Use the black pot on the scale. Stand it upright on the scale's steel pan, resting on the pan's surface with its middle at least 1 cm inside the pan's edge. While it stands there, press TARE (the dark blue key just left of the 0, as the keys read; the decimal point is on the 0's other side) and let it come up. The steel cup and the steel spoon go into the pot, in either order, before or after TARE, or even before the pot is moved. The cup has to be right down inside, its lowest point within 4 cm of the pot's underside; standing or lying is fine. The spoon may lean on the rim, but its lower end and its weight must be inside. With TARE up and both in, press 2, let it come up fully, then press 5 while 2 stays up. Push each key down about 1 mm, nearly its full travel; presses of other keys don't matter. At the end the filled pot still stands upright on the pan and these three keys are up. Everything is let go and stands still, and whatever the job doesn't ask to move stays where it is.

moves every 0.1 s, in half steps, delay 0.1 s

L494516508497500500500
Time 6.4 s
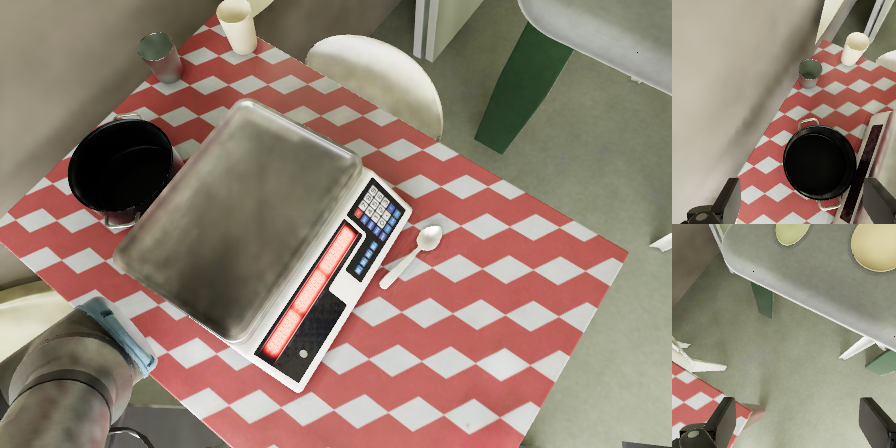C568 R637583312507588547599499487087 L385585337505589546599500489088

L481560527489500499500
L466622550476498497500
L462684564466498497500
L471730562457498500500
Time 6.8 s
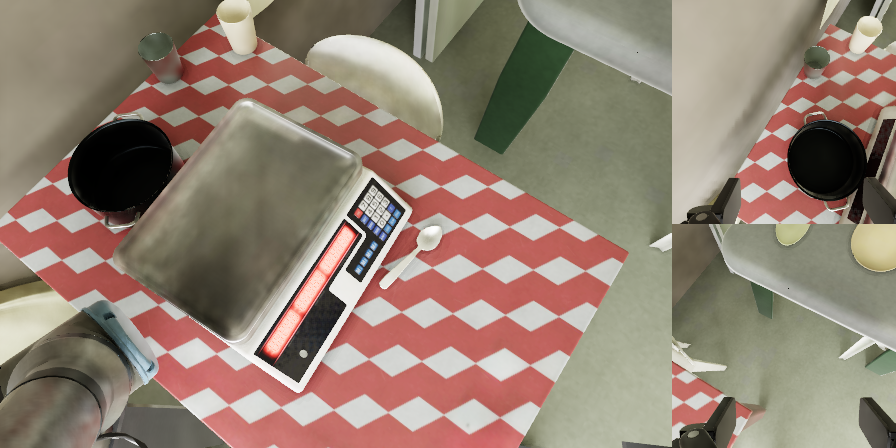C568 R637583312507588547599499487087 L381599343506592538599498490088

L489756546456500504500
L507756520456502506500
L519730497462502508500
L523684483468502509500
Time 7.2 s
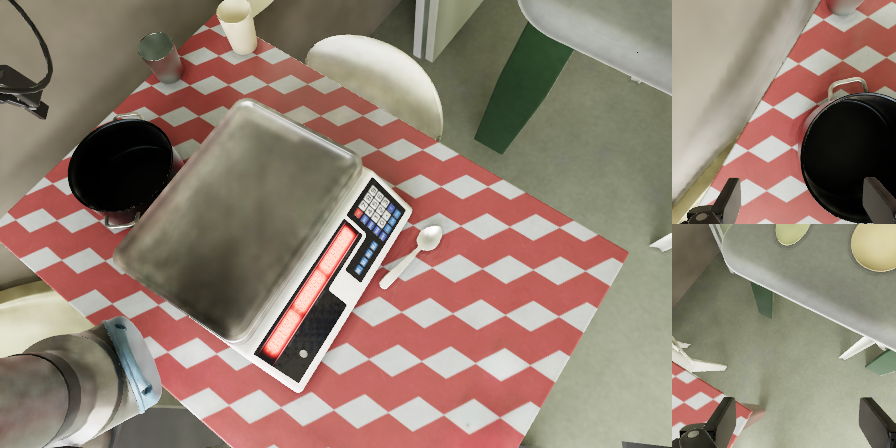C568 R637583312507588547599499487087 L380649350503600508599498490088

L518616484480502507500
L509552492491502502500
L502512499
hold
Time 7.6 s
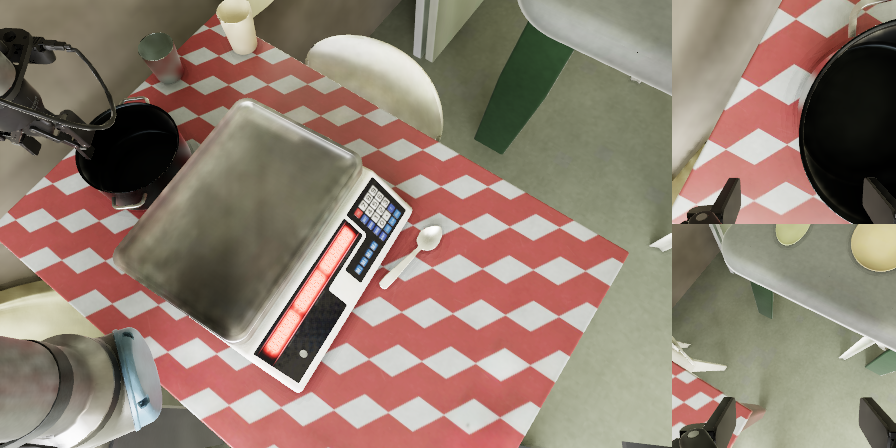C568 R637583312507588547599499487087 L383664348500600500599500489088

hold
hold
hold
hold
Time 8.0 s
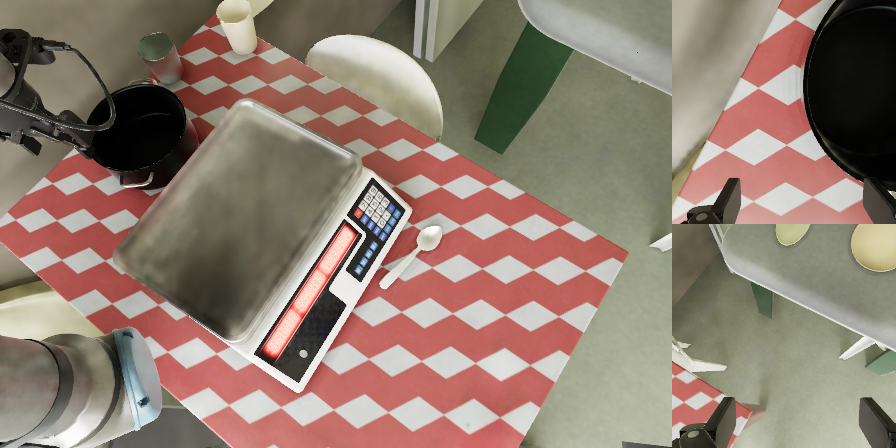C568 R637583312507588547599499487087 L382664348500600500599500489088

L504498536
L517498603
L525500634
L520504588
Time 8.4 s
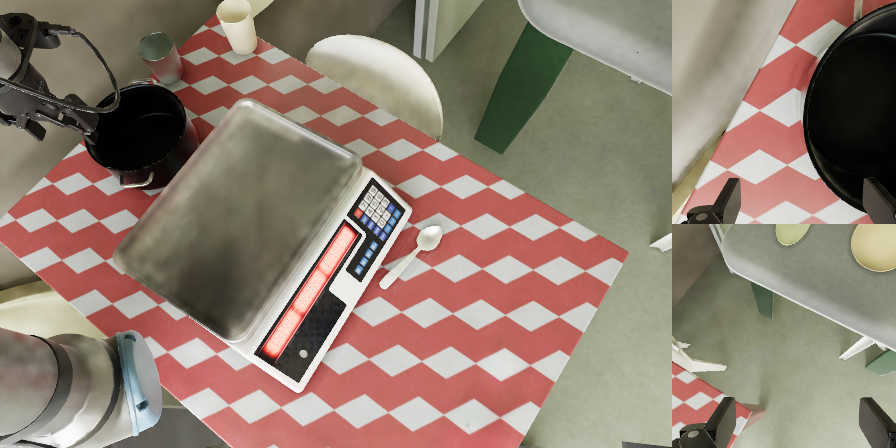C568 R637583312507588547599499487087 L384664359500600500599500489088

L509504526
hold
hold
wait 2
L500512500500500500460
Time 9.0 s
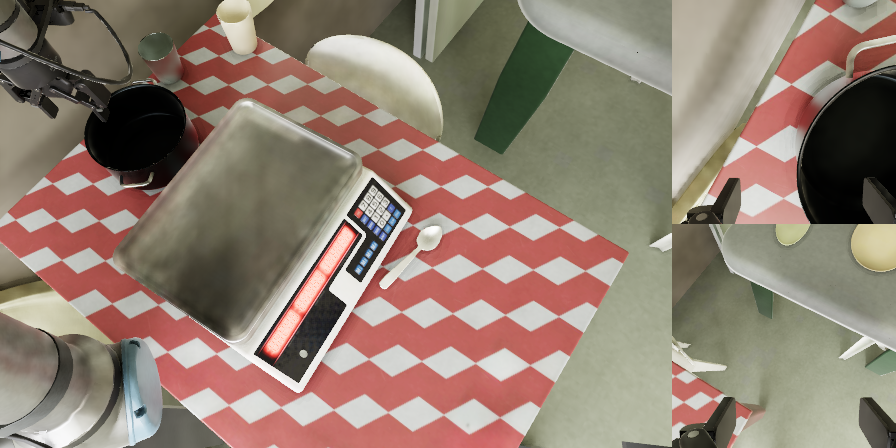C568 R637583312507588547599499487087 L386664366500600500599500489088

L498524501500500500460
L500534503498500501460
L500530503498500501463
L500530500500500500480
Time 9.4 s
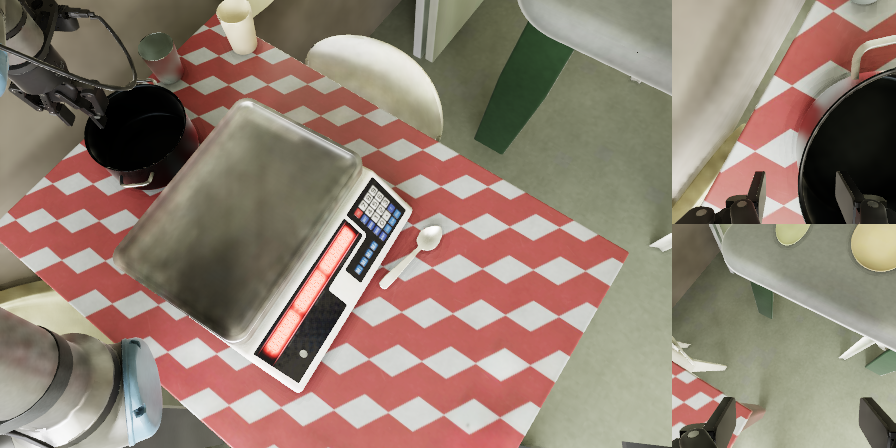C568 R637583312507588547599499487087 L386668366500600500599500489051

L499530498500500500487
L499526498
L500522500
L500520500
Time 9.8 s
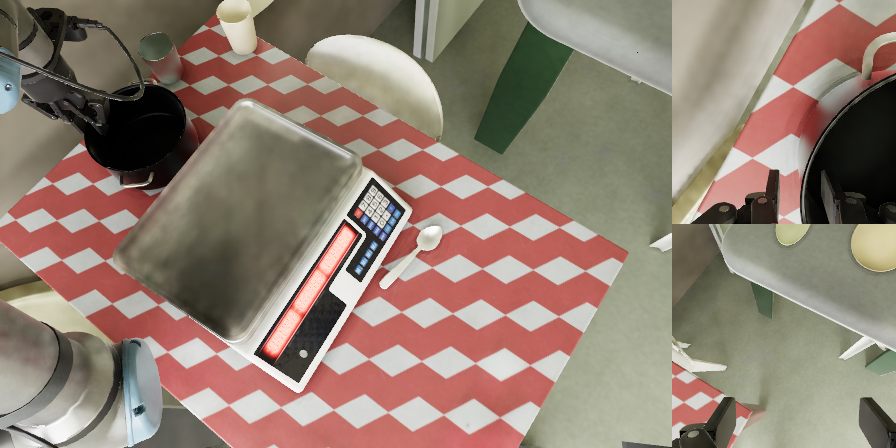C568 R637583312507588547599499487087 L386673366500600500599500489034

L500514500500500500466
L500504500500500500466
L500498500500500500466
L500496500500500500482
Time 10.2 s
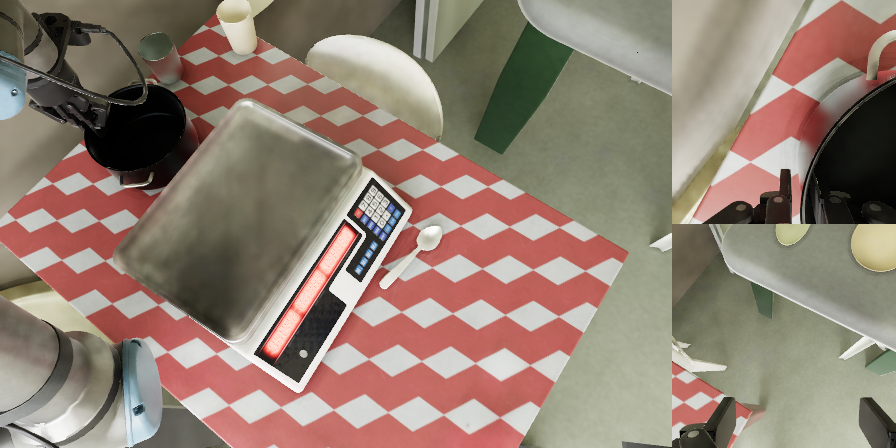C568 R637583312507588547599499487087 L386675366500600500599500489012

L500494500500500500494
L498494501500500500494
L498482501500500500494
L498472501
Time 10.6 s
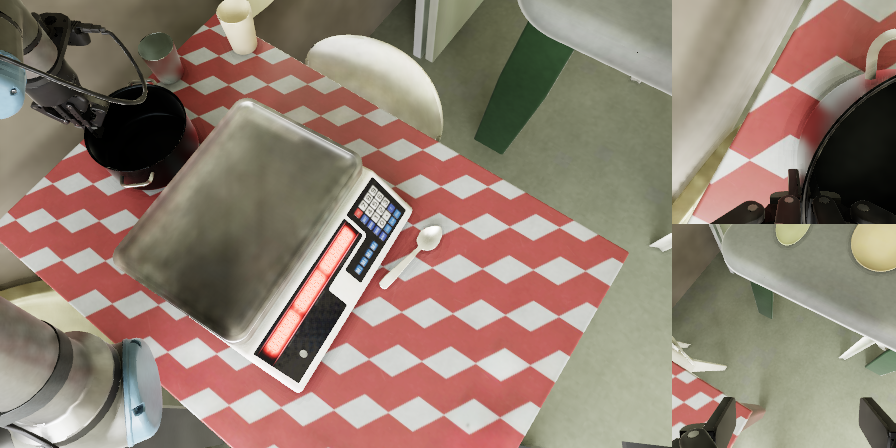C568 R637583312507588547599499487087 L386674366500600499599500489006

L498462501
L498464504
L498464504
L497464503
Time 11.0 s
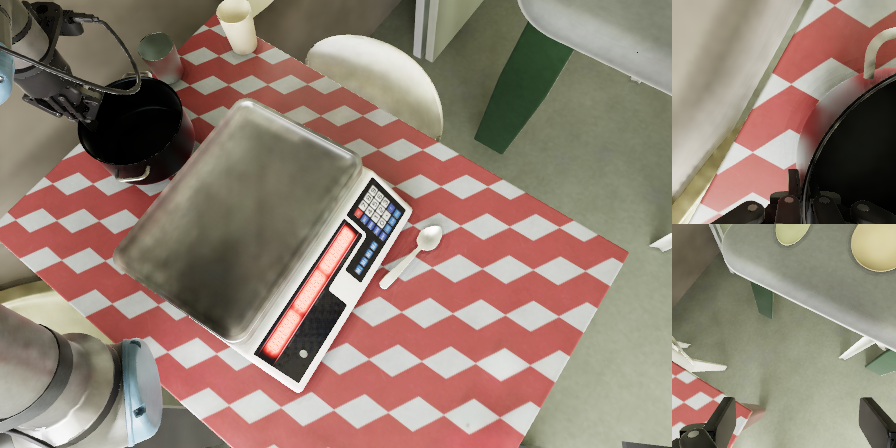C568 R637583312507588547599499487087 L386668366500600499599500489006

L498472501
L498484501
L500494503
L500496503
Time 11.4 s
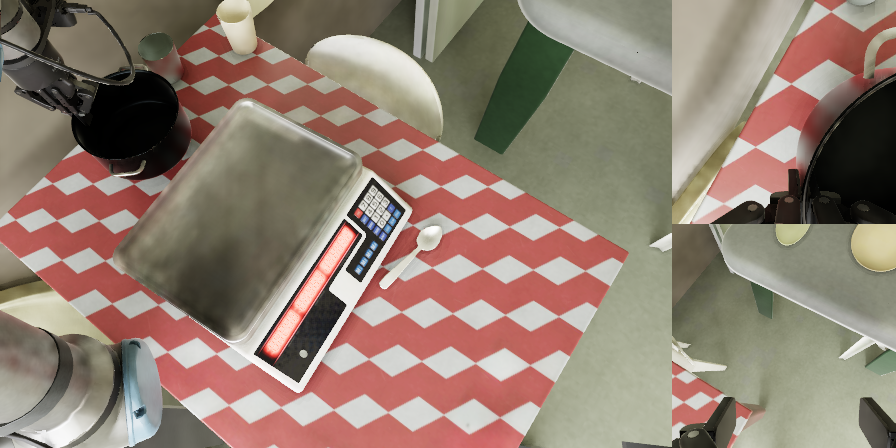C568 R637583312507588547599499487087 L386665366500600499599500489006

L500496503
L506478498
L524432488
L545374472
L562338455
L560342444
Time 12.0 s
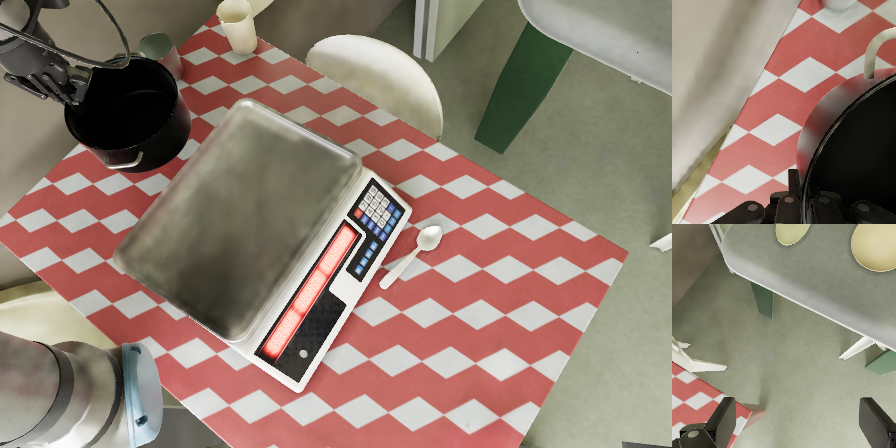C568 R637583312507588547599499487087 L392647362500600499599500489006

L545388454
L520446475
L506486495
hold
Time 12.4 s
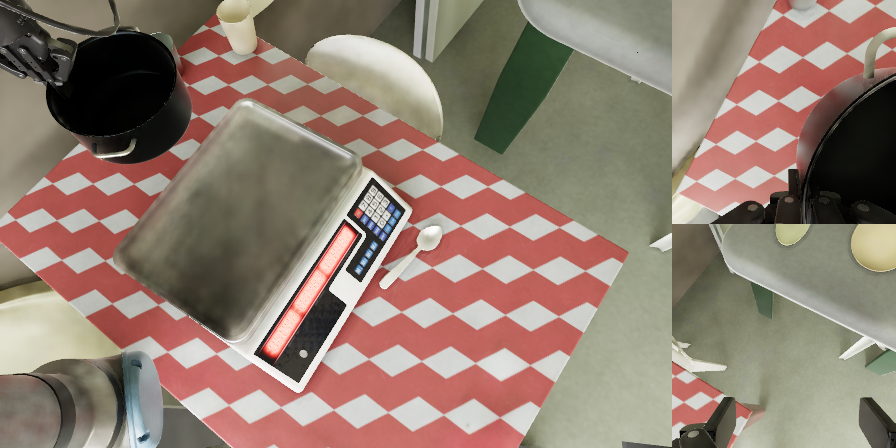C568 R637583312507588547599499487087 L398633355500600499599500489006

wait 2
L528502487
L592508445
L663520387
L692528343
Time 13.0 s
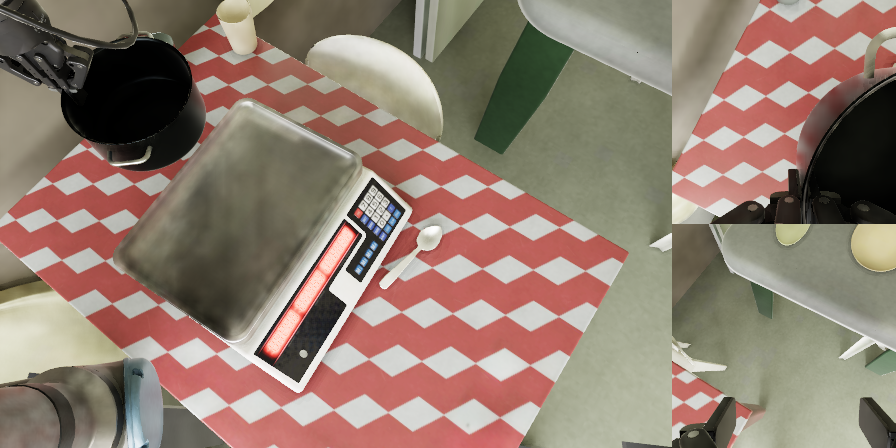C568 R637583312507588547599499487087 L412634347500600499599500489006

L667532336
L609526375
L547514438
L511504485
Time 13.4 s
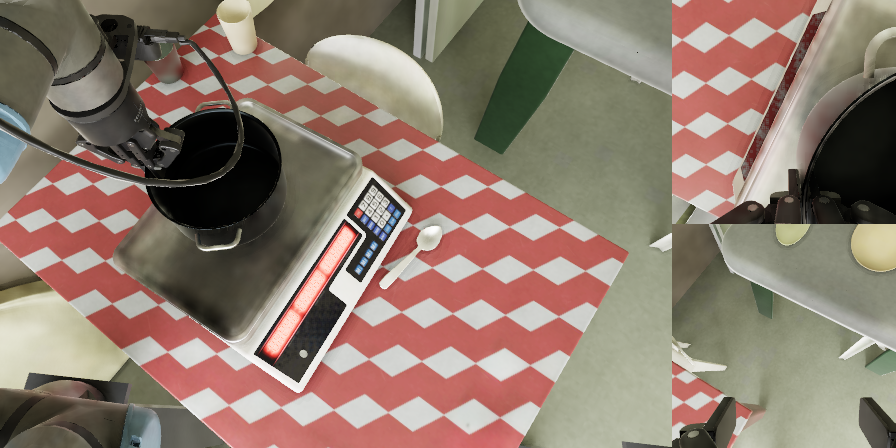C568 R637583312507588547599499487087 L435639324500600499599500489006

hold
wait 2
L501512502
L503524500
L502534499
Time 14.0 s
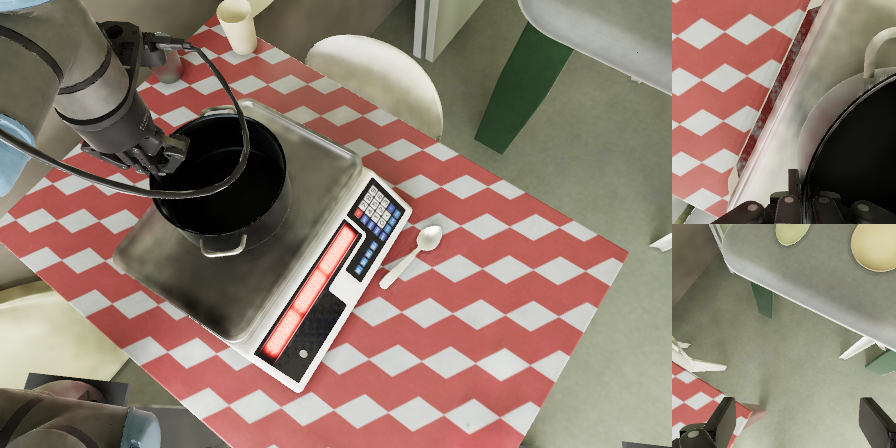C568 R637583312507588547599499487087 L435640324500600500599500489006

L503534497
L502530499
L502524499
L502518499
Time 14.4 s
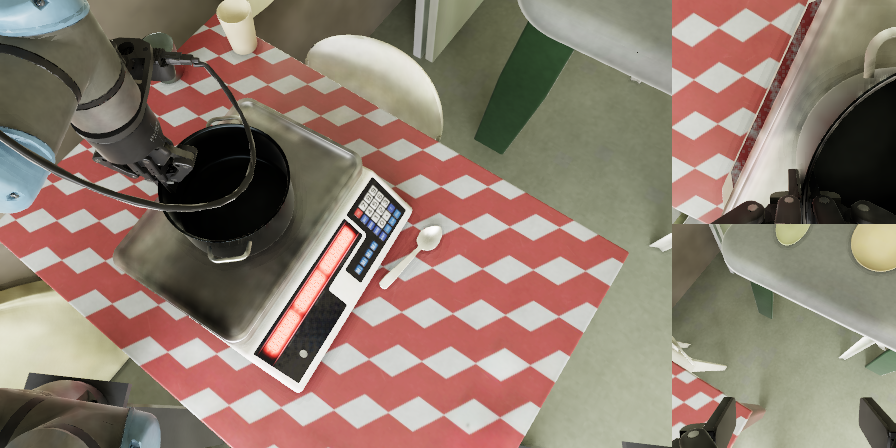C568 R637583312507588547599499487087 L436645323500600500599500489006

L502512499
L502510499
L500506500500500500528
L500506500500500500528
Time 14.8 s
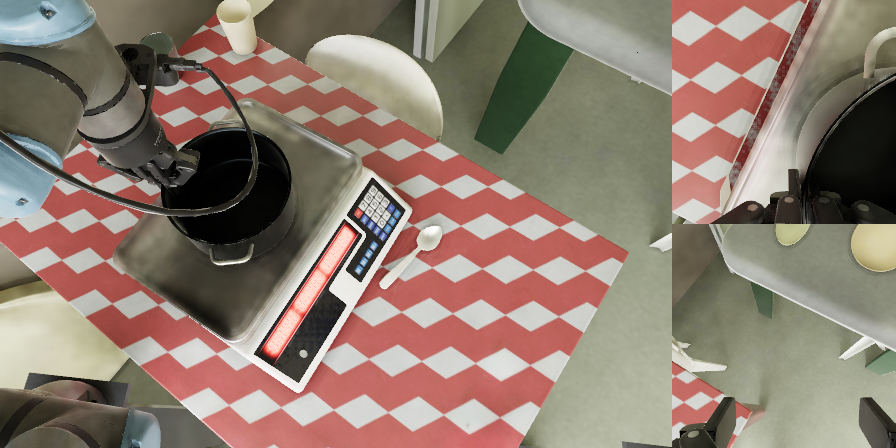C568 R637583312507588547599499487087 L436647323500600500599500489006

L500504500500500500528
L500504497500500500517
L500490497
L500478497
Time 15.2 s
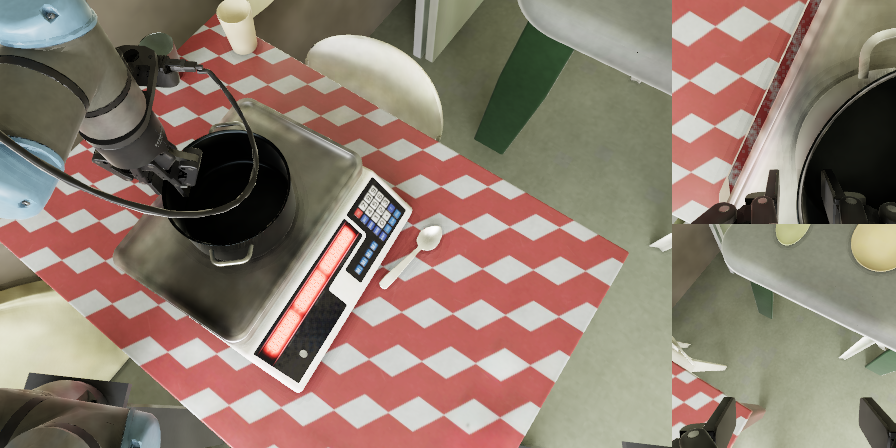C568 R637583312507588547599499487087 L436648323500600500599500489034

L500466500
L500466500
L500466500
L500466500
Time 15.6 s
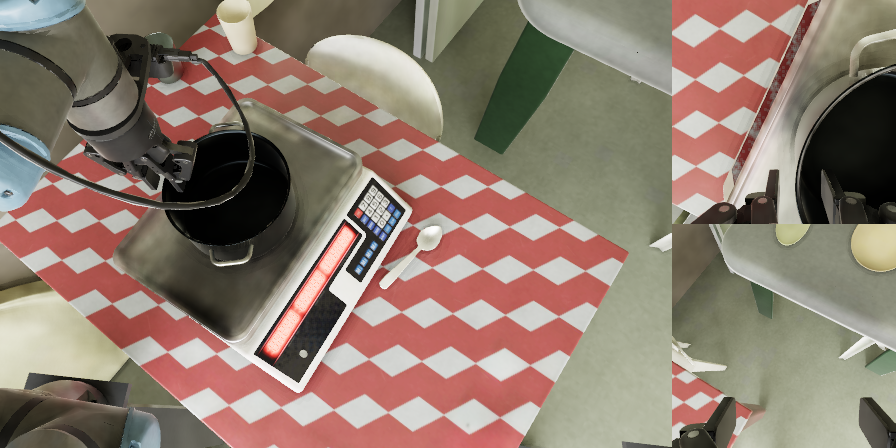C568 R637583312507588547599499487087 L436642323500600500599500489034

L501474502
L501474502500500500540
L500472500500500500540
L500466500500500500540
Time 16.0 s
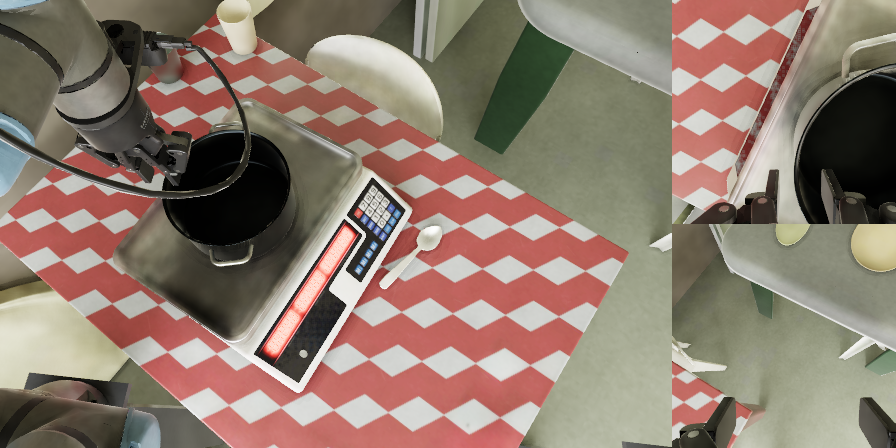C568 R637583312507588547599499487087 L436638323500600500599500489041

L500470500500500500540
L500482500500500500527
L500492500500500500514
hold
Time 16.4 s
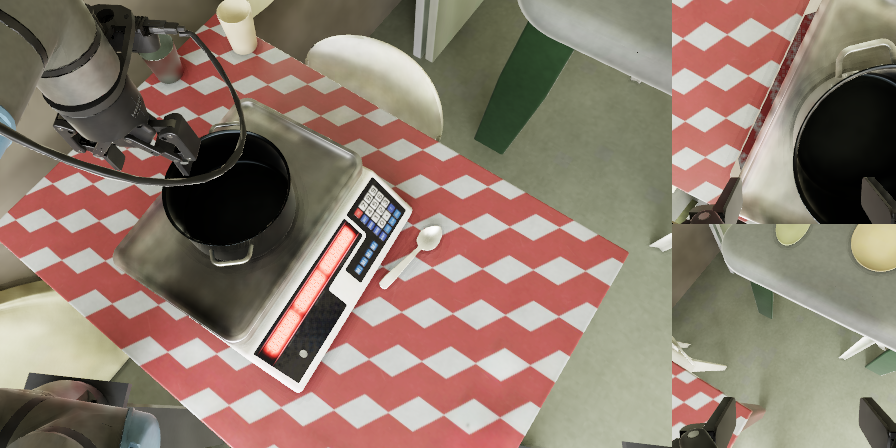C568 R637583312507588547599499487087 L436633323500600500599500489087

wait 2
L508500503500502500500
L532500512500510506500
L569502522499520508500
L610508530502528514500
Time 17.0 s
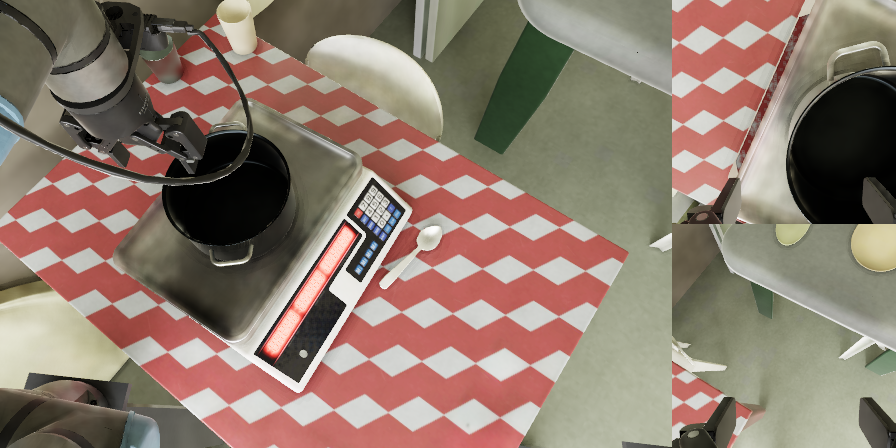C568 R637583312507588547599499487087 L439633325498600500599501485087

L648518529503536516500
L683532517504542520500
L712544498507546520500
L729558470508546519500
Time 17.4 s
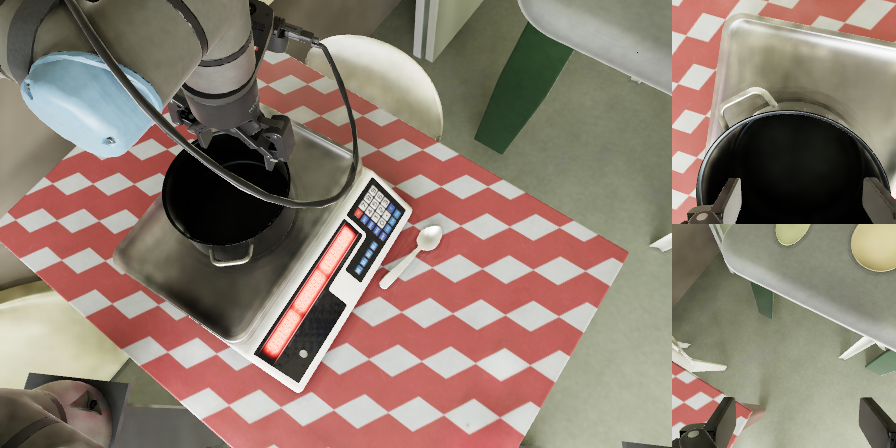C568 R637583312507588547599499487087 L467637329488599503592512463087

L731566444511544517500
L717572422510540515500
L686570412513536512500
L643560418511528509500
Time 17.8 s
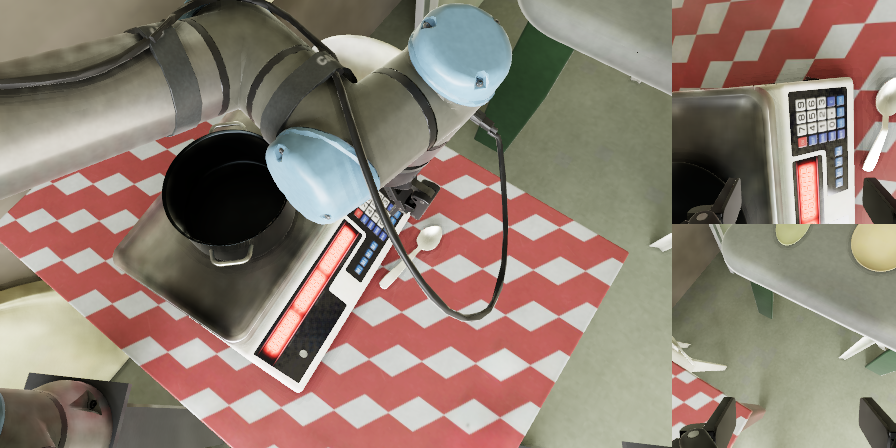C568 R637583312507588547599499487087 L508649318480597514577524441087

L588540443507518505500
L539518475501508502500
L509506495
hold
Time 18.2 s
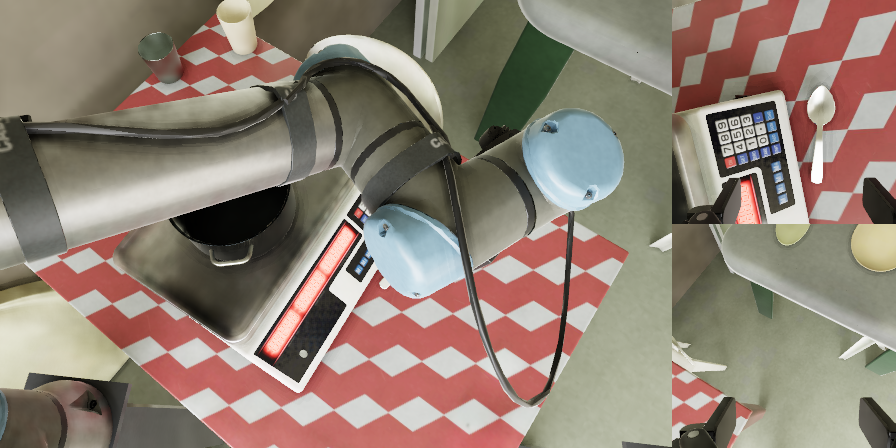C568 R637583312507588547599499487087 L523655309479596520569529434087

hold
hold
L498512501499500498460
L498524501496500495460
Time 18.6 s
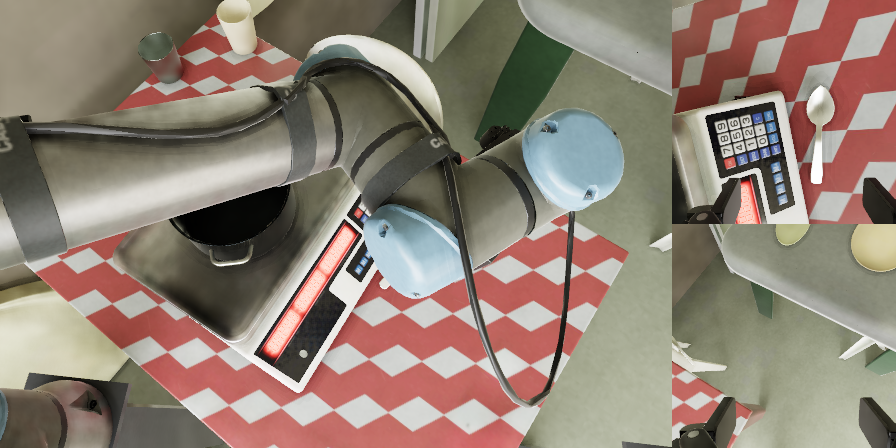C568 R637583312507588547599499487087 L523655309479596520569529434087

L498532501494500492460
L497532500492502494460
L497532503492502494470
L497532503492502494477
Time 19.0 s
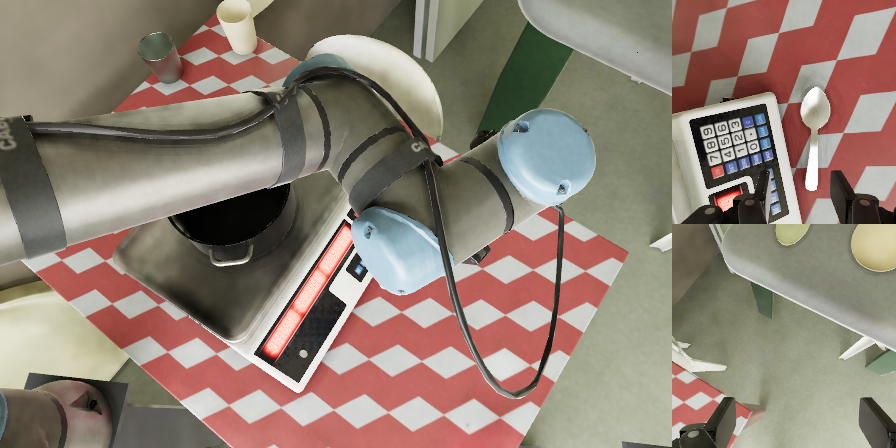C568 R637583312507588547599499487087 L523660309483597516570523433040

L498534501494500492492
L499532498494502492500
L500532500494502492500
L498532501492502494500
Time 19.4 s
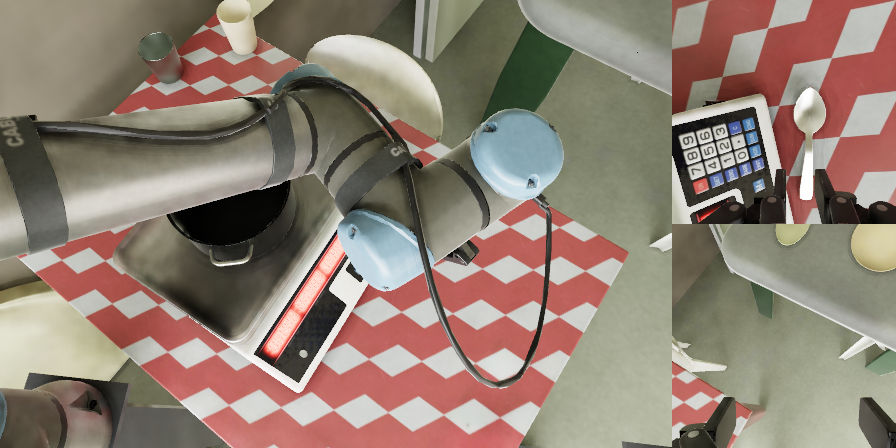C568 R637583312507588547599499487087 L523666309488599512570517431024

L498534501492500494500
L499534498492502494500
L499532498492502491500
L502532499494502492500
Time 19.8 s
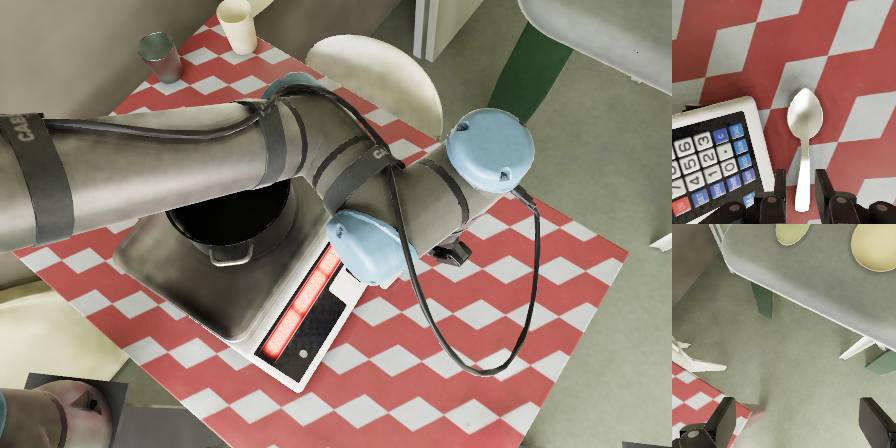C568 R637583312507588547599499487087 L523672310493599507570510430024

L500532500492500494500
L500532500492502494500
L499532498492502494500
L499534498494502492500
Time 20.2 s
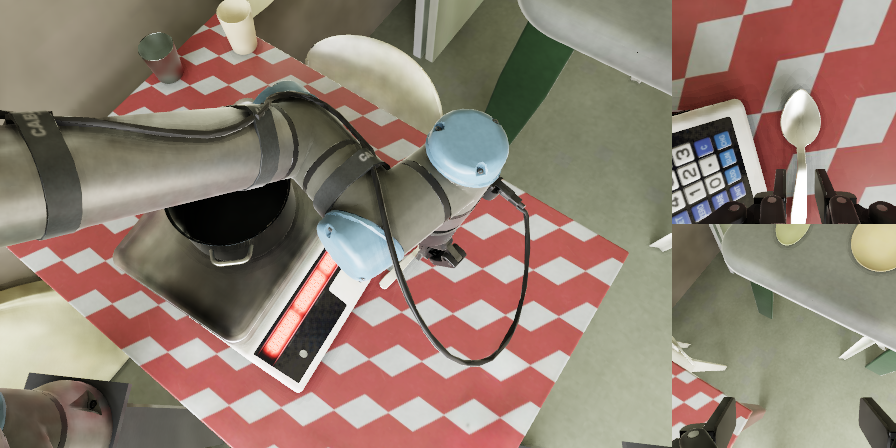C568 R637583312507588547599499487087 L523677310497600502570504429024

L500534500496500495500
L500532500
L500528500
L499524498
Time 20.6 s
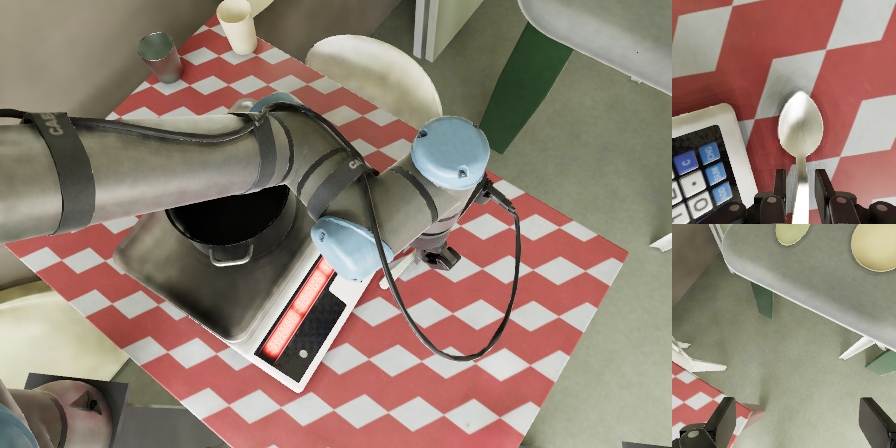C568 R637583312507588547599499487087 L523683310500600500570500428024

L499520498
L500518500
L500512500500500500476
L499504498500500500476
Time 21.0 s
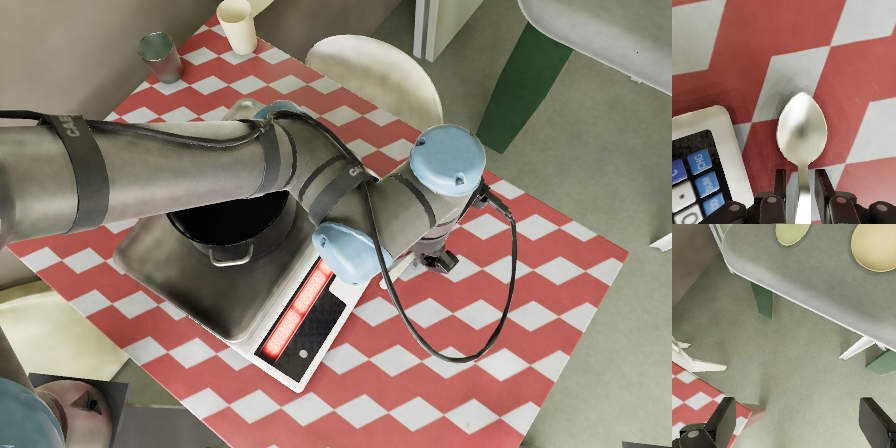C568 R637583312507588547599499487087 L523687310500600500570500428024

L499498498498500501476
L499496498498500501491
L500496500500500500490
L501496502502500499490
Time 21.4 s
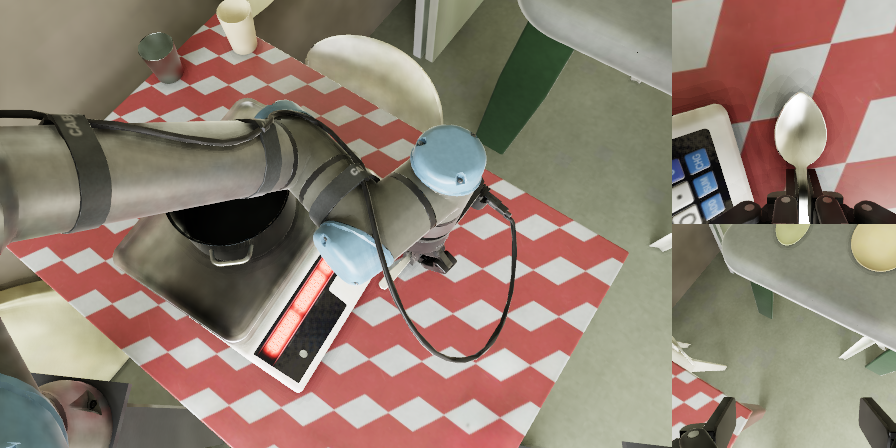C568 R637583312507588547599499487087 L523686309500600500570500428010

L501484502
L500472500
L500464500
L501464502
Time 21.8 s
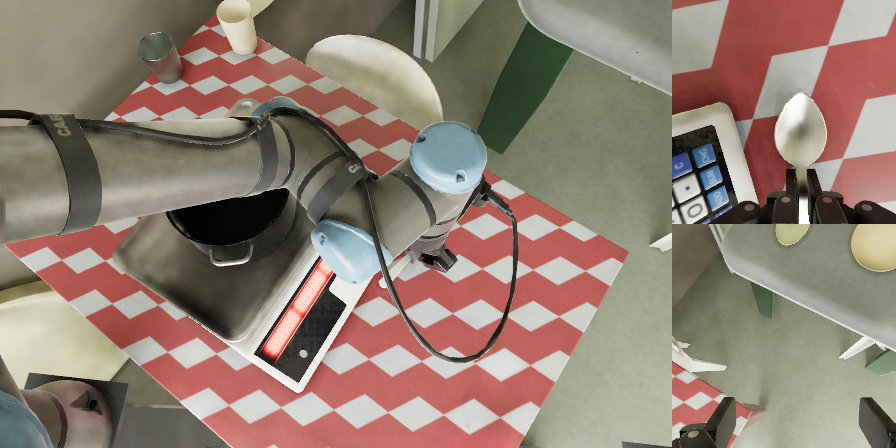C568 R637583312507588547599499487087 L522683309500600500570500428010

L501468502
L501480502
L500492500
hold
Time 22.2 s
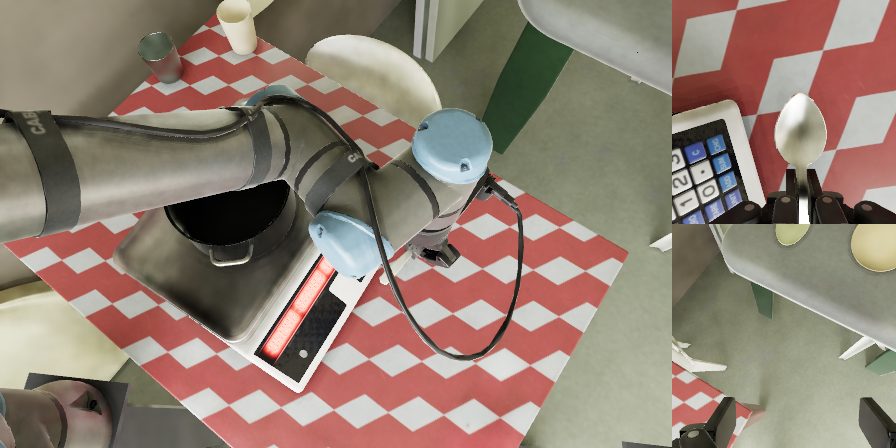C568 R637583312507588547599499487087 L523679309500600500570500428010

hold
L490478506500494500490
L459426522500480500490
L415360539500460500490
L379314540500446500490
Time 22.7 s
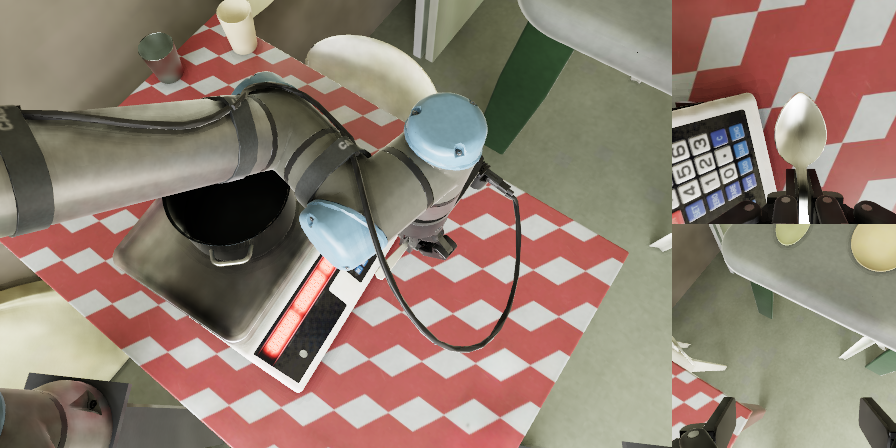C568 R637583312507588547599499487087 L516667313500600500577500436010

L362308526500442500490
L369338507500450500490
L408392497500466500490
L456452495500484500490
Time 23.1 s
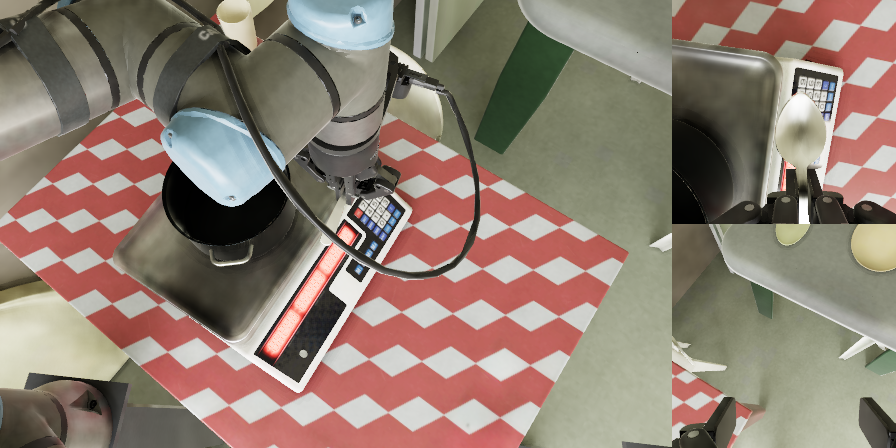C568 R637583312507588547599499487087 L493637316500600500593500464010

L490490498
hold
hold
hold
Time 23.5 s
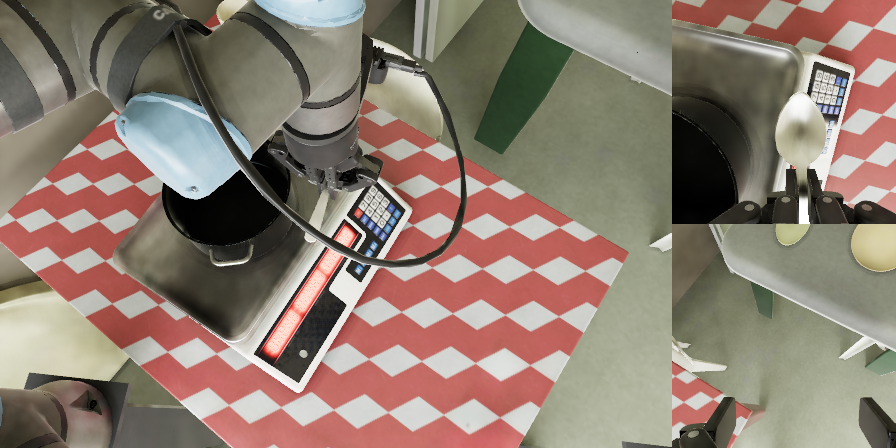C568 R637583312507588547599499487087 L492636316500600500594500466010

hold
L459498514500484500490
L372496535499448498490
L300498542499416498490
L316502528500422500490
L403502509500458500490
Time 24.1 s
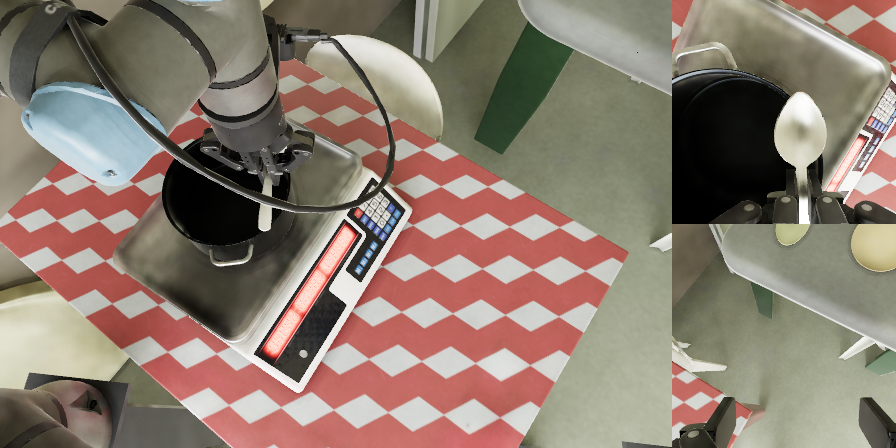C568 R637583312507588547599499487087 L469635321500600500600500499010

L473502502498490501490
hold
hold
hold
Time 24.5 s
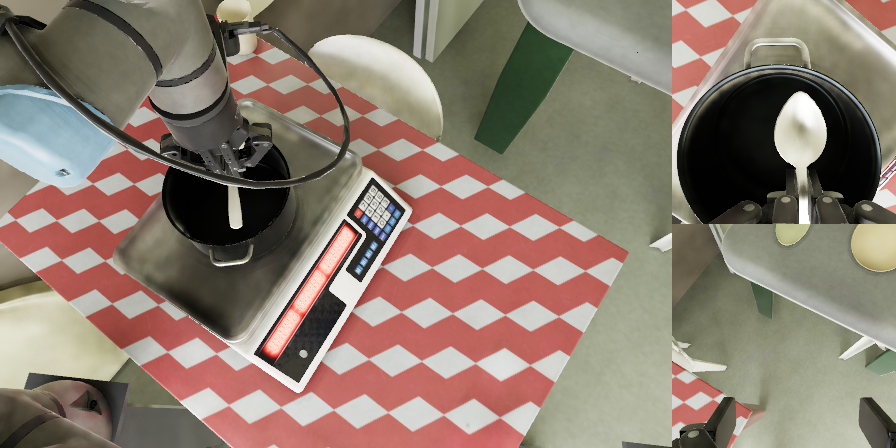C568 R637583312507588547599499487087 L461636322500600499600500510010

hold
L501510502
L501524502
L498534501
L497536500
L498530501
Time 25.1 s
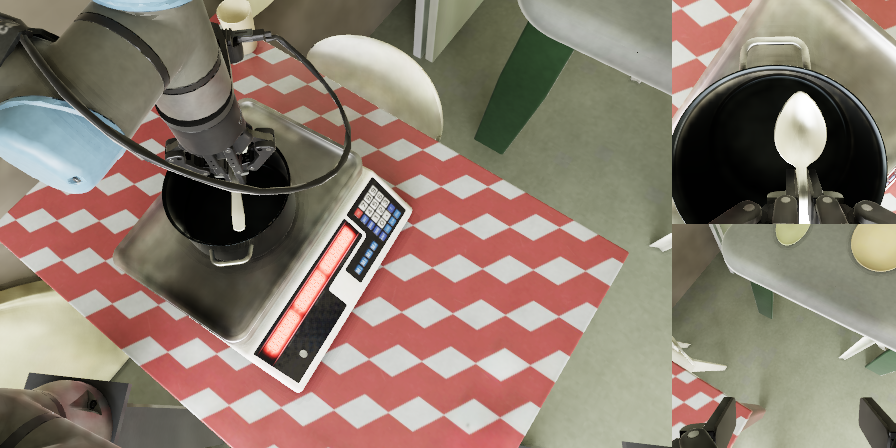C568 R637583312507588547599499487087 L461640322500600500600500510010

L500530500
L500532500
L499536498
L499536498
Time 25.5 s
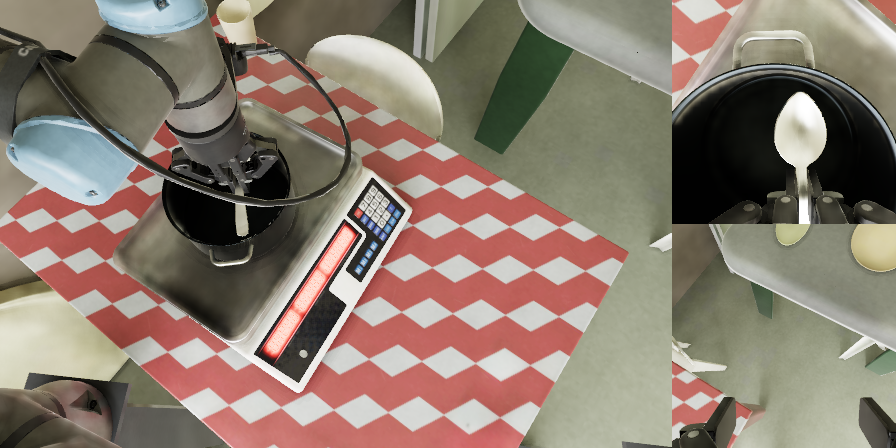C568 R637583312507588547599499487087 L461646322500600500600500510010

L499530498
L500530500
L500532500
L499536498
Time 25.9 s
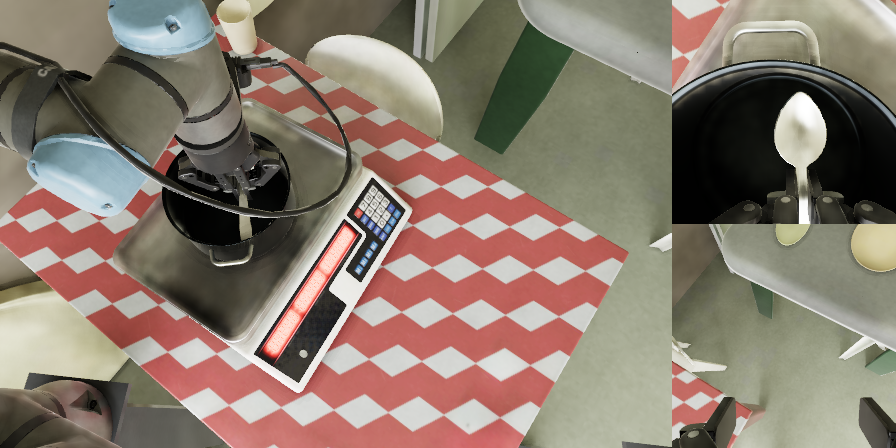C568 R637583312507588547599499487087 L461651322500600500600500510010

L499536498
L499530498
L500524500
L499518498
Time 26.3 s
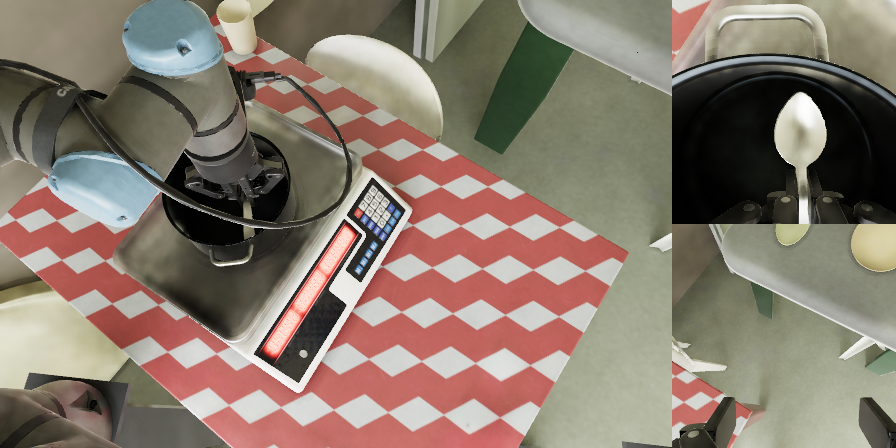C568 R637583312507588547599499487087 L461656322500600500600500510010

L499512498500498500514
L499508498500498500513
L500504500500500500513
L500502500500500500506
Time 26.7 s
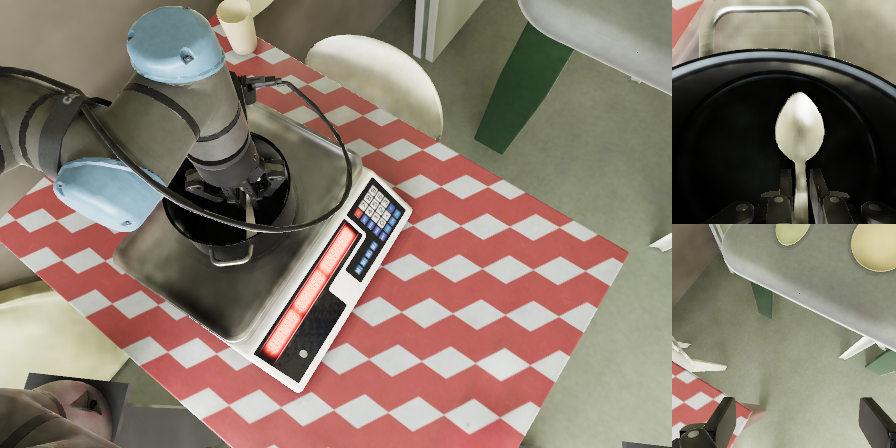C568 R637583312507588547599499487087 L461658322500600500599500510023

L499490498
L499478498
L500466500
L500464503
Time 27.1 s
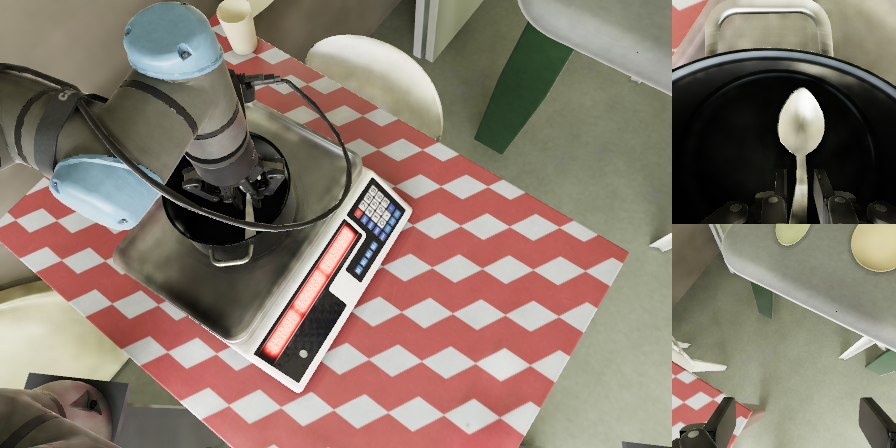C568 R637583312507588547599499487087 L461655322500600499599500510023

L500466503
L500466500
L500466500
L500470500
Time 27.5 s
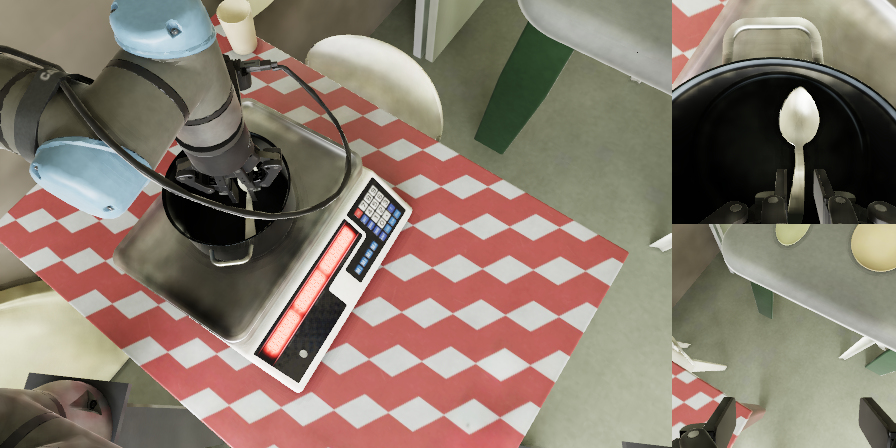C568 R637583312507588547599499487087 L461650322500600499599500510023

L501472502500500500540
L501470502500500500540
L501466502500500500540
L500466500502500499540
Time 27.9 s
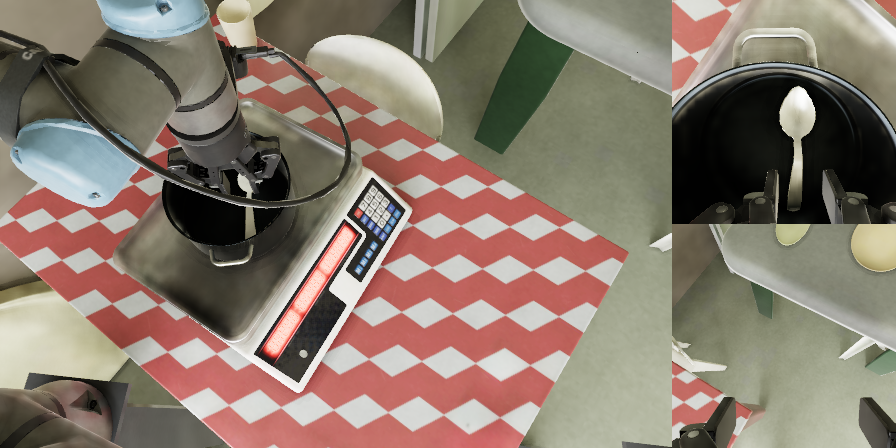C568 R637583312507588547599499487087 L461644322500600499599500510043

L500466500502500499538
L500466500500500500525
L500476503500500500513
L498488501
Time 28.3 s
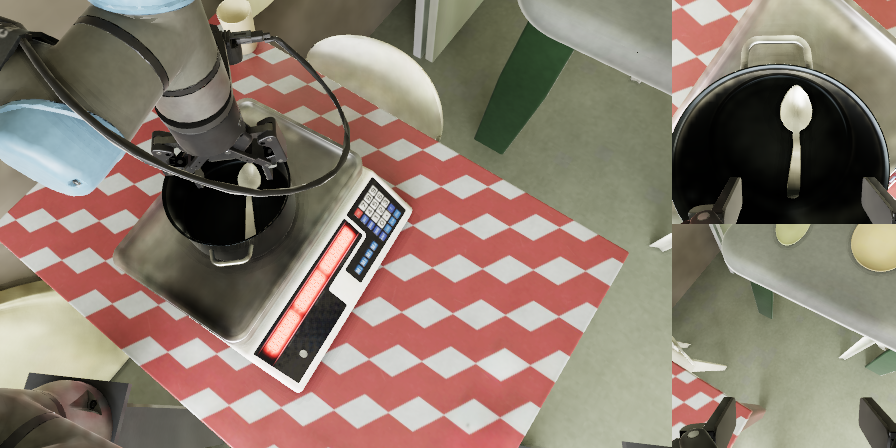C568 R637583312507588547599499487087 L461638322500600499599500510087

hold
hold
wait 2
L499502514500502500500
L491504557500506500500
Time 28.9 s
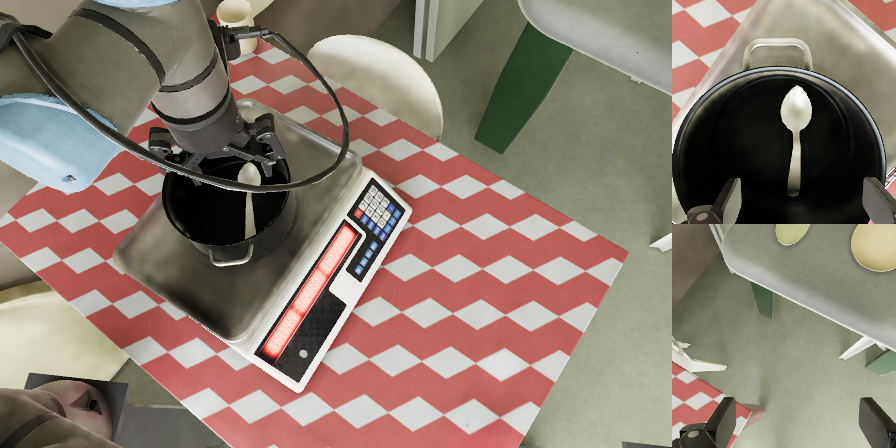C568 R637583312507588547599499487087 L461638322500600500599500510087

L477510617500510500500
L454518677500516500500
L426534716500518500500
L396550739500522500500
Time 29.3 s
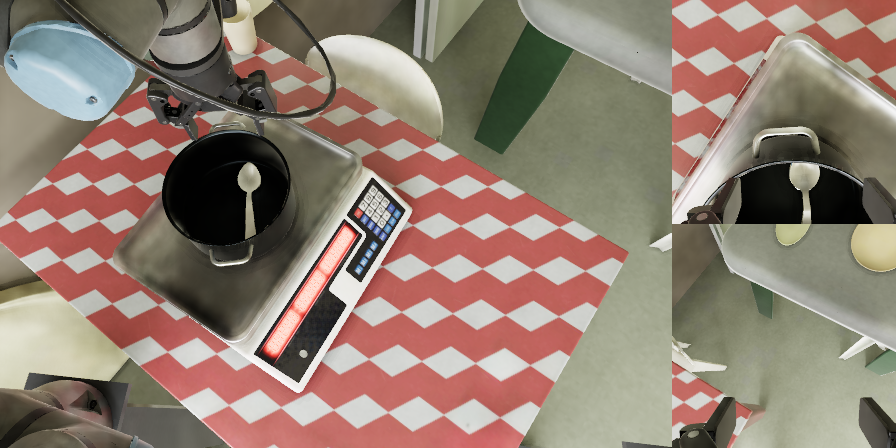C568 R637583312507588547599499487087 L455640345500600500600500503087

L366570743500522500500
L343582732501522502500
L332590704501520502500
L339588666500518500500
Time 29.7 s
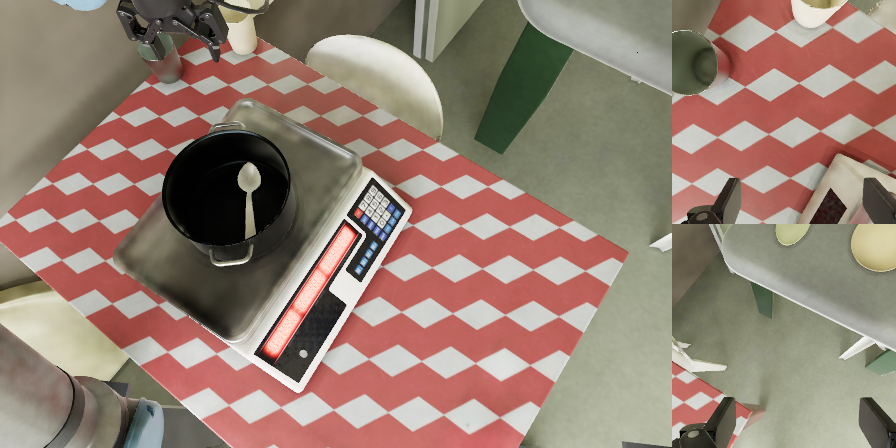C568 R637583312507588547599499487087 L431653387500600500599500489087

L364576621500514500500
L411552574500508500500
L461524531
L489506509
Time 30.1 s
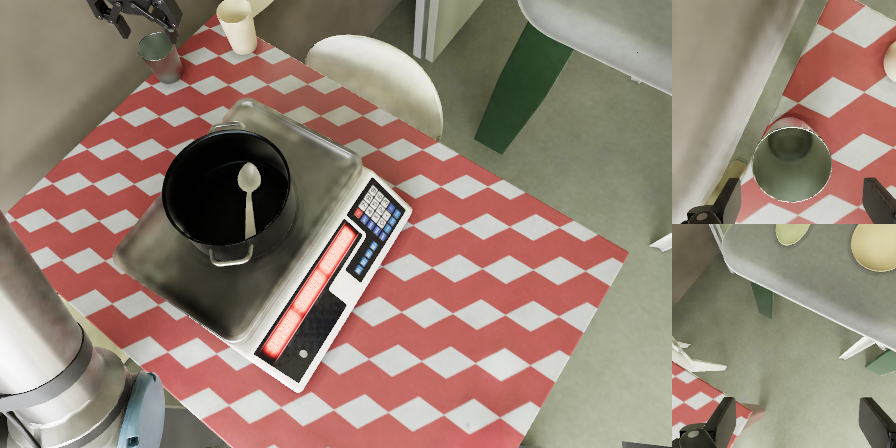C568 R637583312507588547599499487087 L408665408500600500598500482087

hold
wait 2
L500512503
L500524503
L498534501
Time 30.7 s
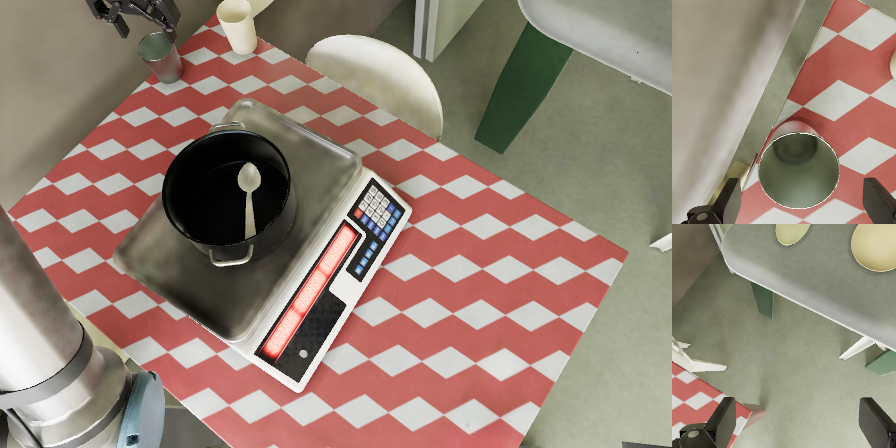C568 R637583312507588547599499487087 L408666409500600500598500481087

L499524498
L500524497
L502526499
L500532497
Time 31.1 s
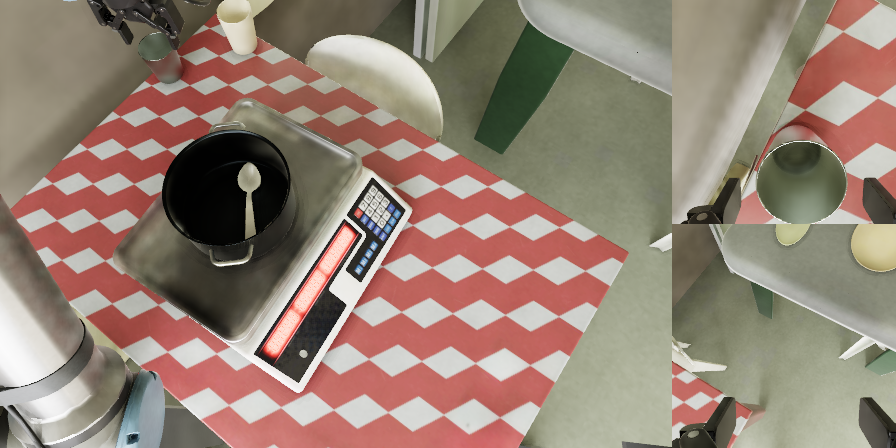C568 R637583312507588547599499487087 L408671409500600500598500481087

L500528500
L500524497
L502524499
L500516497
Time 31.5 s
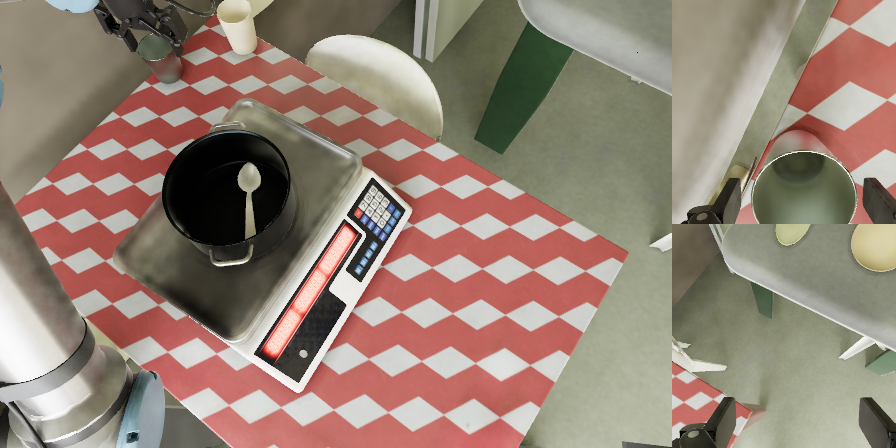C568 R637583312507588547599499487087 L408675409500600500598500481087

L500508500498500501460
L500500497498500501460
L502498499500500500460
L502496499499500498460
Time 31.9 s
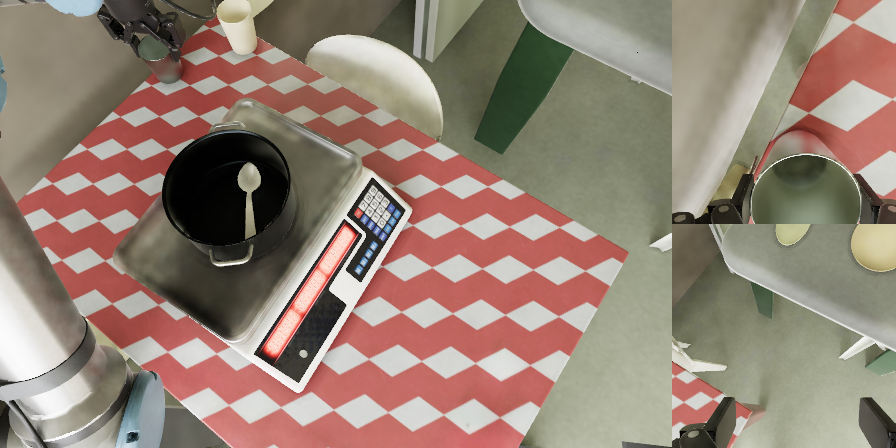C568 R637583312507588547599499487087 L408676409499600500598500481070

L502496499499500498460
L500494500500500500460
L500486500500500500460
L500474500
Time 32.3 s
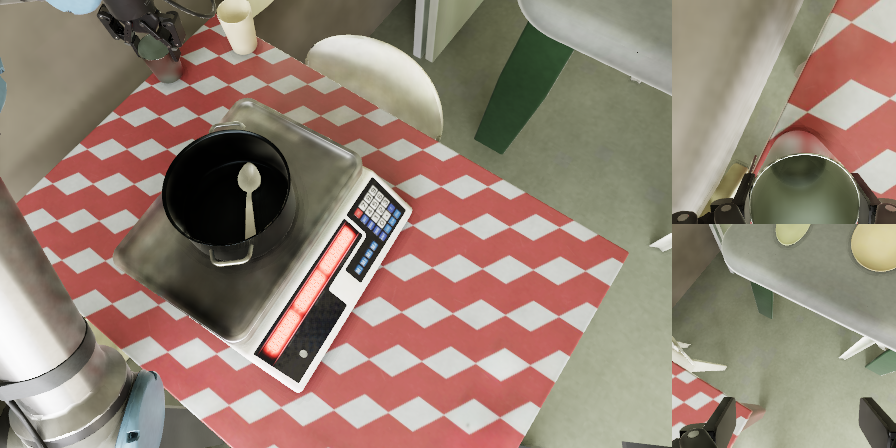C568 R637583312507588547599499487087 L408676409500600500598500481069

L500464500
L501462502
L501464502
L500478500
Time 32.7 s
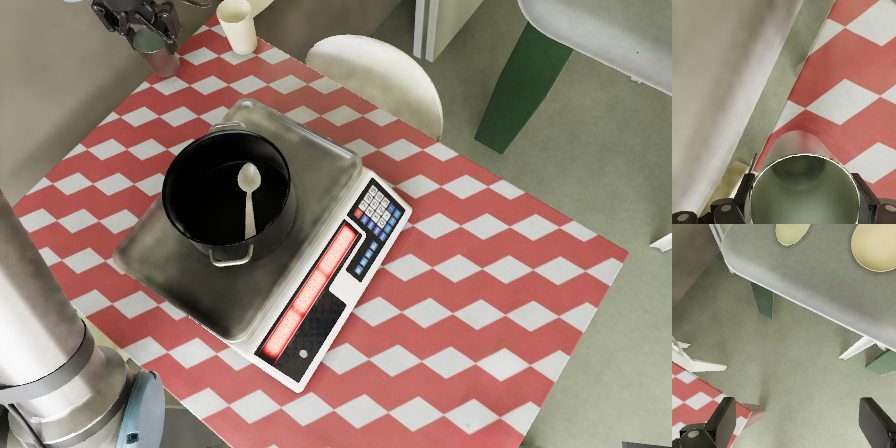C568 R637583312507588547599499487087 L408670409500600499598500481069

L500490500
hold
hold
L508490494
L527468477502496499490
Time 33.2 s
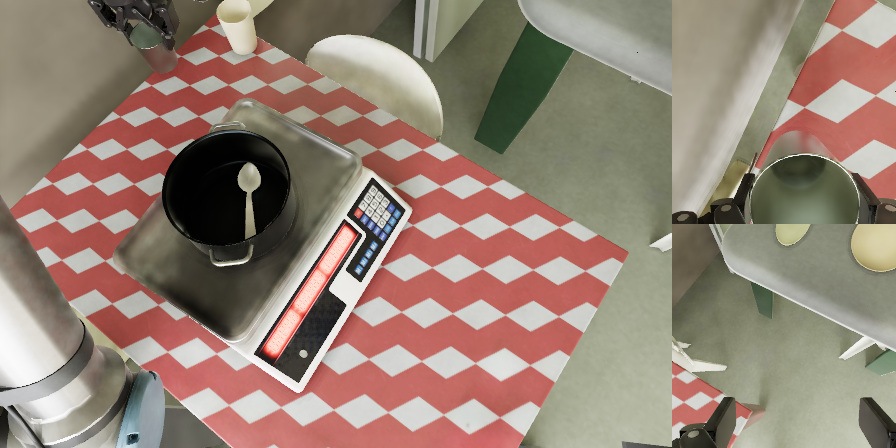C568 R637583312507588547599499487087 L408668409500600499598500481069

L558436448500488500490
L586406416500480500490
L604386385500476500490
L611378355500472500490
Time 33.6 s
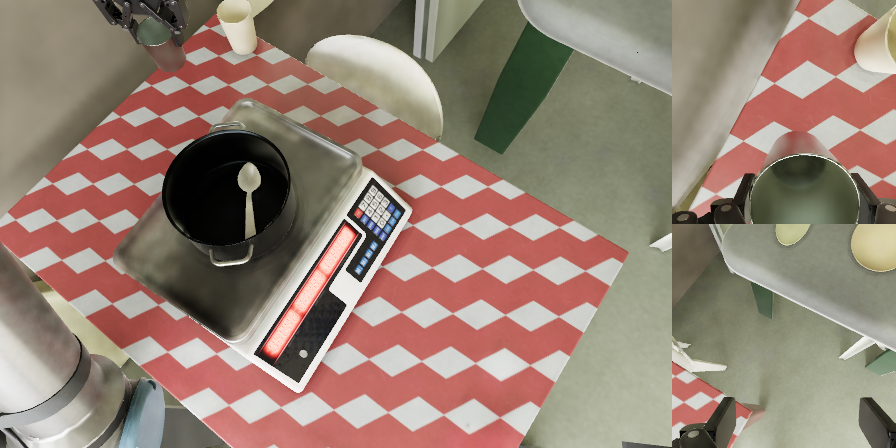C568 R637583312507588547599499487087 L419656398500600500599500490069

L611376331500470500490
L605380312500468500490
L594390302500468500490
L577406297500468500490
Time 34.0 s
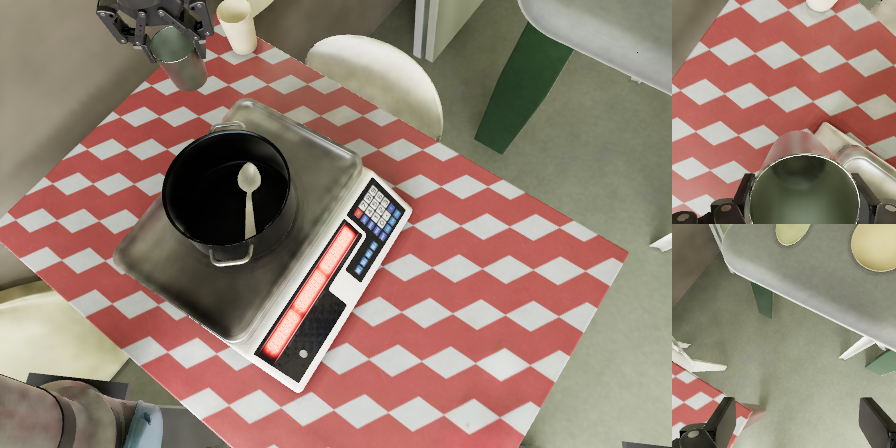C568 R637583312507588547599499487087 L441631363500600500599500511069

L559424305500470500490
L542442322500474500490
L529458349500478500490
L516474384500484500490
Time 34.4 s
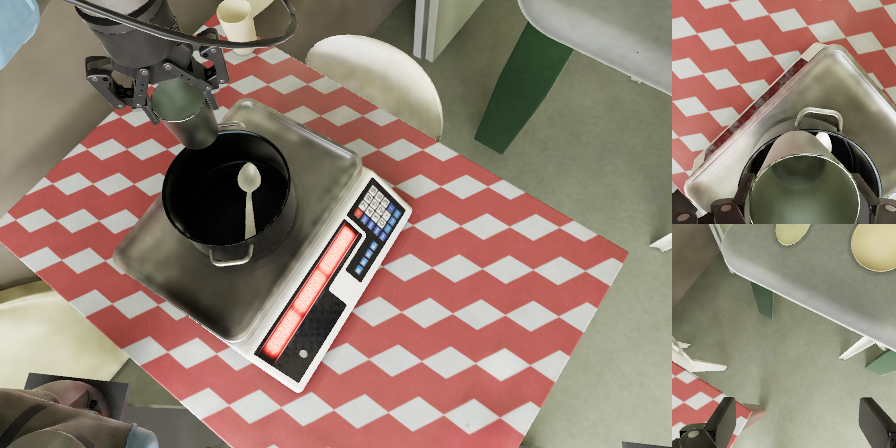C568 R637583312507588547599499487087 L449620333500600500596500527069

L509486427500488500490
L502496469
L501500492
hold
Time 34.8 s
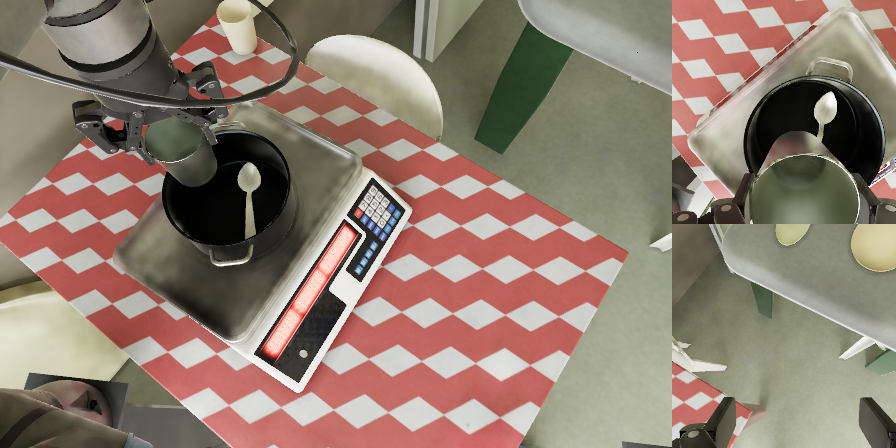C568 R637583312507588547599499487087 L450617321500600500594500533069

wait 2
L500514500
L500526500
L500534500
L502534499
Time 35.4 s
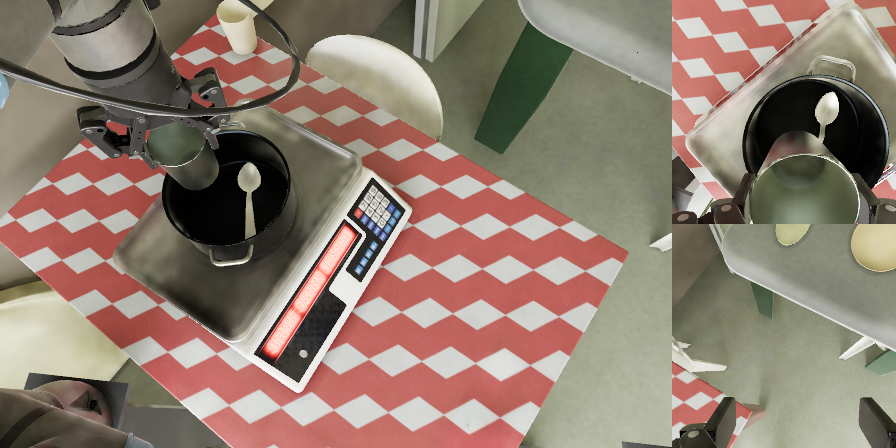C568 R637583312507588547599499487087 L450620321500600500594500533069

L502534499
L500522500
L500522500
L501524502
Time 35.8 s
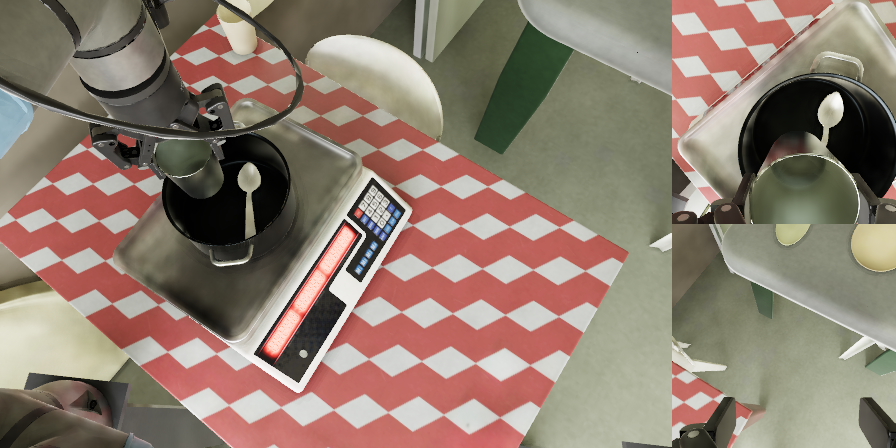C568 R637583312507588547599499487087 L450625320500600500594500533069

L501534502
L500534500
L500534500
L500522500
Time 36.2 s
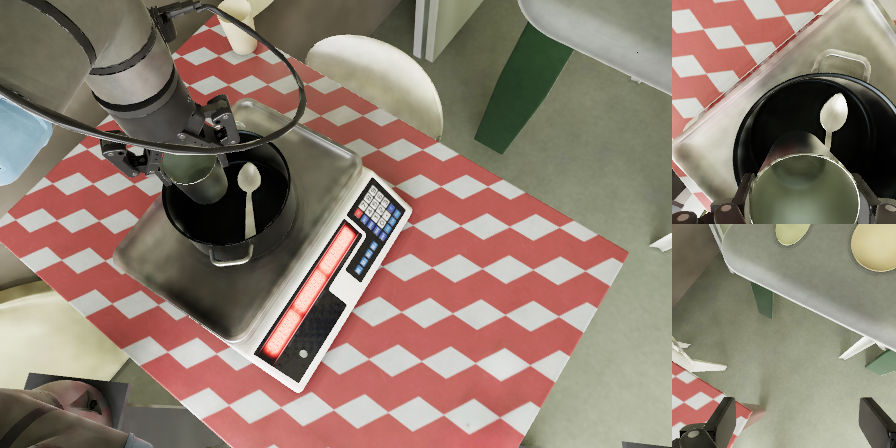C568 R637583312507588547599499487087 L450631320500600500594500533069

L501522502
L500524500
L500534500
L500534500
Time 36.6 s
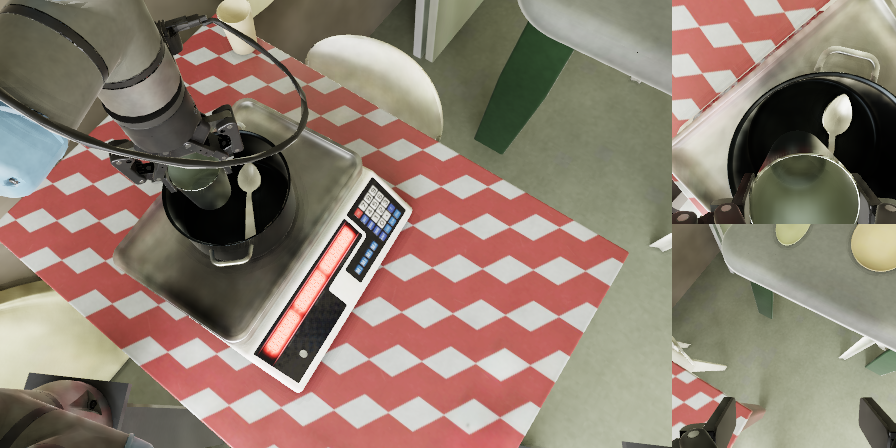C568 R637583312507588547599499487087 L450636320500600500594500533069

L500534500
L500522500
L500522500
L501526502
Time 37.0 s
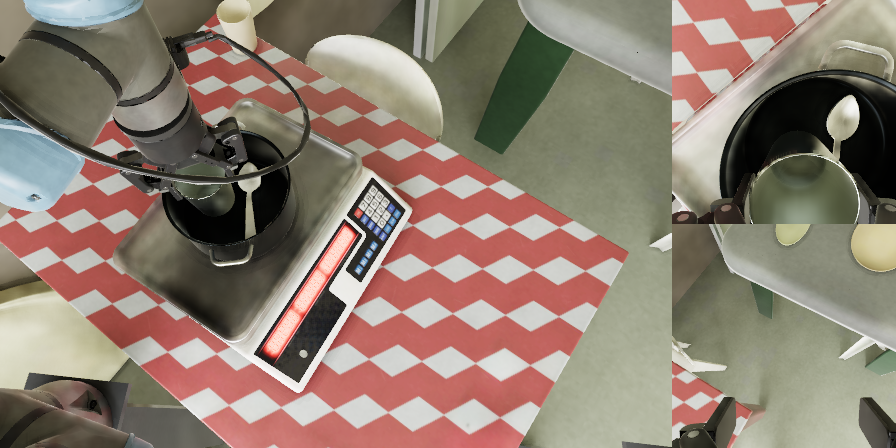C568 R637583312507588547599499487087 L450640320500600500594500533069

L500534500
L500534500
L500534500
L501522502
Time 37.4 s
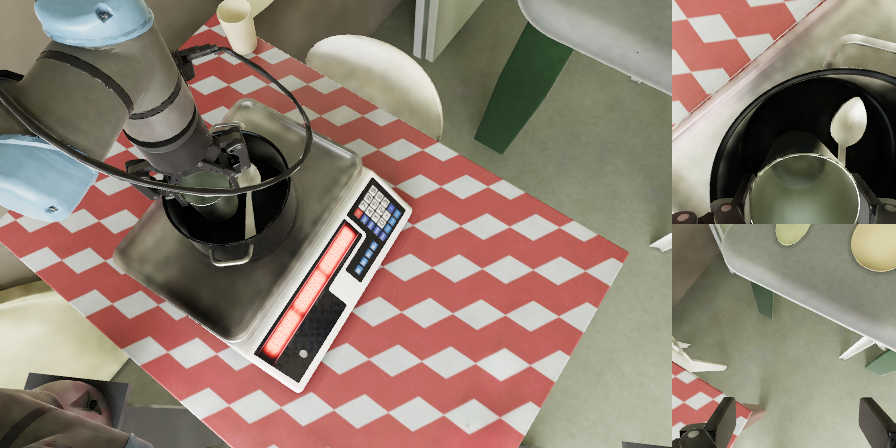C568 R637583312507588547599499487087 L450646320500600500594500533069

L500514500
L500510500
L500510500500500500514
L501508502500502500509
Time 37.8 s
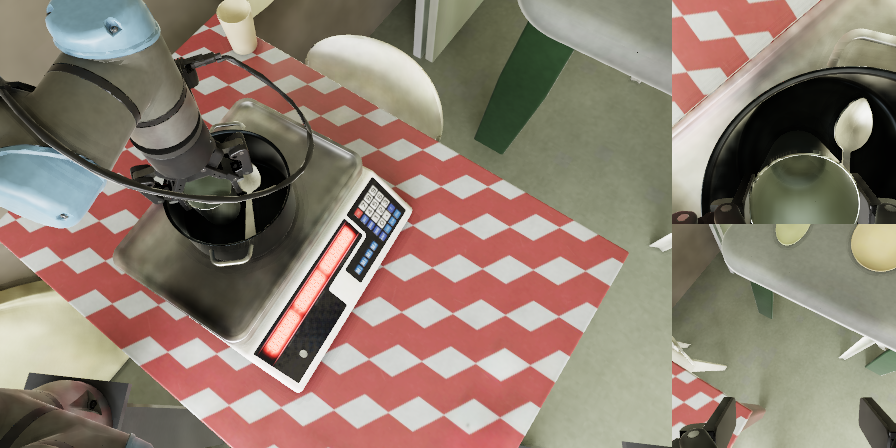C568 R637583312507588547599499487087 L450649320500600500594500533069

L500504500500500500509
L500502500500500500507
L500488500
L500476500
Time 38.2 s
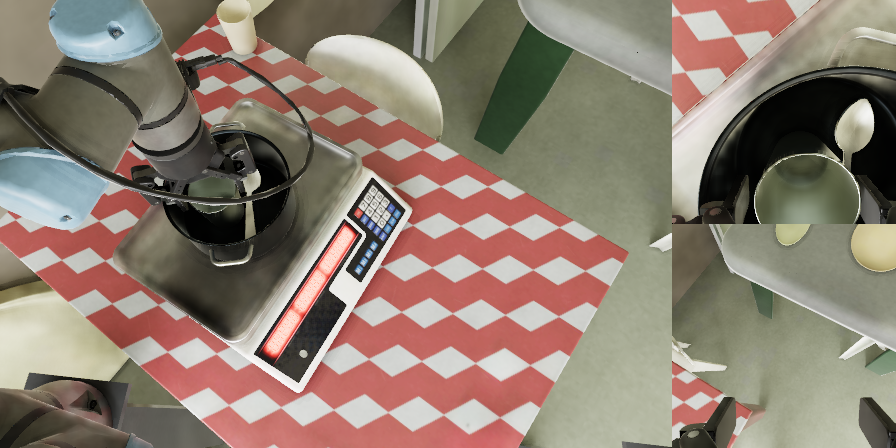C568 R637583312507588547599499487087 L450649320500600500594500533078

L501466502
L501466502
L501466502
L500466500
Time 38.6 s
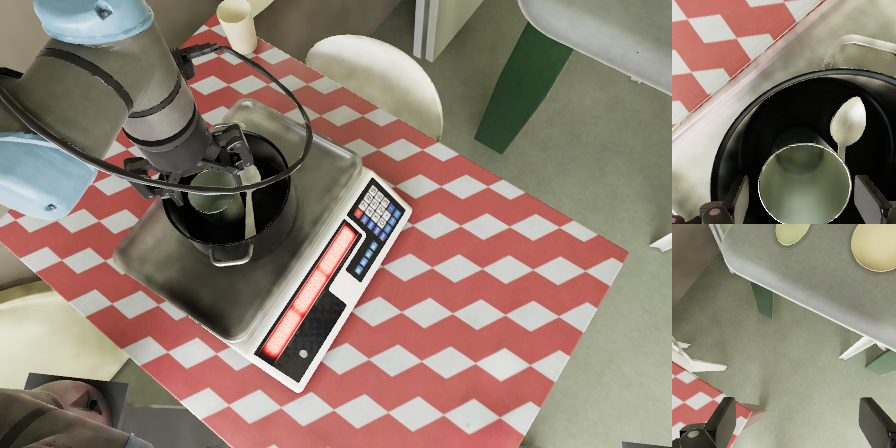C568 R637583312507588547599499487087 L450644320500600500594500533078

L500466500500500500460
L501464502500500500460
L501464502500500500460
L501466502500500500460
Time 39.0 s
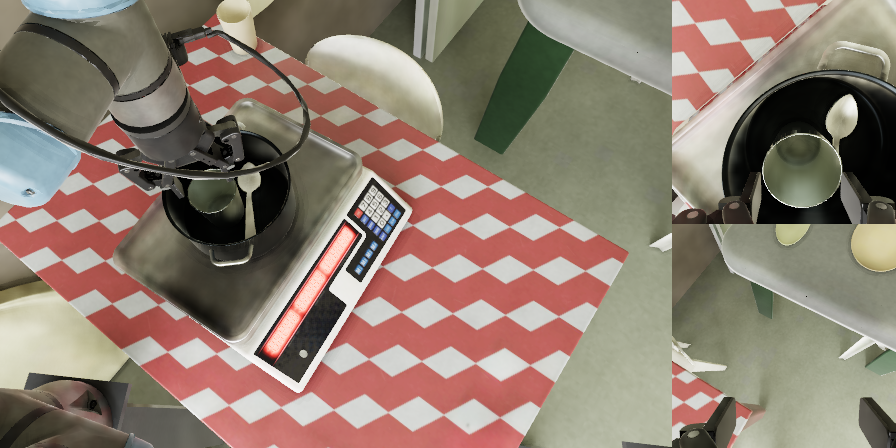C568 R637583312507588547599499487087 L450638320500600500594500533053

L500466500500500500460
L500478500500500500462
L500488500500500500477
L501498502500500500493
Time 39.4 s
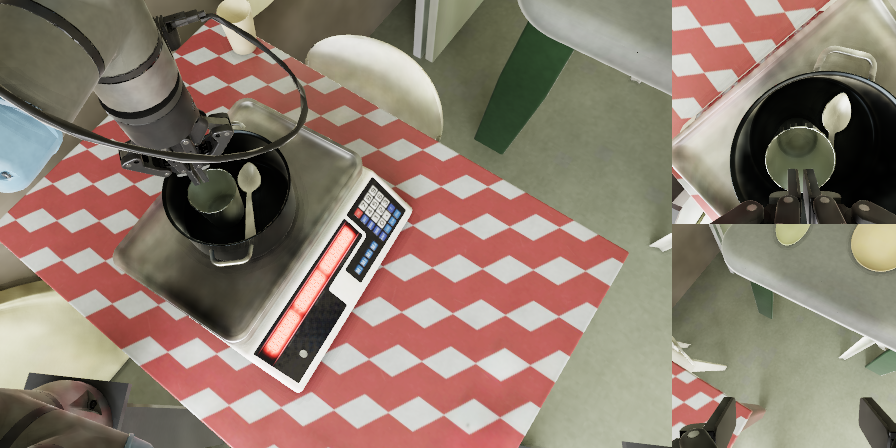C568 R637583312507588547599499487087 L450633320500600500594500533004

hold
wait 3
L511502504
L544504512500500506500
L592512519501500510500
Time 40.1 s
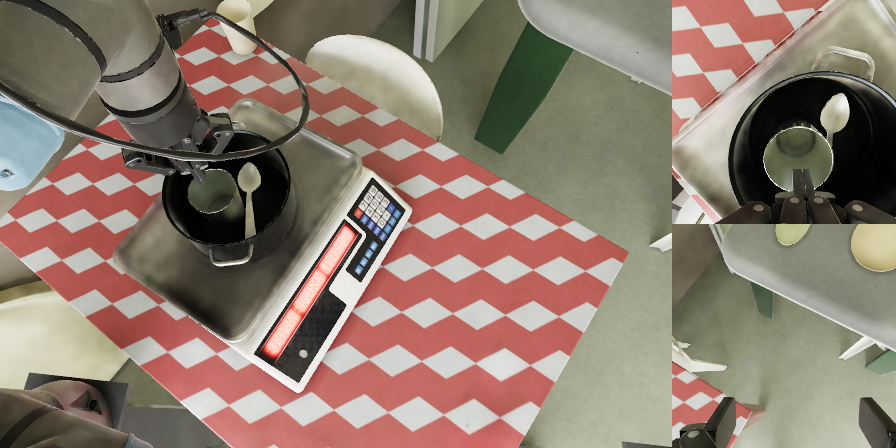C568 R637583312507588547599499487087 L452633321500600499594500533000

L642522521503500516500
L681540508506498519500
L709556489508498519500
L718572463511500517500
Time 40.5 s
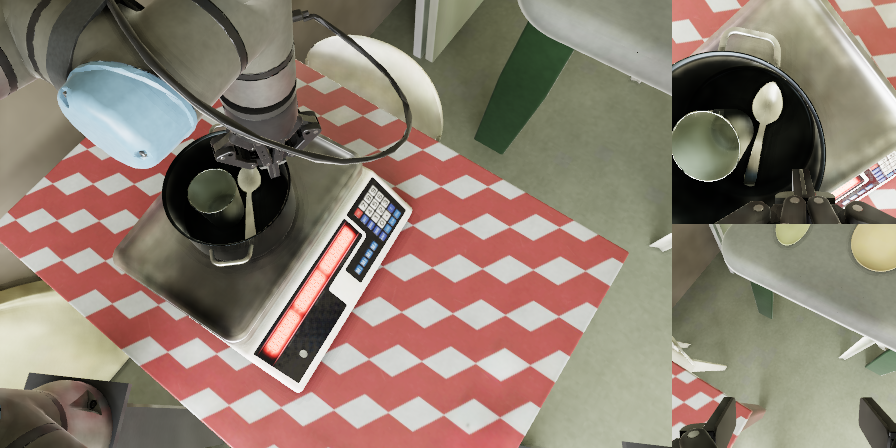C568 R637583312507588547599499487087 L478637323490599502594509534000

L703576445513500515500
L665570438512500511500
L604548453508500506500
L546524477
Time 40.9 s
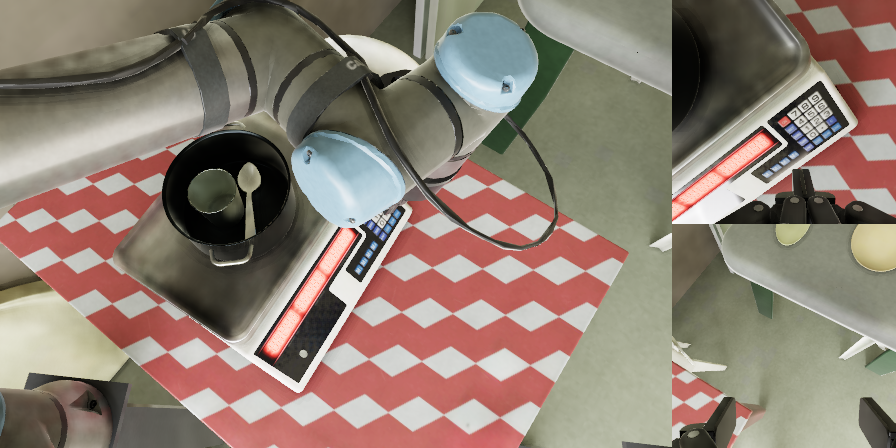C568 R637583312507588547599499487087 L513650314481598509593514534000

L510506497
hold
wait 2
L497530505
L486598515
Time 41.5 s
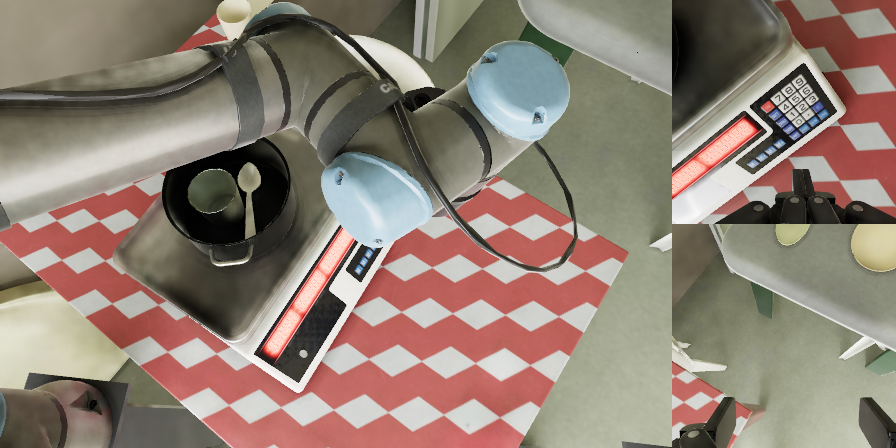C568 R637583312507588547599499487087 L516653313481598510593514534000

L472656516
L468646512
L480576504
L493522501
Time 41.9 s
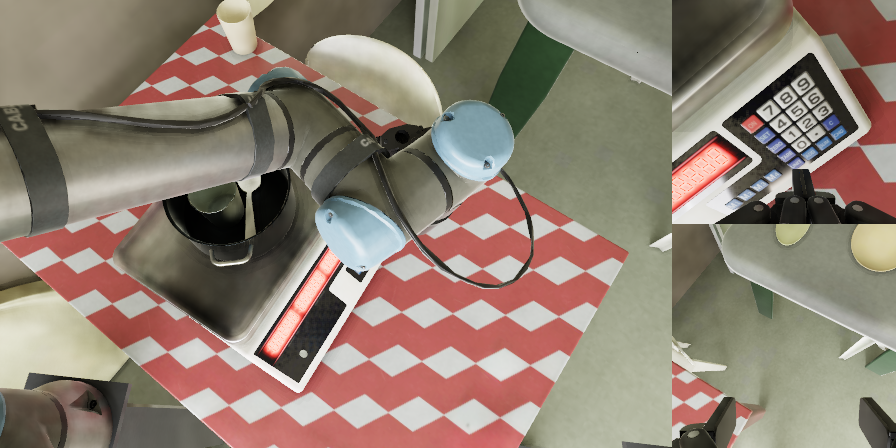C568 R637583312507588547599499487087 L512674315481598510593514534000

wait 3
L497502500
L496504501
L496506501
L496504501
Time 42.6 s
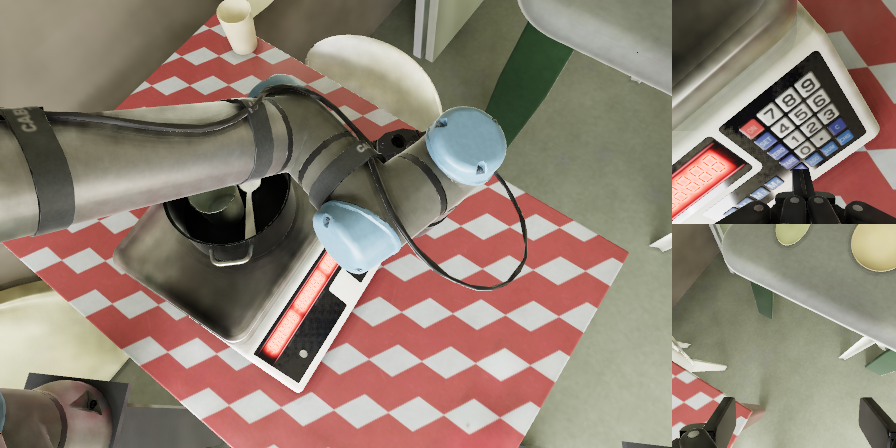C568 R637583312507588547599499487087 L512676315481598510593515534000

L496504501
L496504501
L498504501
L498504501
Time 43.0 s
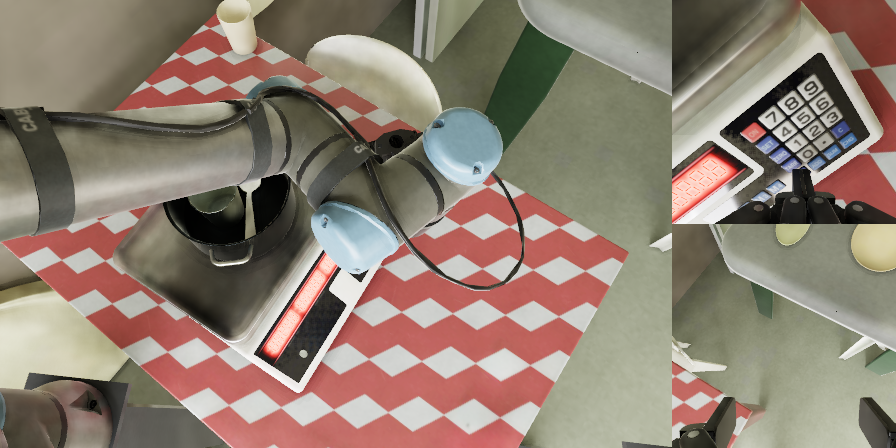C568 R637583312507588547599499487087 L511677315481598510593515534000

L496504501
L496504501
L496504501
L498504501
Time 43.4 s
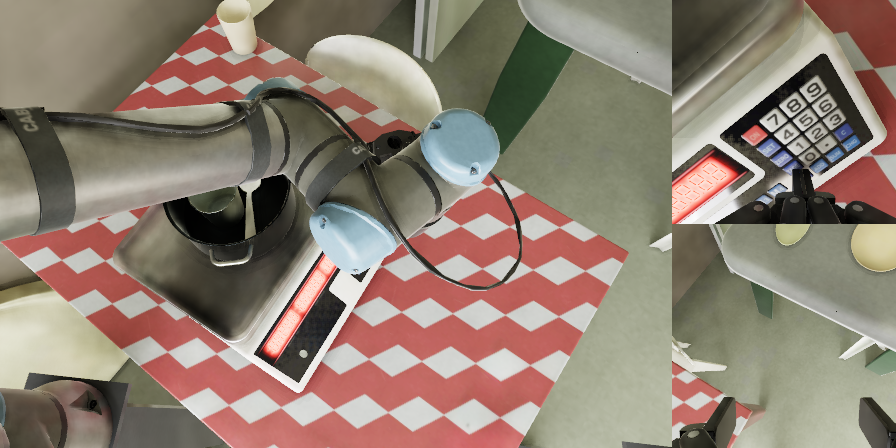C568 R637583312507588547599499487087 L510677316481598510593515534000

L497504500
hold
hold
hold
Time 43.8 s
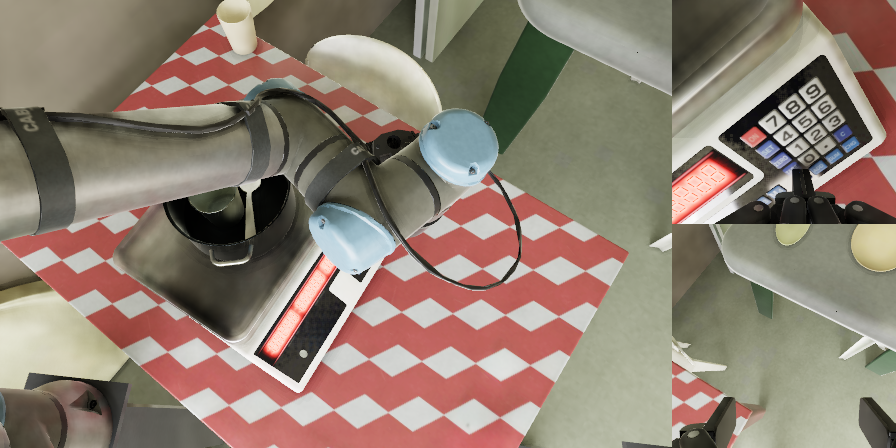C568 R637583312507588547599499487087 L510678316481598510593514534000

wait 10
L500498497
L503494497
L507490502
L509486511
L510488518
L507490523
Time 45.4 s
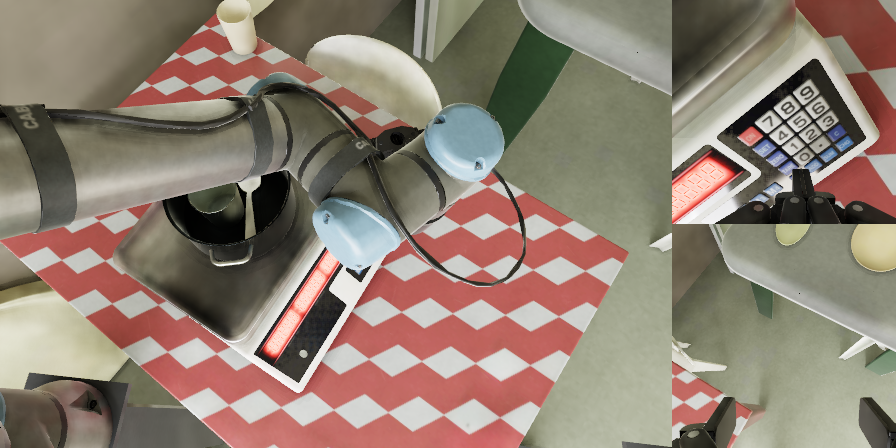C568 R637583312507588547599499487087 L512676317481598510593515534000

L506492526
L505492525
L504496523
L501498523
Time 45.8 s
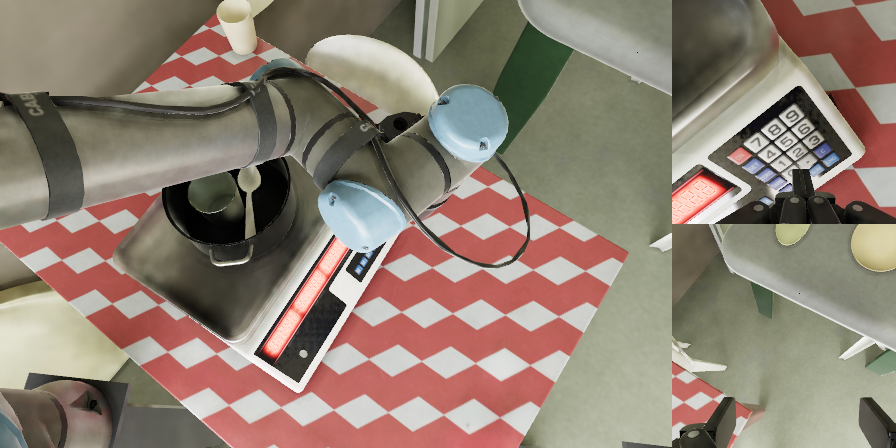C568 R637583312507588547599499487087 L513675321481598510593515534000

L497504515
L495506510
L495506504
L496506501
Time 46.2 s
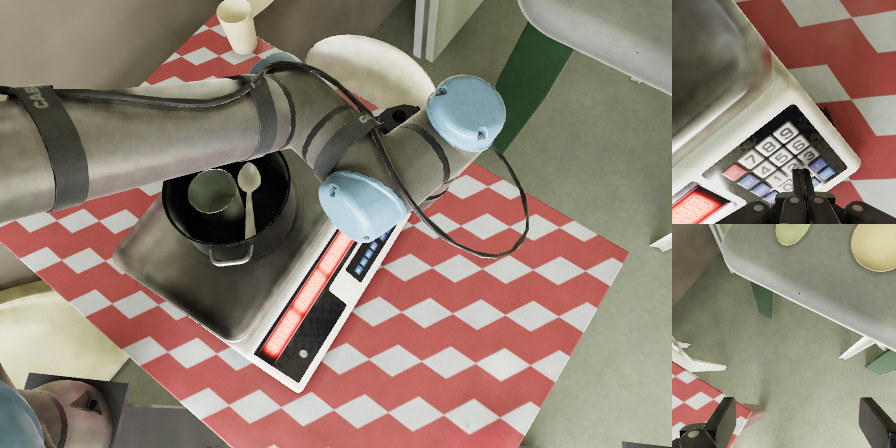C568 R637583312507588547599499487087 L512675324481598510593515534000

L497504500
L497504500
L497504500
L497504500
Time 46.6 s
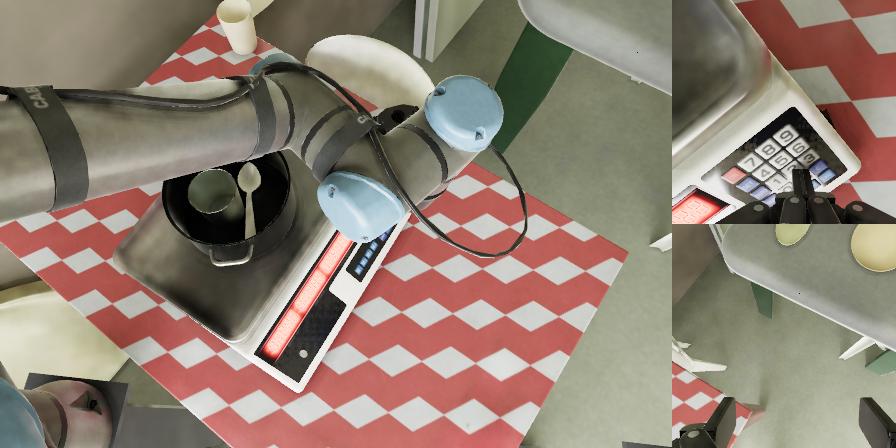C568 R637583312507588547599499487087 L512675324481598510593514534000

L500498497
L505494496
L500486497
L497482503
L488484508
L485488510
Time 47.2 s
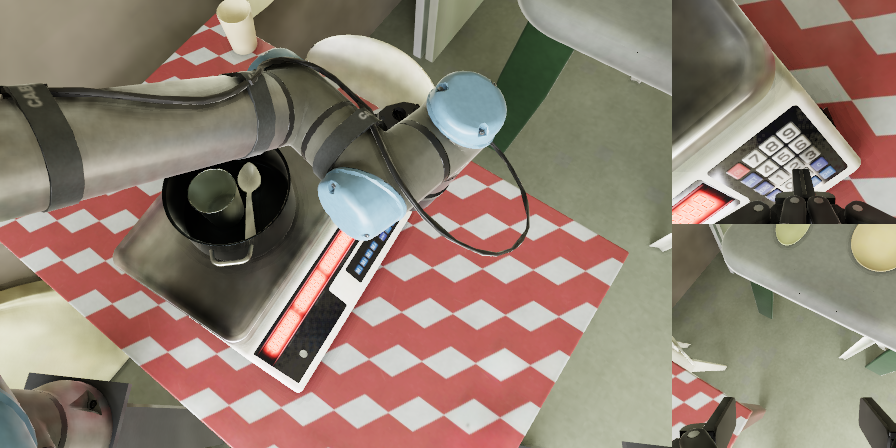C568 R637583312507588547599499487087 L512673324481598510593515534000

L487496509
L491502505
L494504502
L496504501
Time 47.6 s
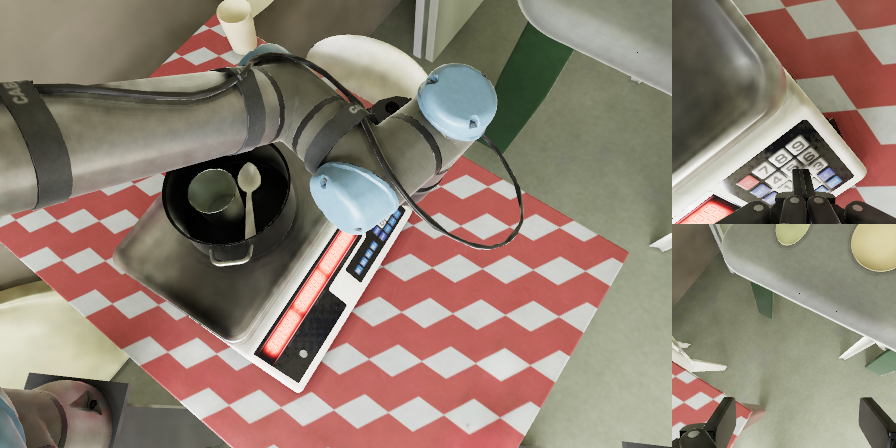C568 R637583312507588547599499487087 L510673325481598510593515534000

L497502500
L497502500
L497502500
L497502500
L503494497
L508486494
L512476492501500502540
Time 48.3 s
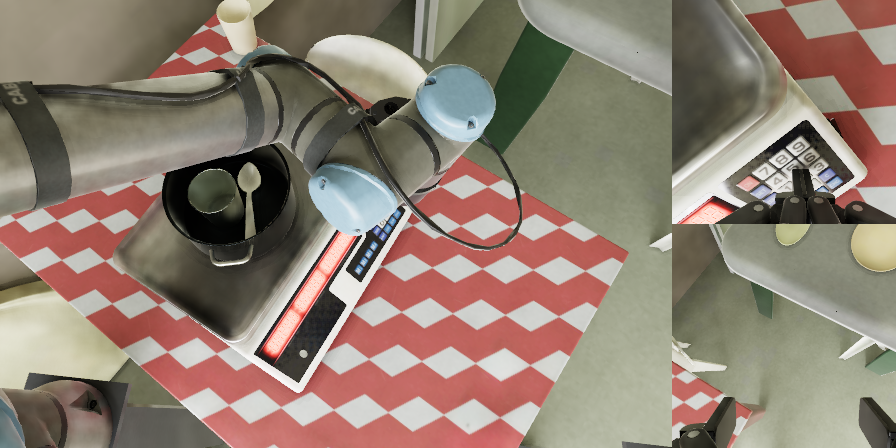C568 R637583312507588547599499487087 L510673325481598510593515534000

L512468492500500500540
L510466497500500500540
L506466498500500500540
L504466499502500499540
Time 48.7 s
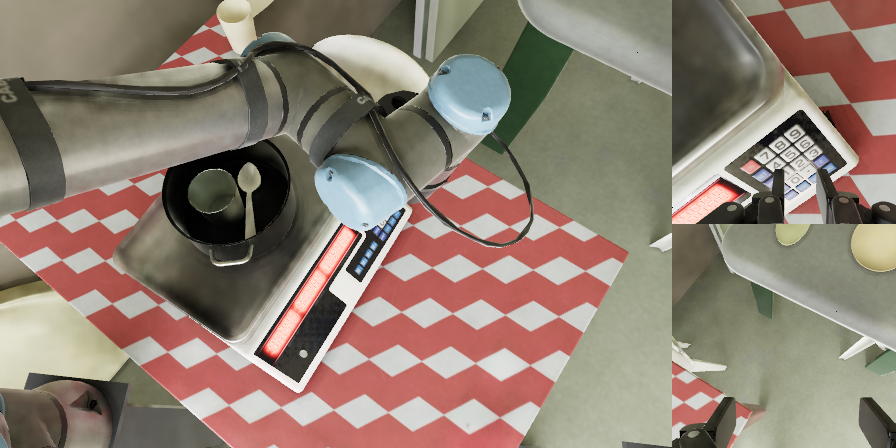C568 R637583312507588547599499487087 L512667324480598509593515534040

L502466499502500499540
L502464499502500499536
L503464500500500500522
L501464502500500500509
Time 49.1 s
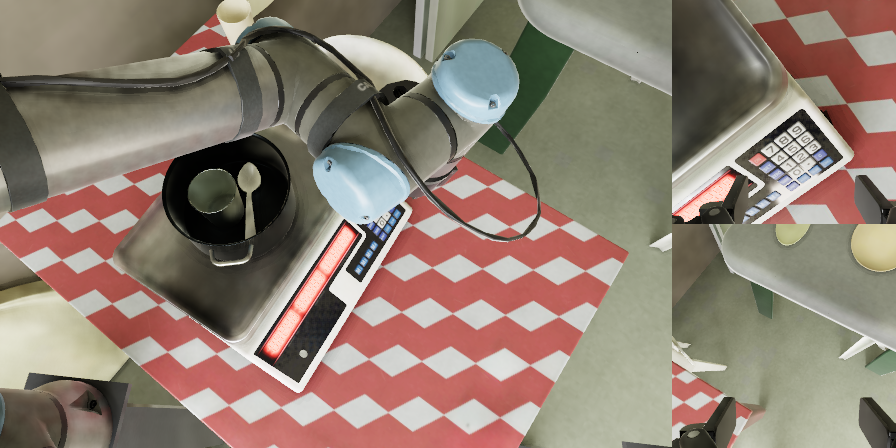C568 R637583312507588547599499487087 L512662324480598510593515534082

L503478500
L500488500
hold
hold
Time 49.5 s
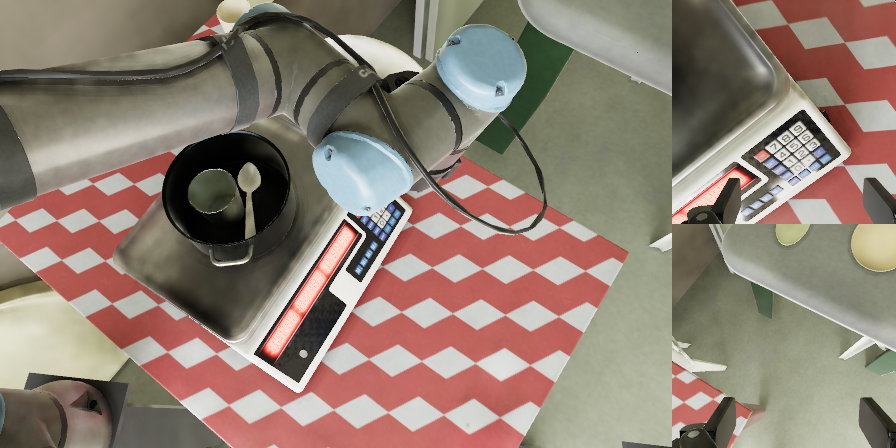C568 R637583312507588547599499487087 L512659324480598510593515534087

hold
hold
hold
hold
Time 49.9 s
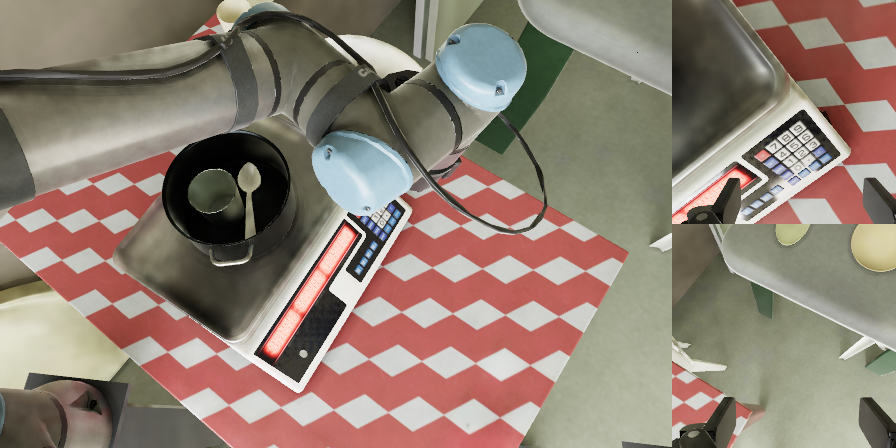C568 R637583312507588547599499487087 L512659324480598510593515534087

hold
hold
hold
hold
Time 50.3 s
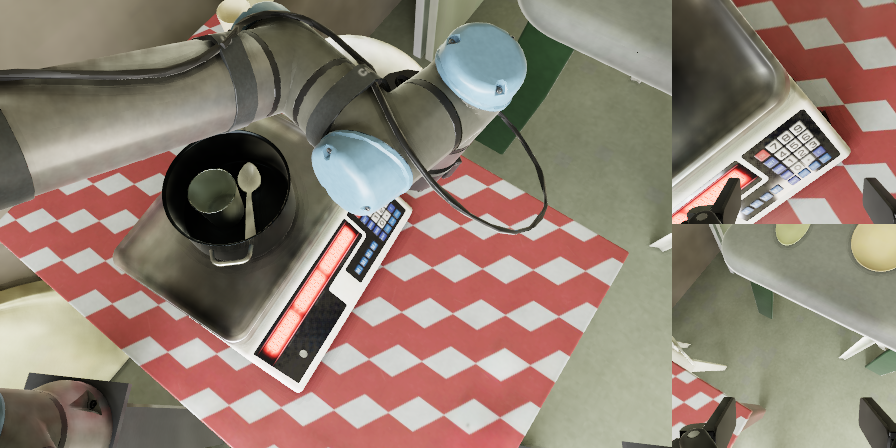C568 R637583312507588547599499487087 L512659324480598510593515534087

hold
hold
hold
hold
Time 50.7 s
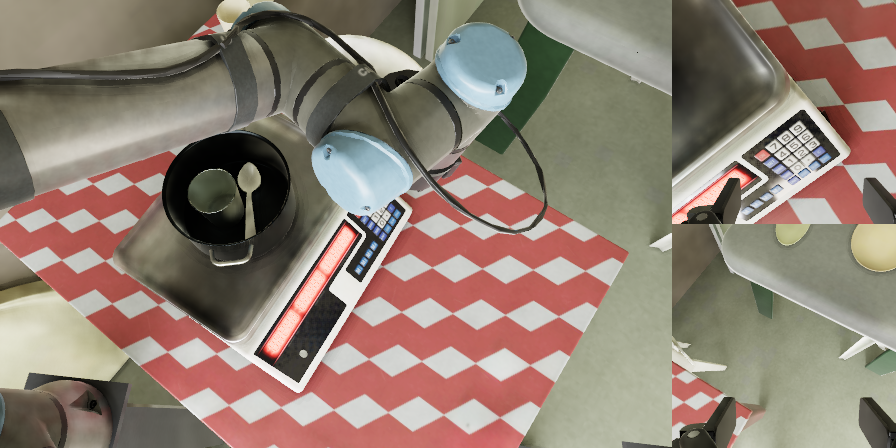C568 R637583312507588547599499487087 L512659324480598510593515534087

done
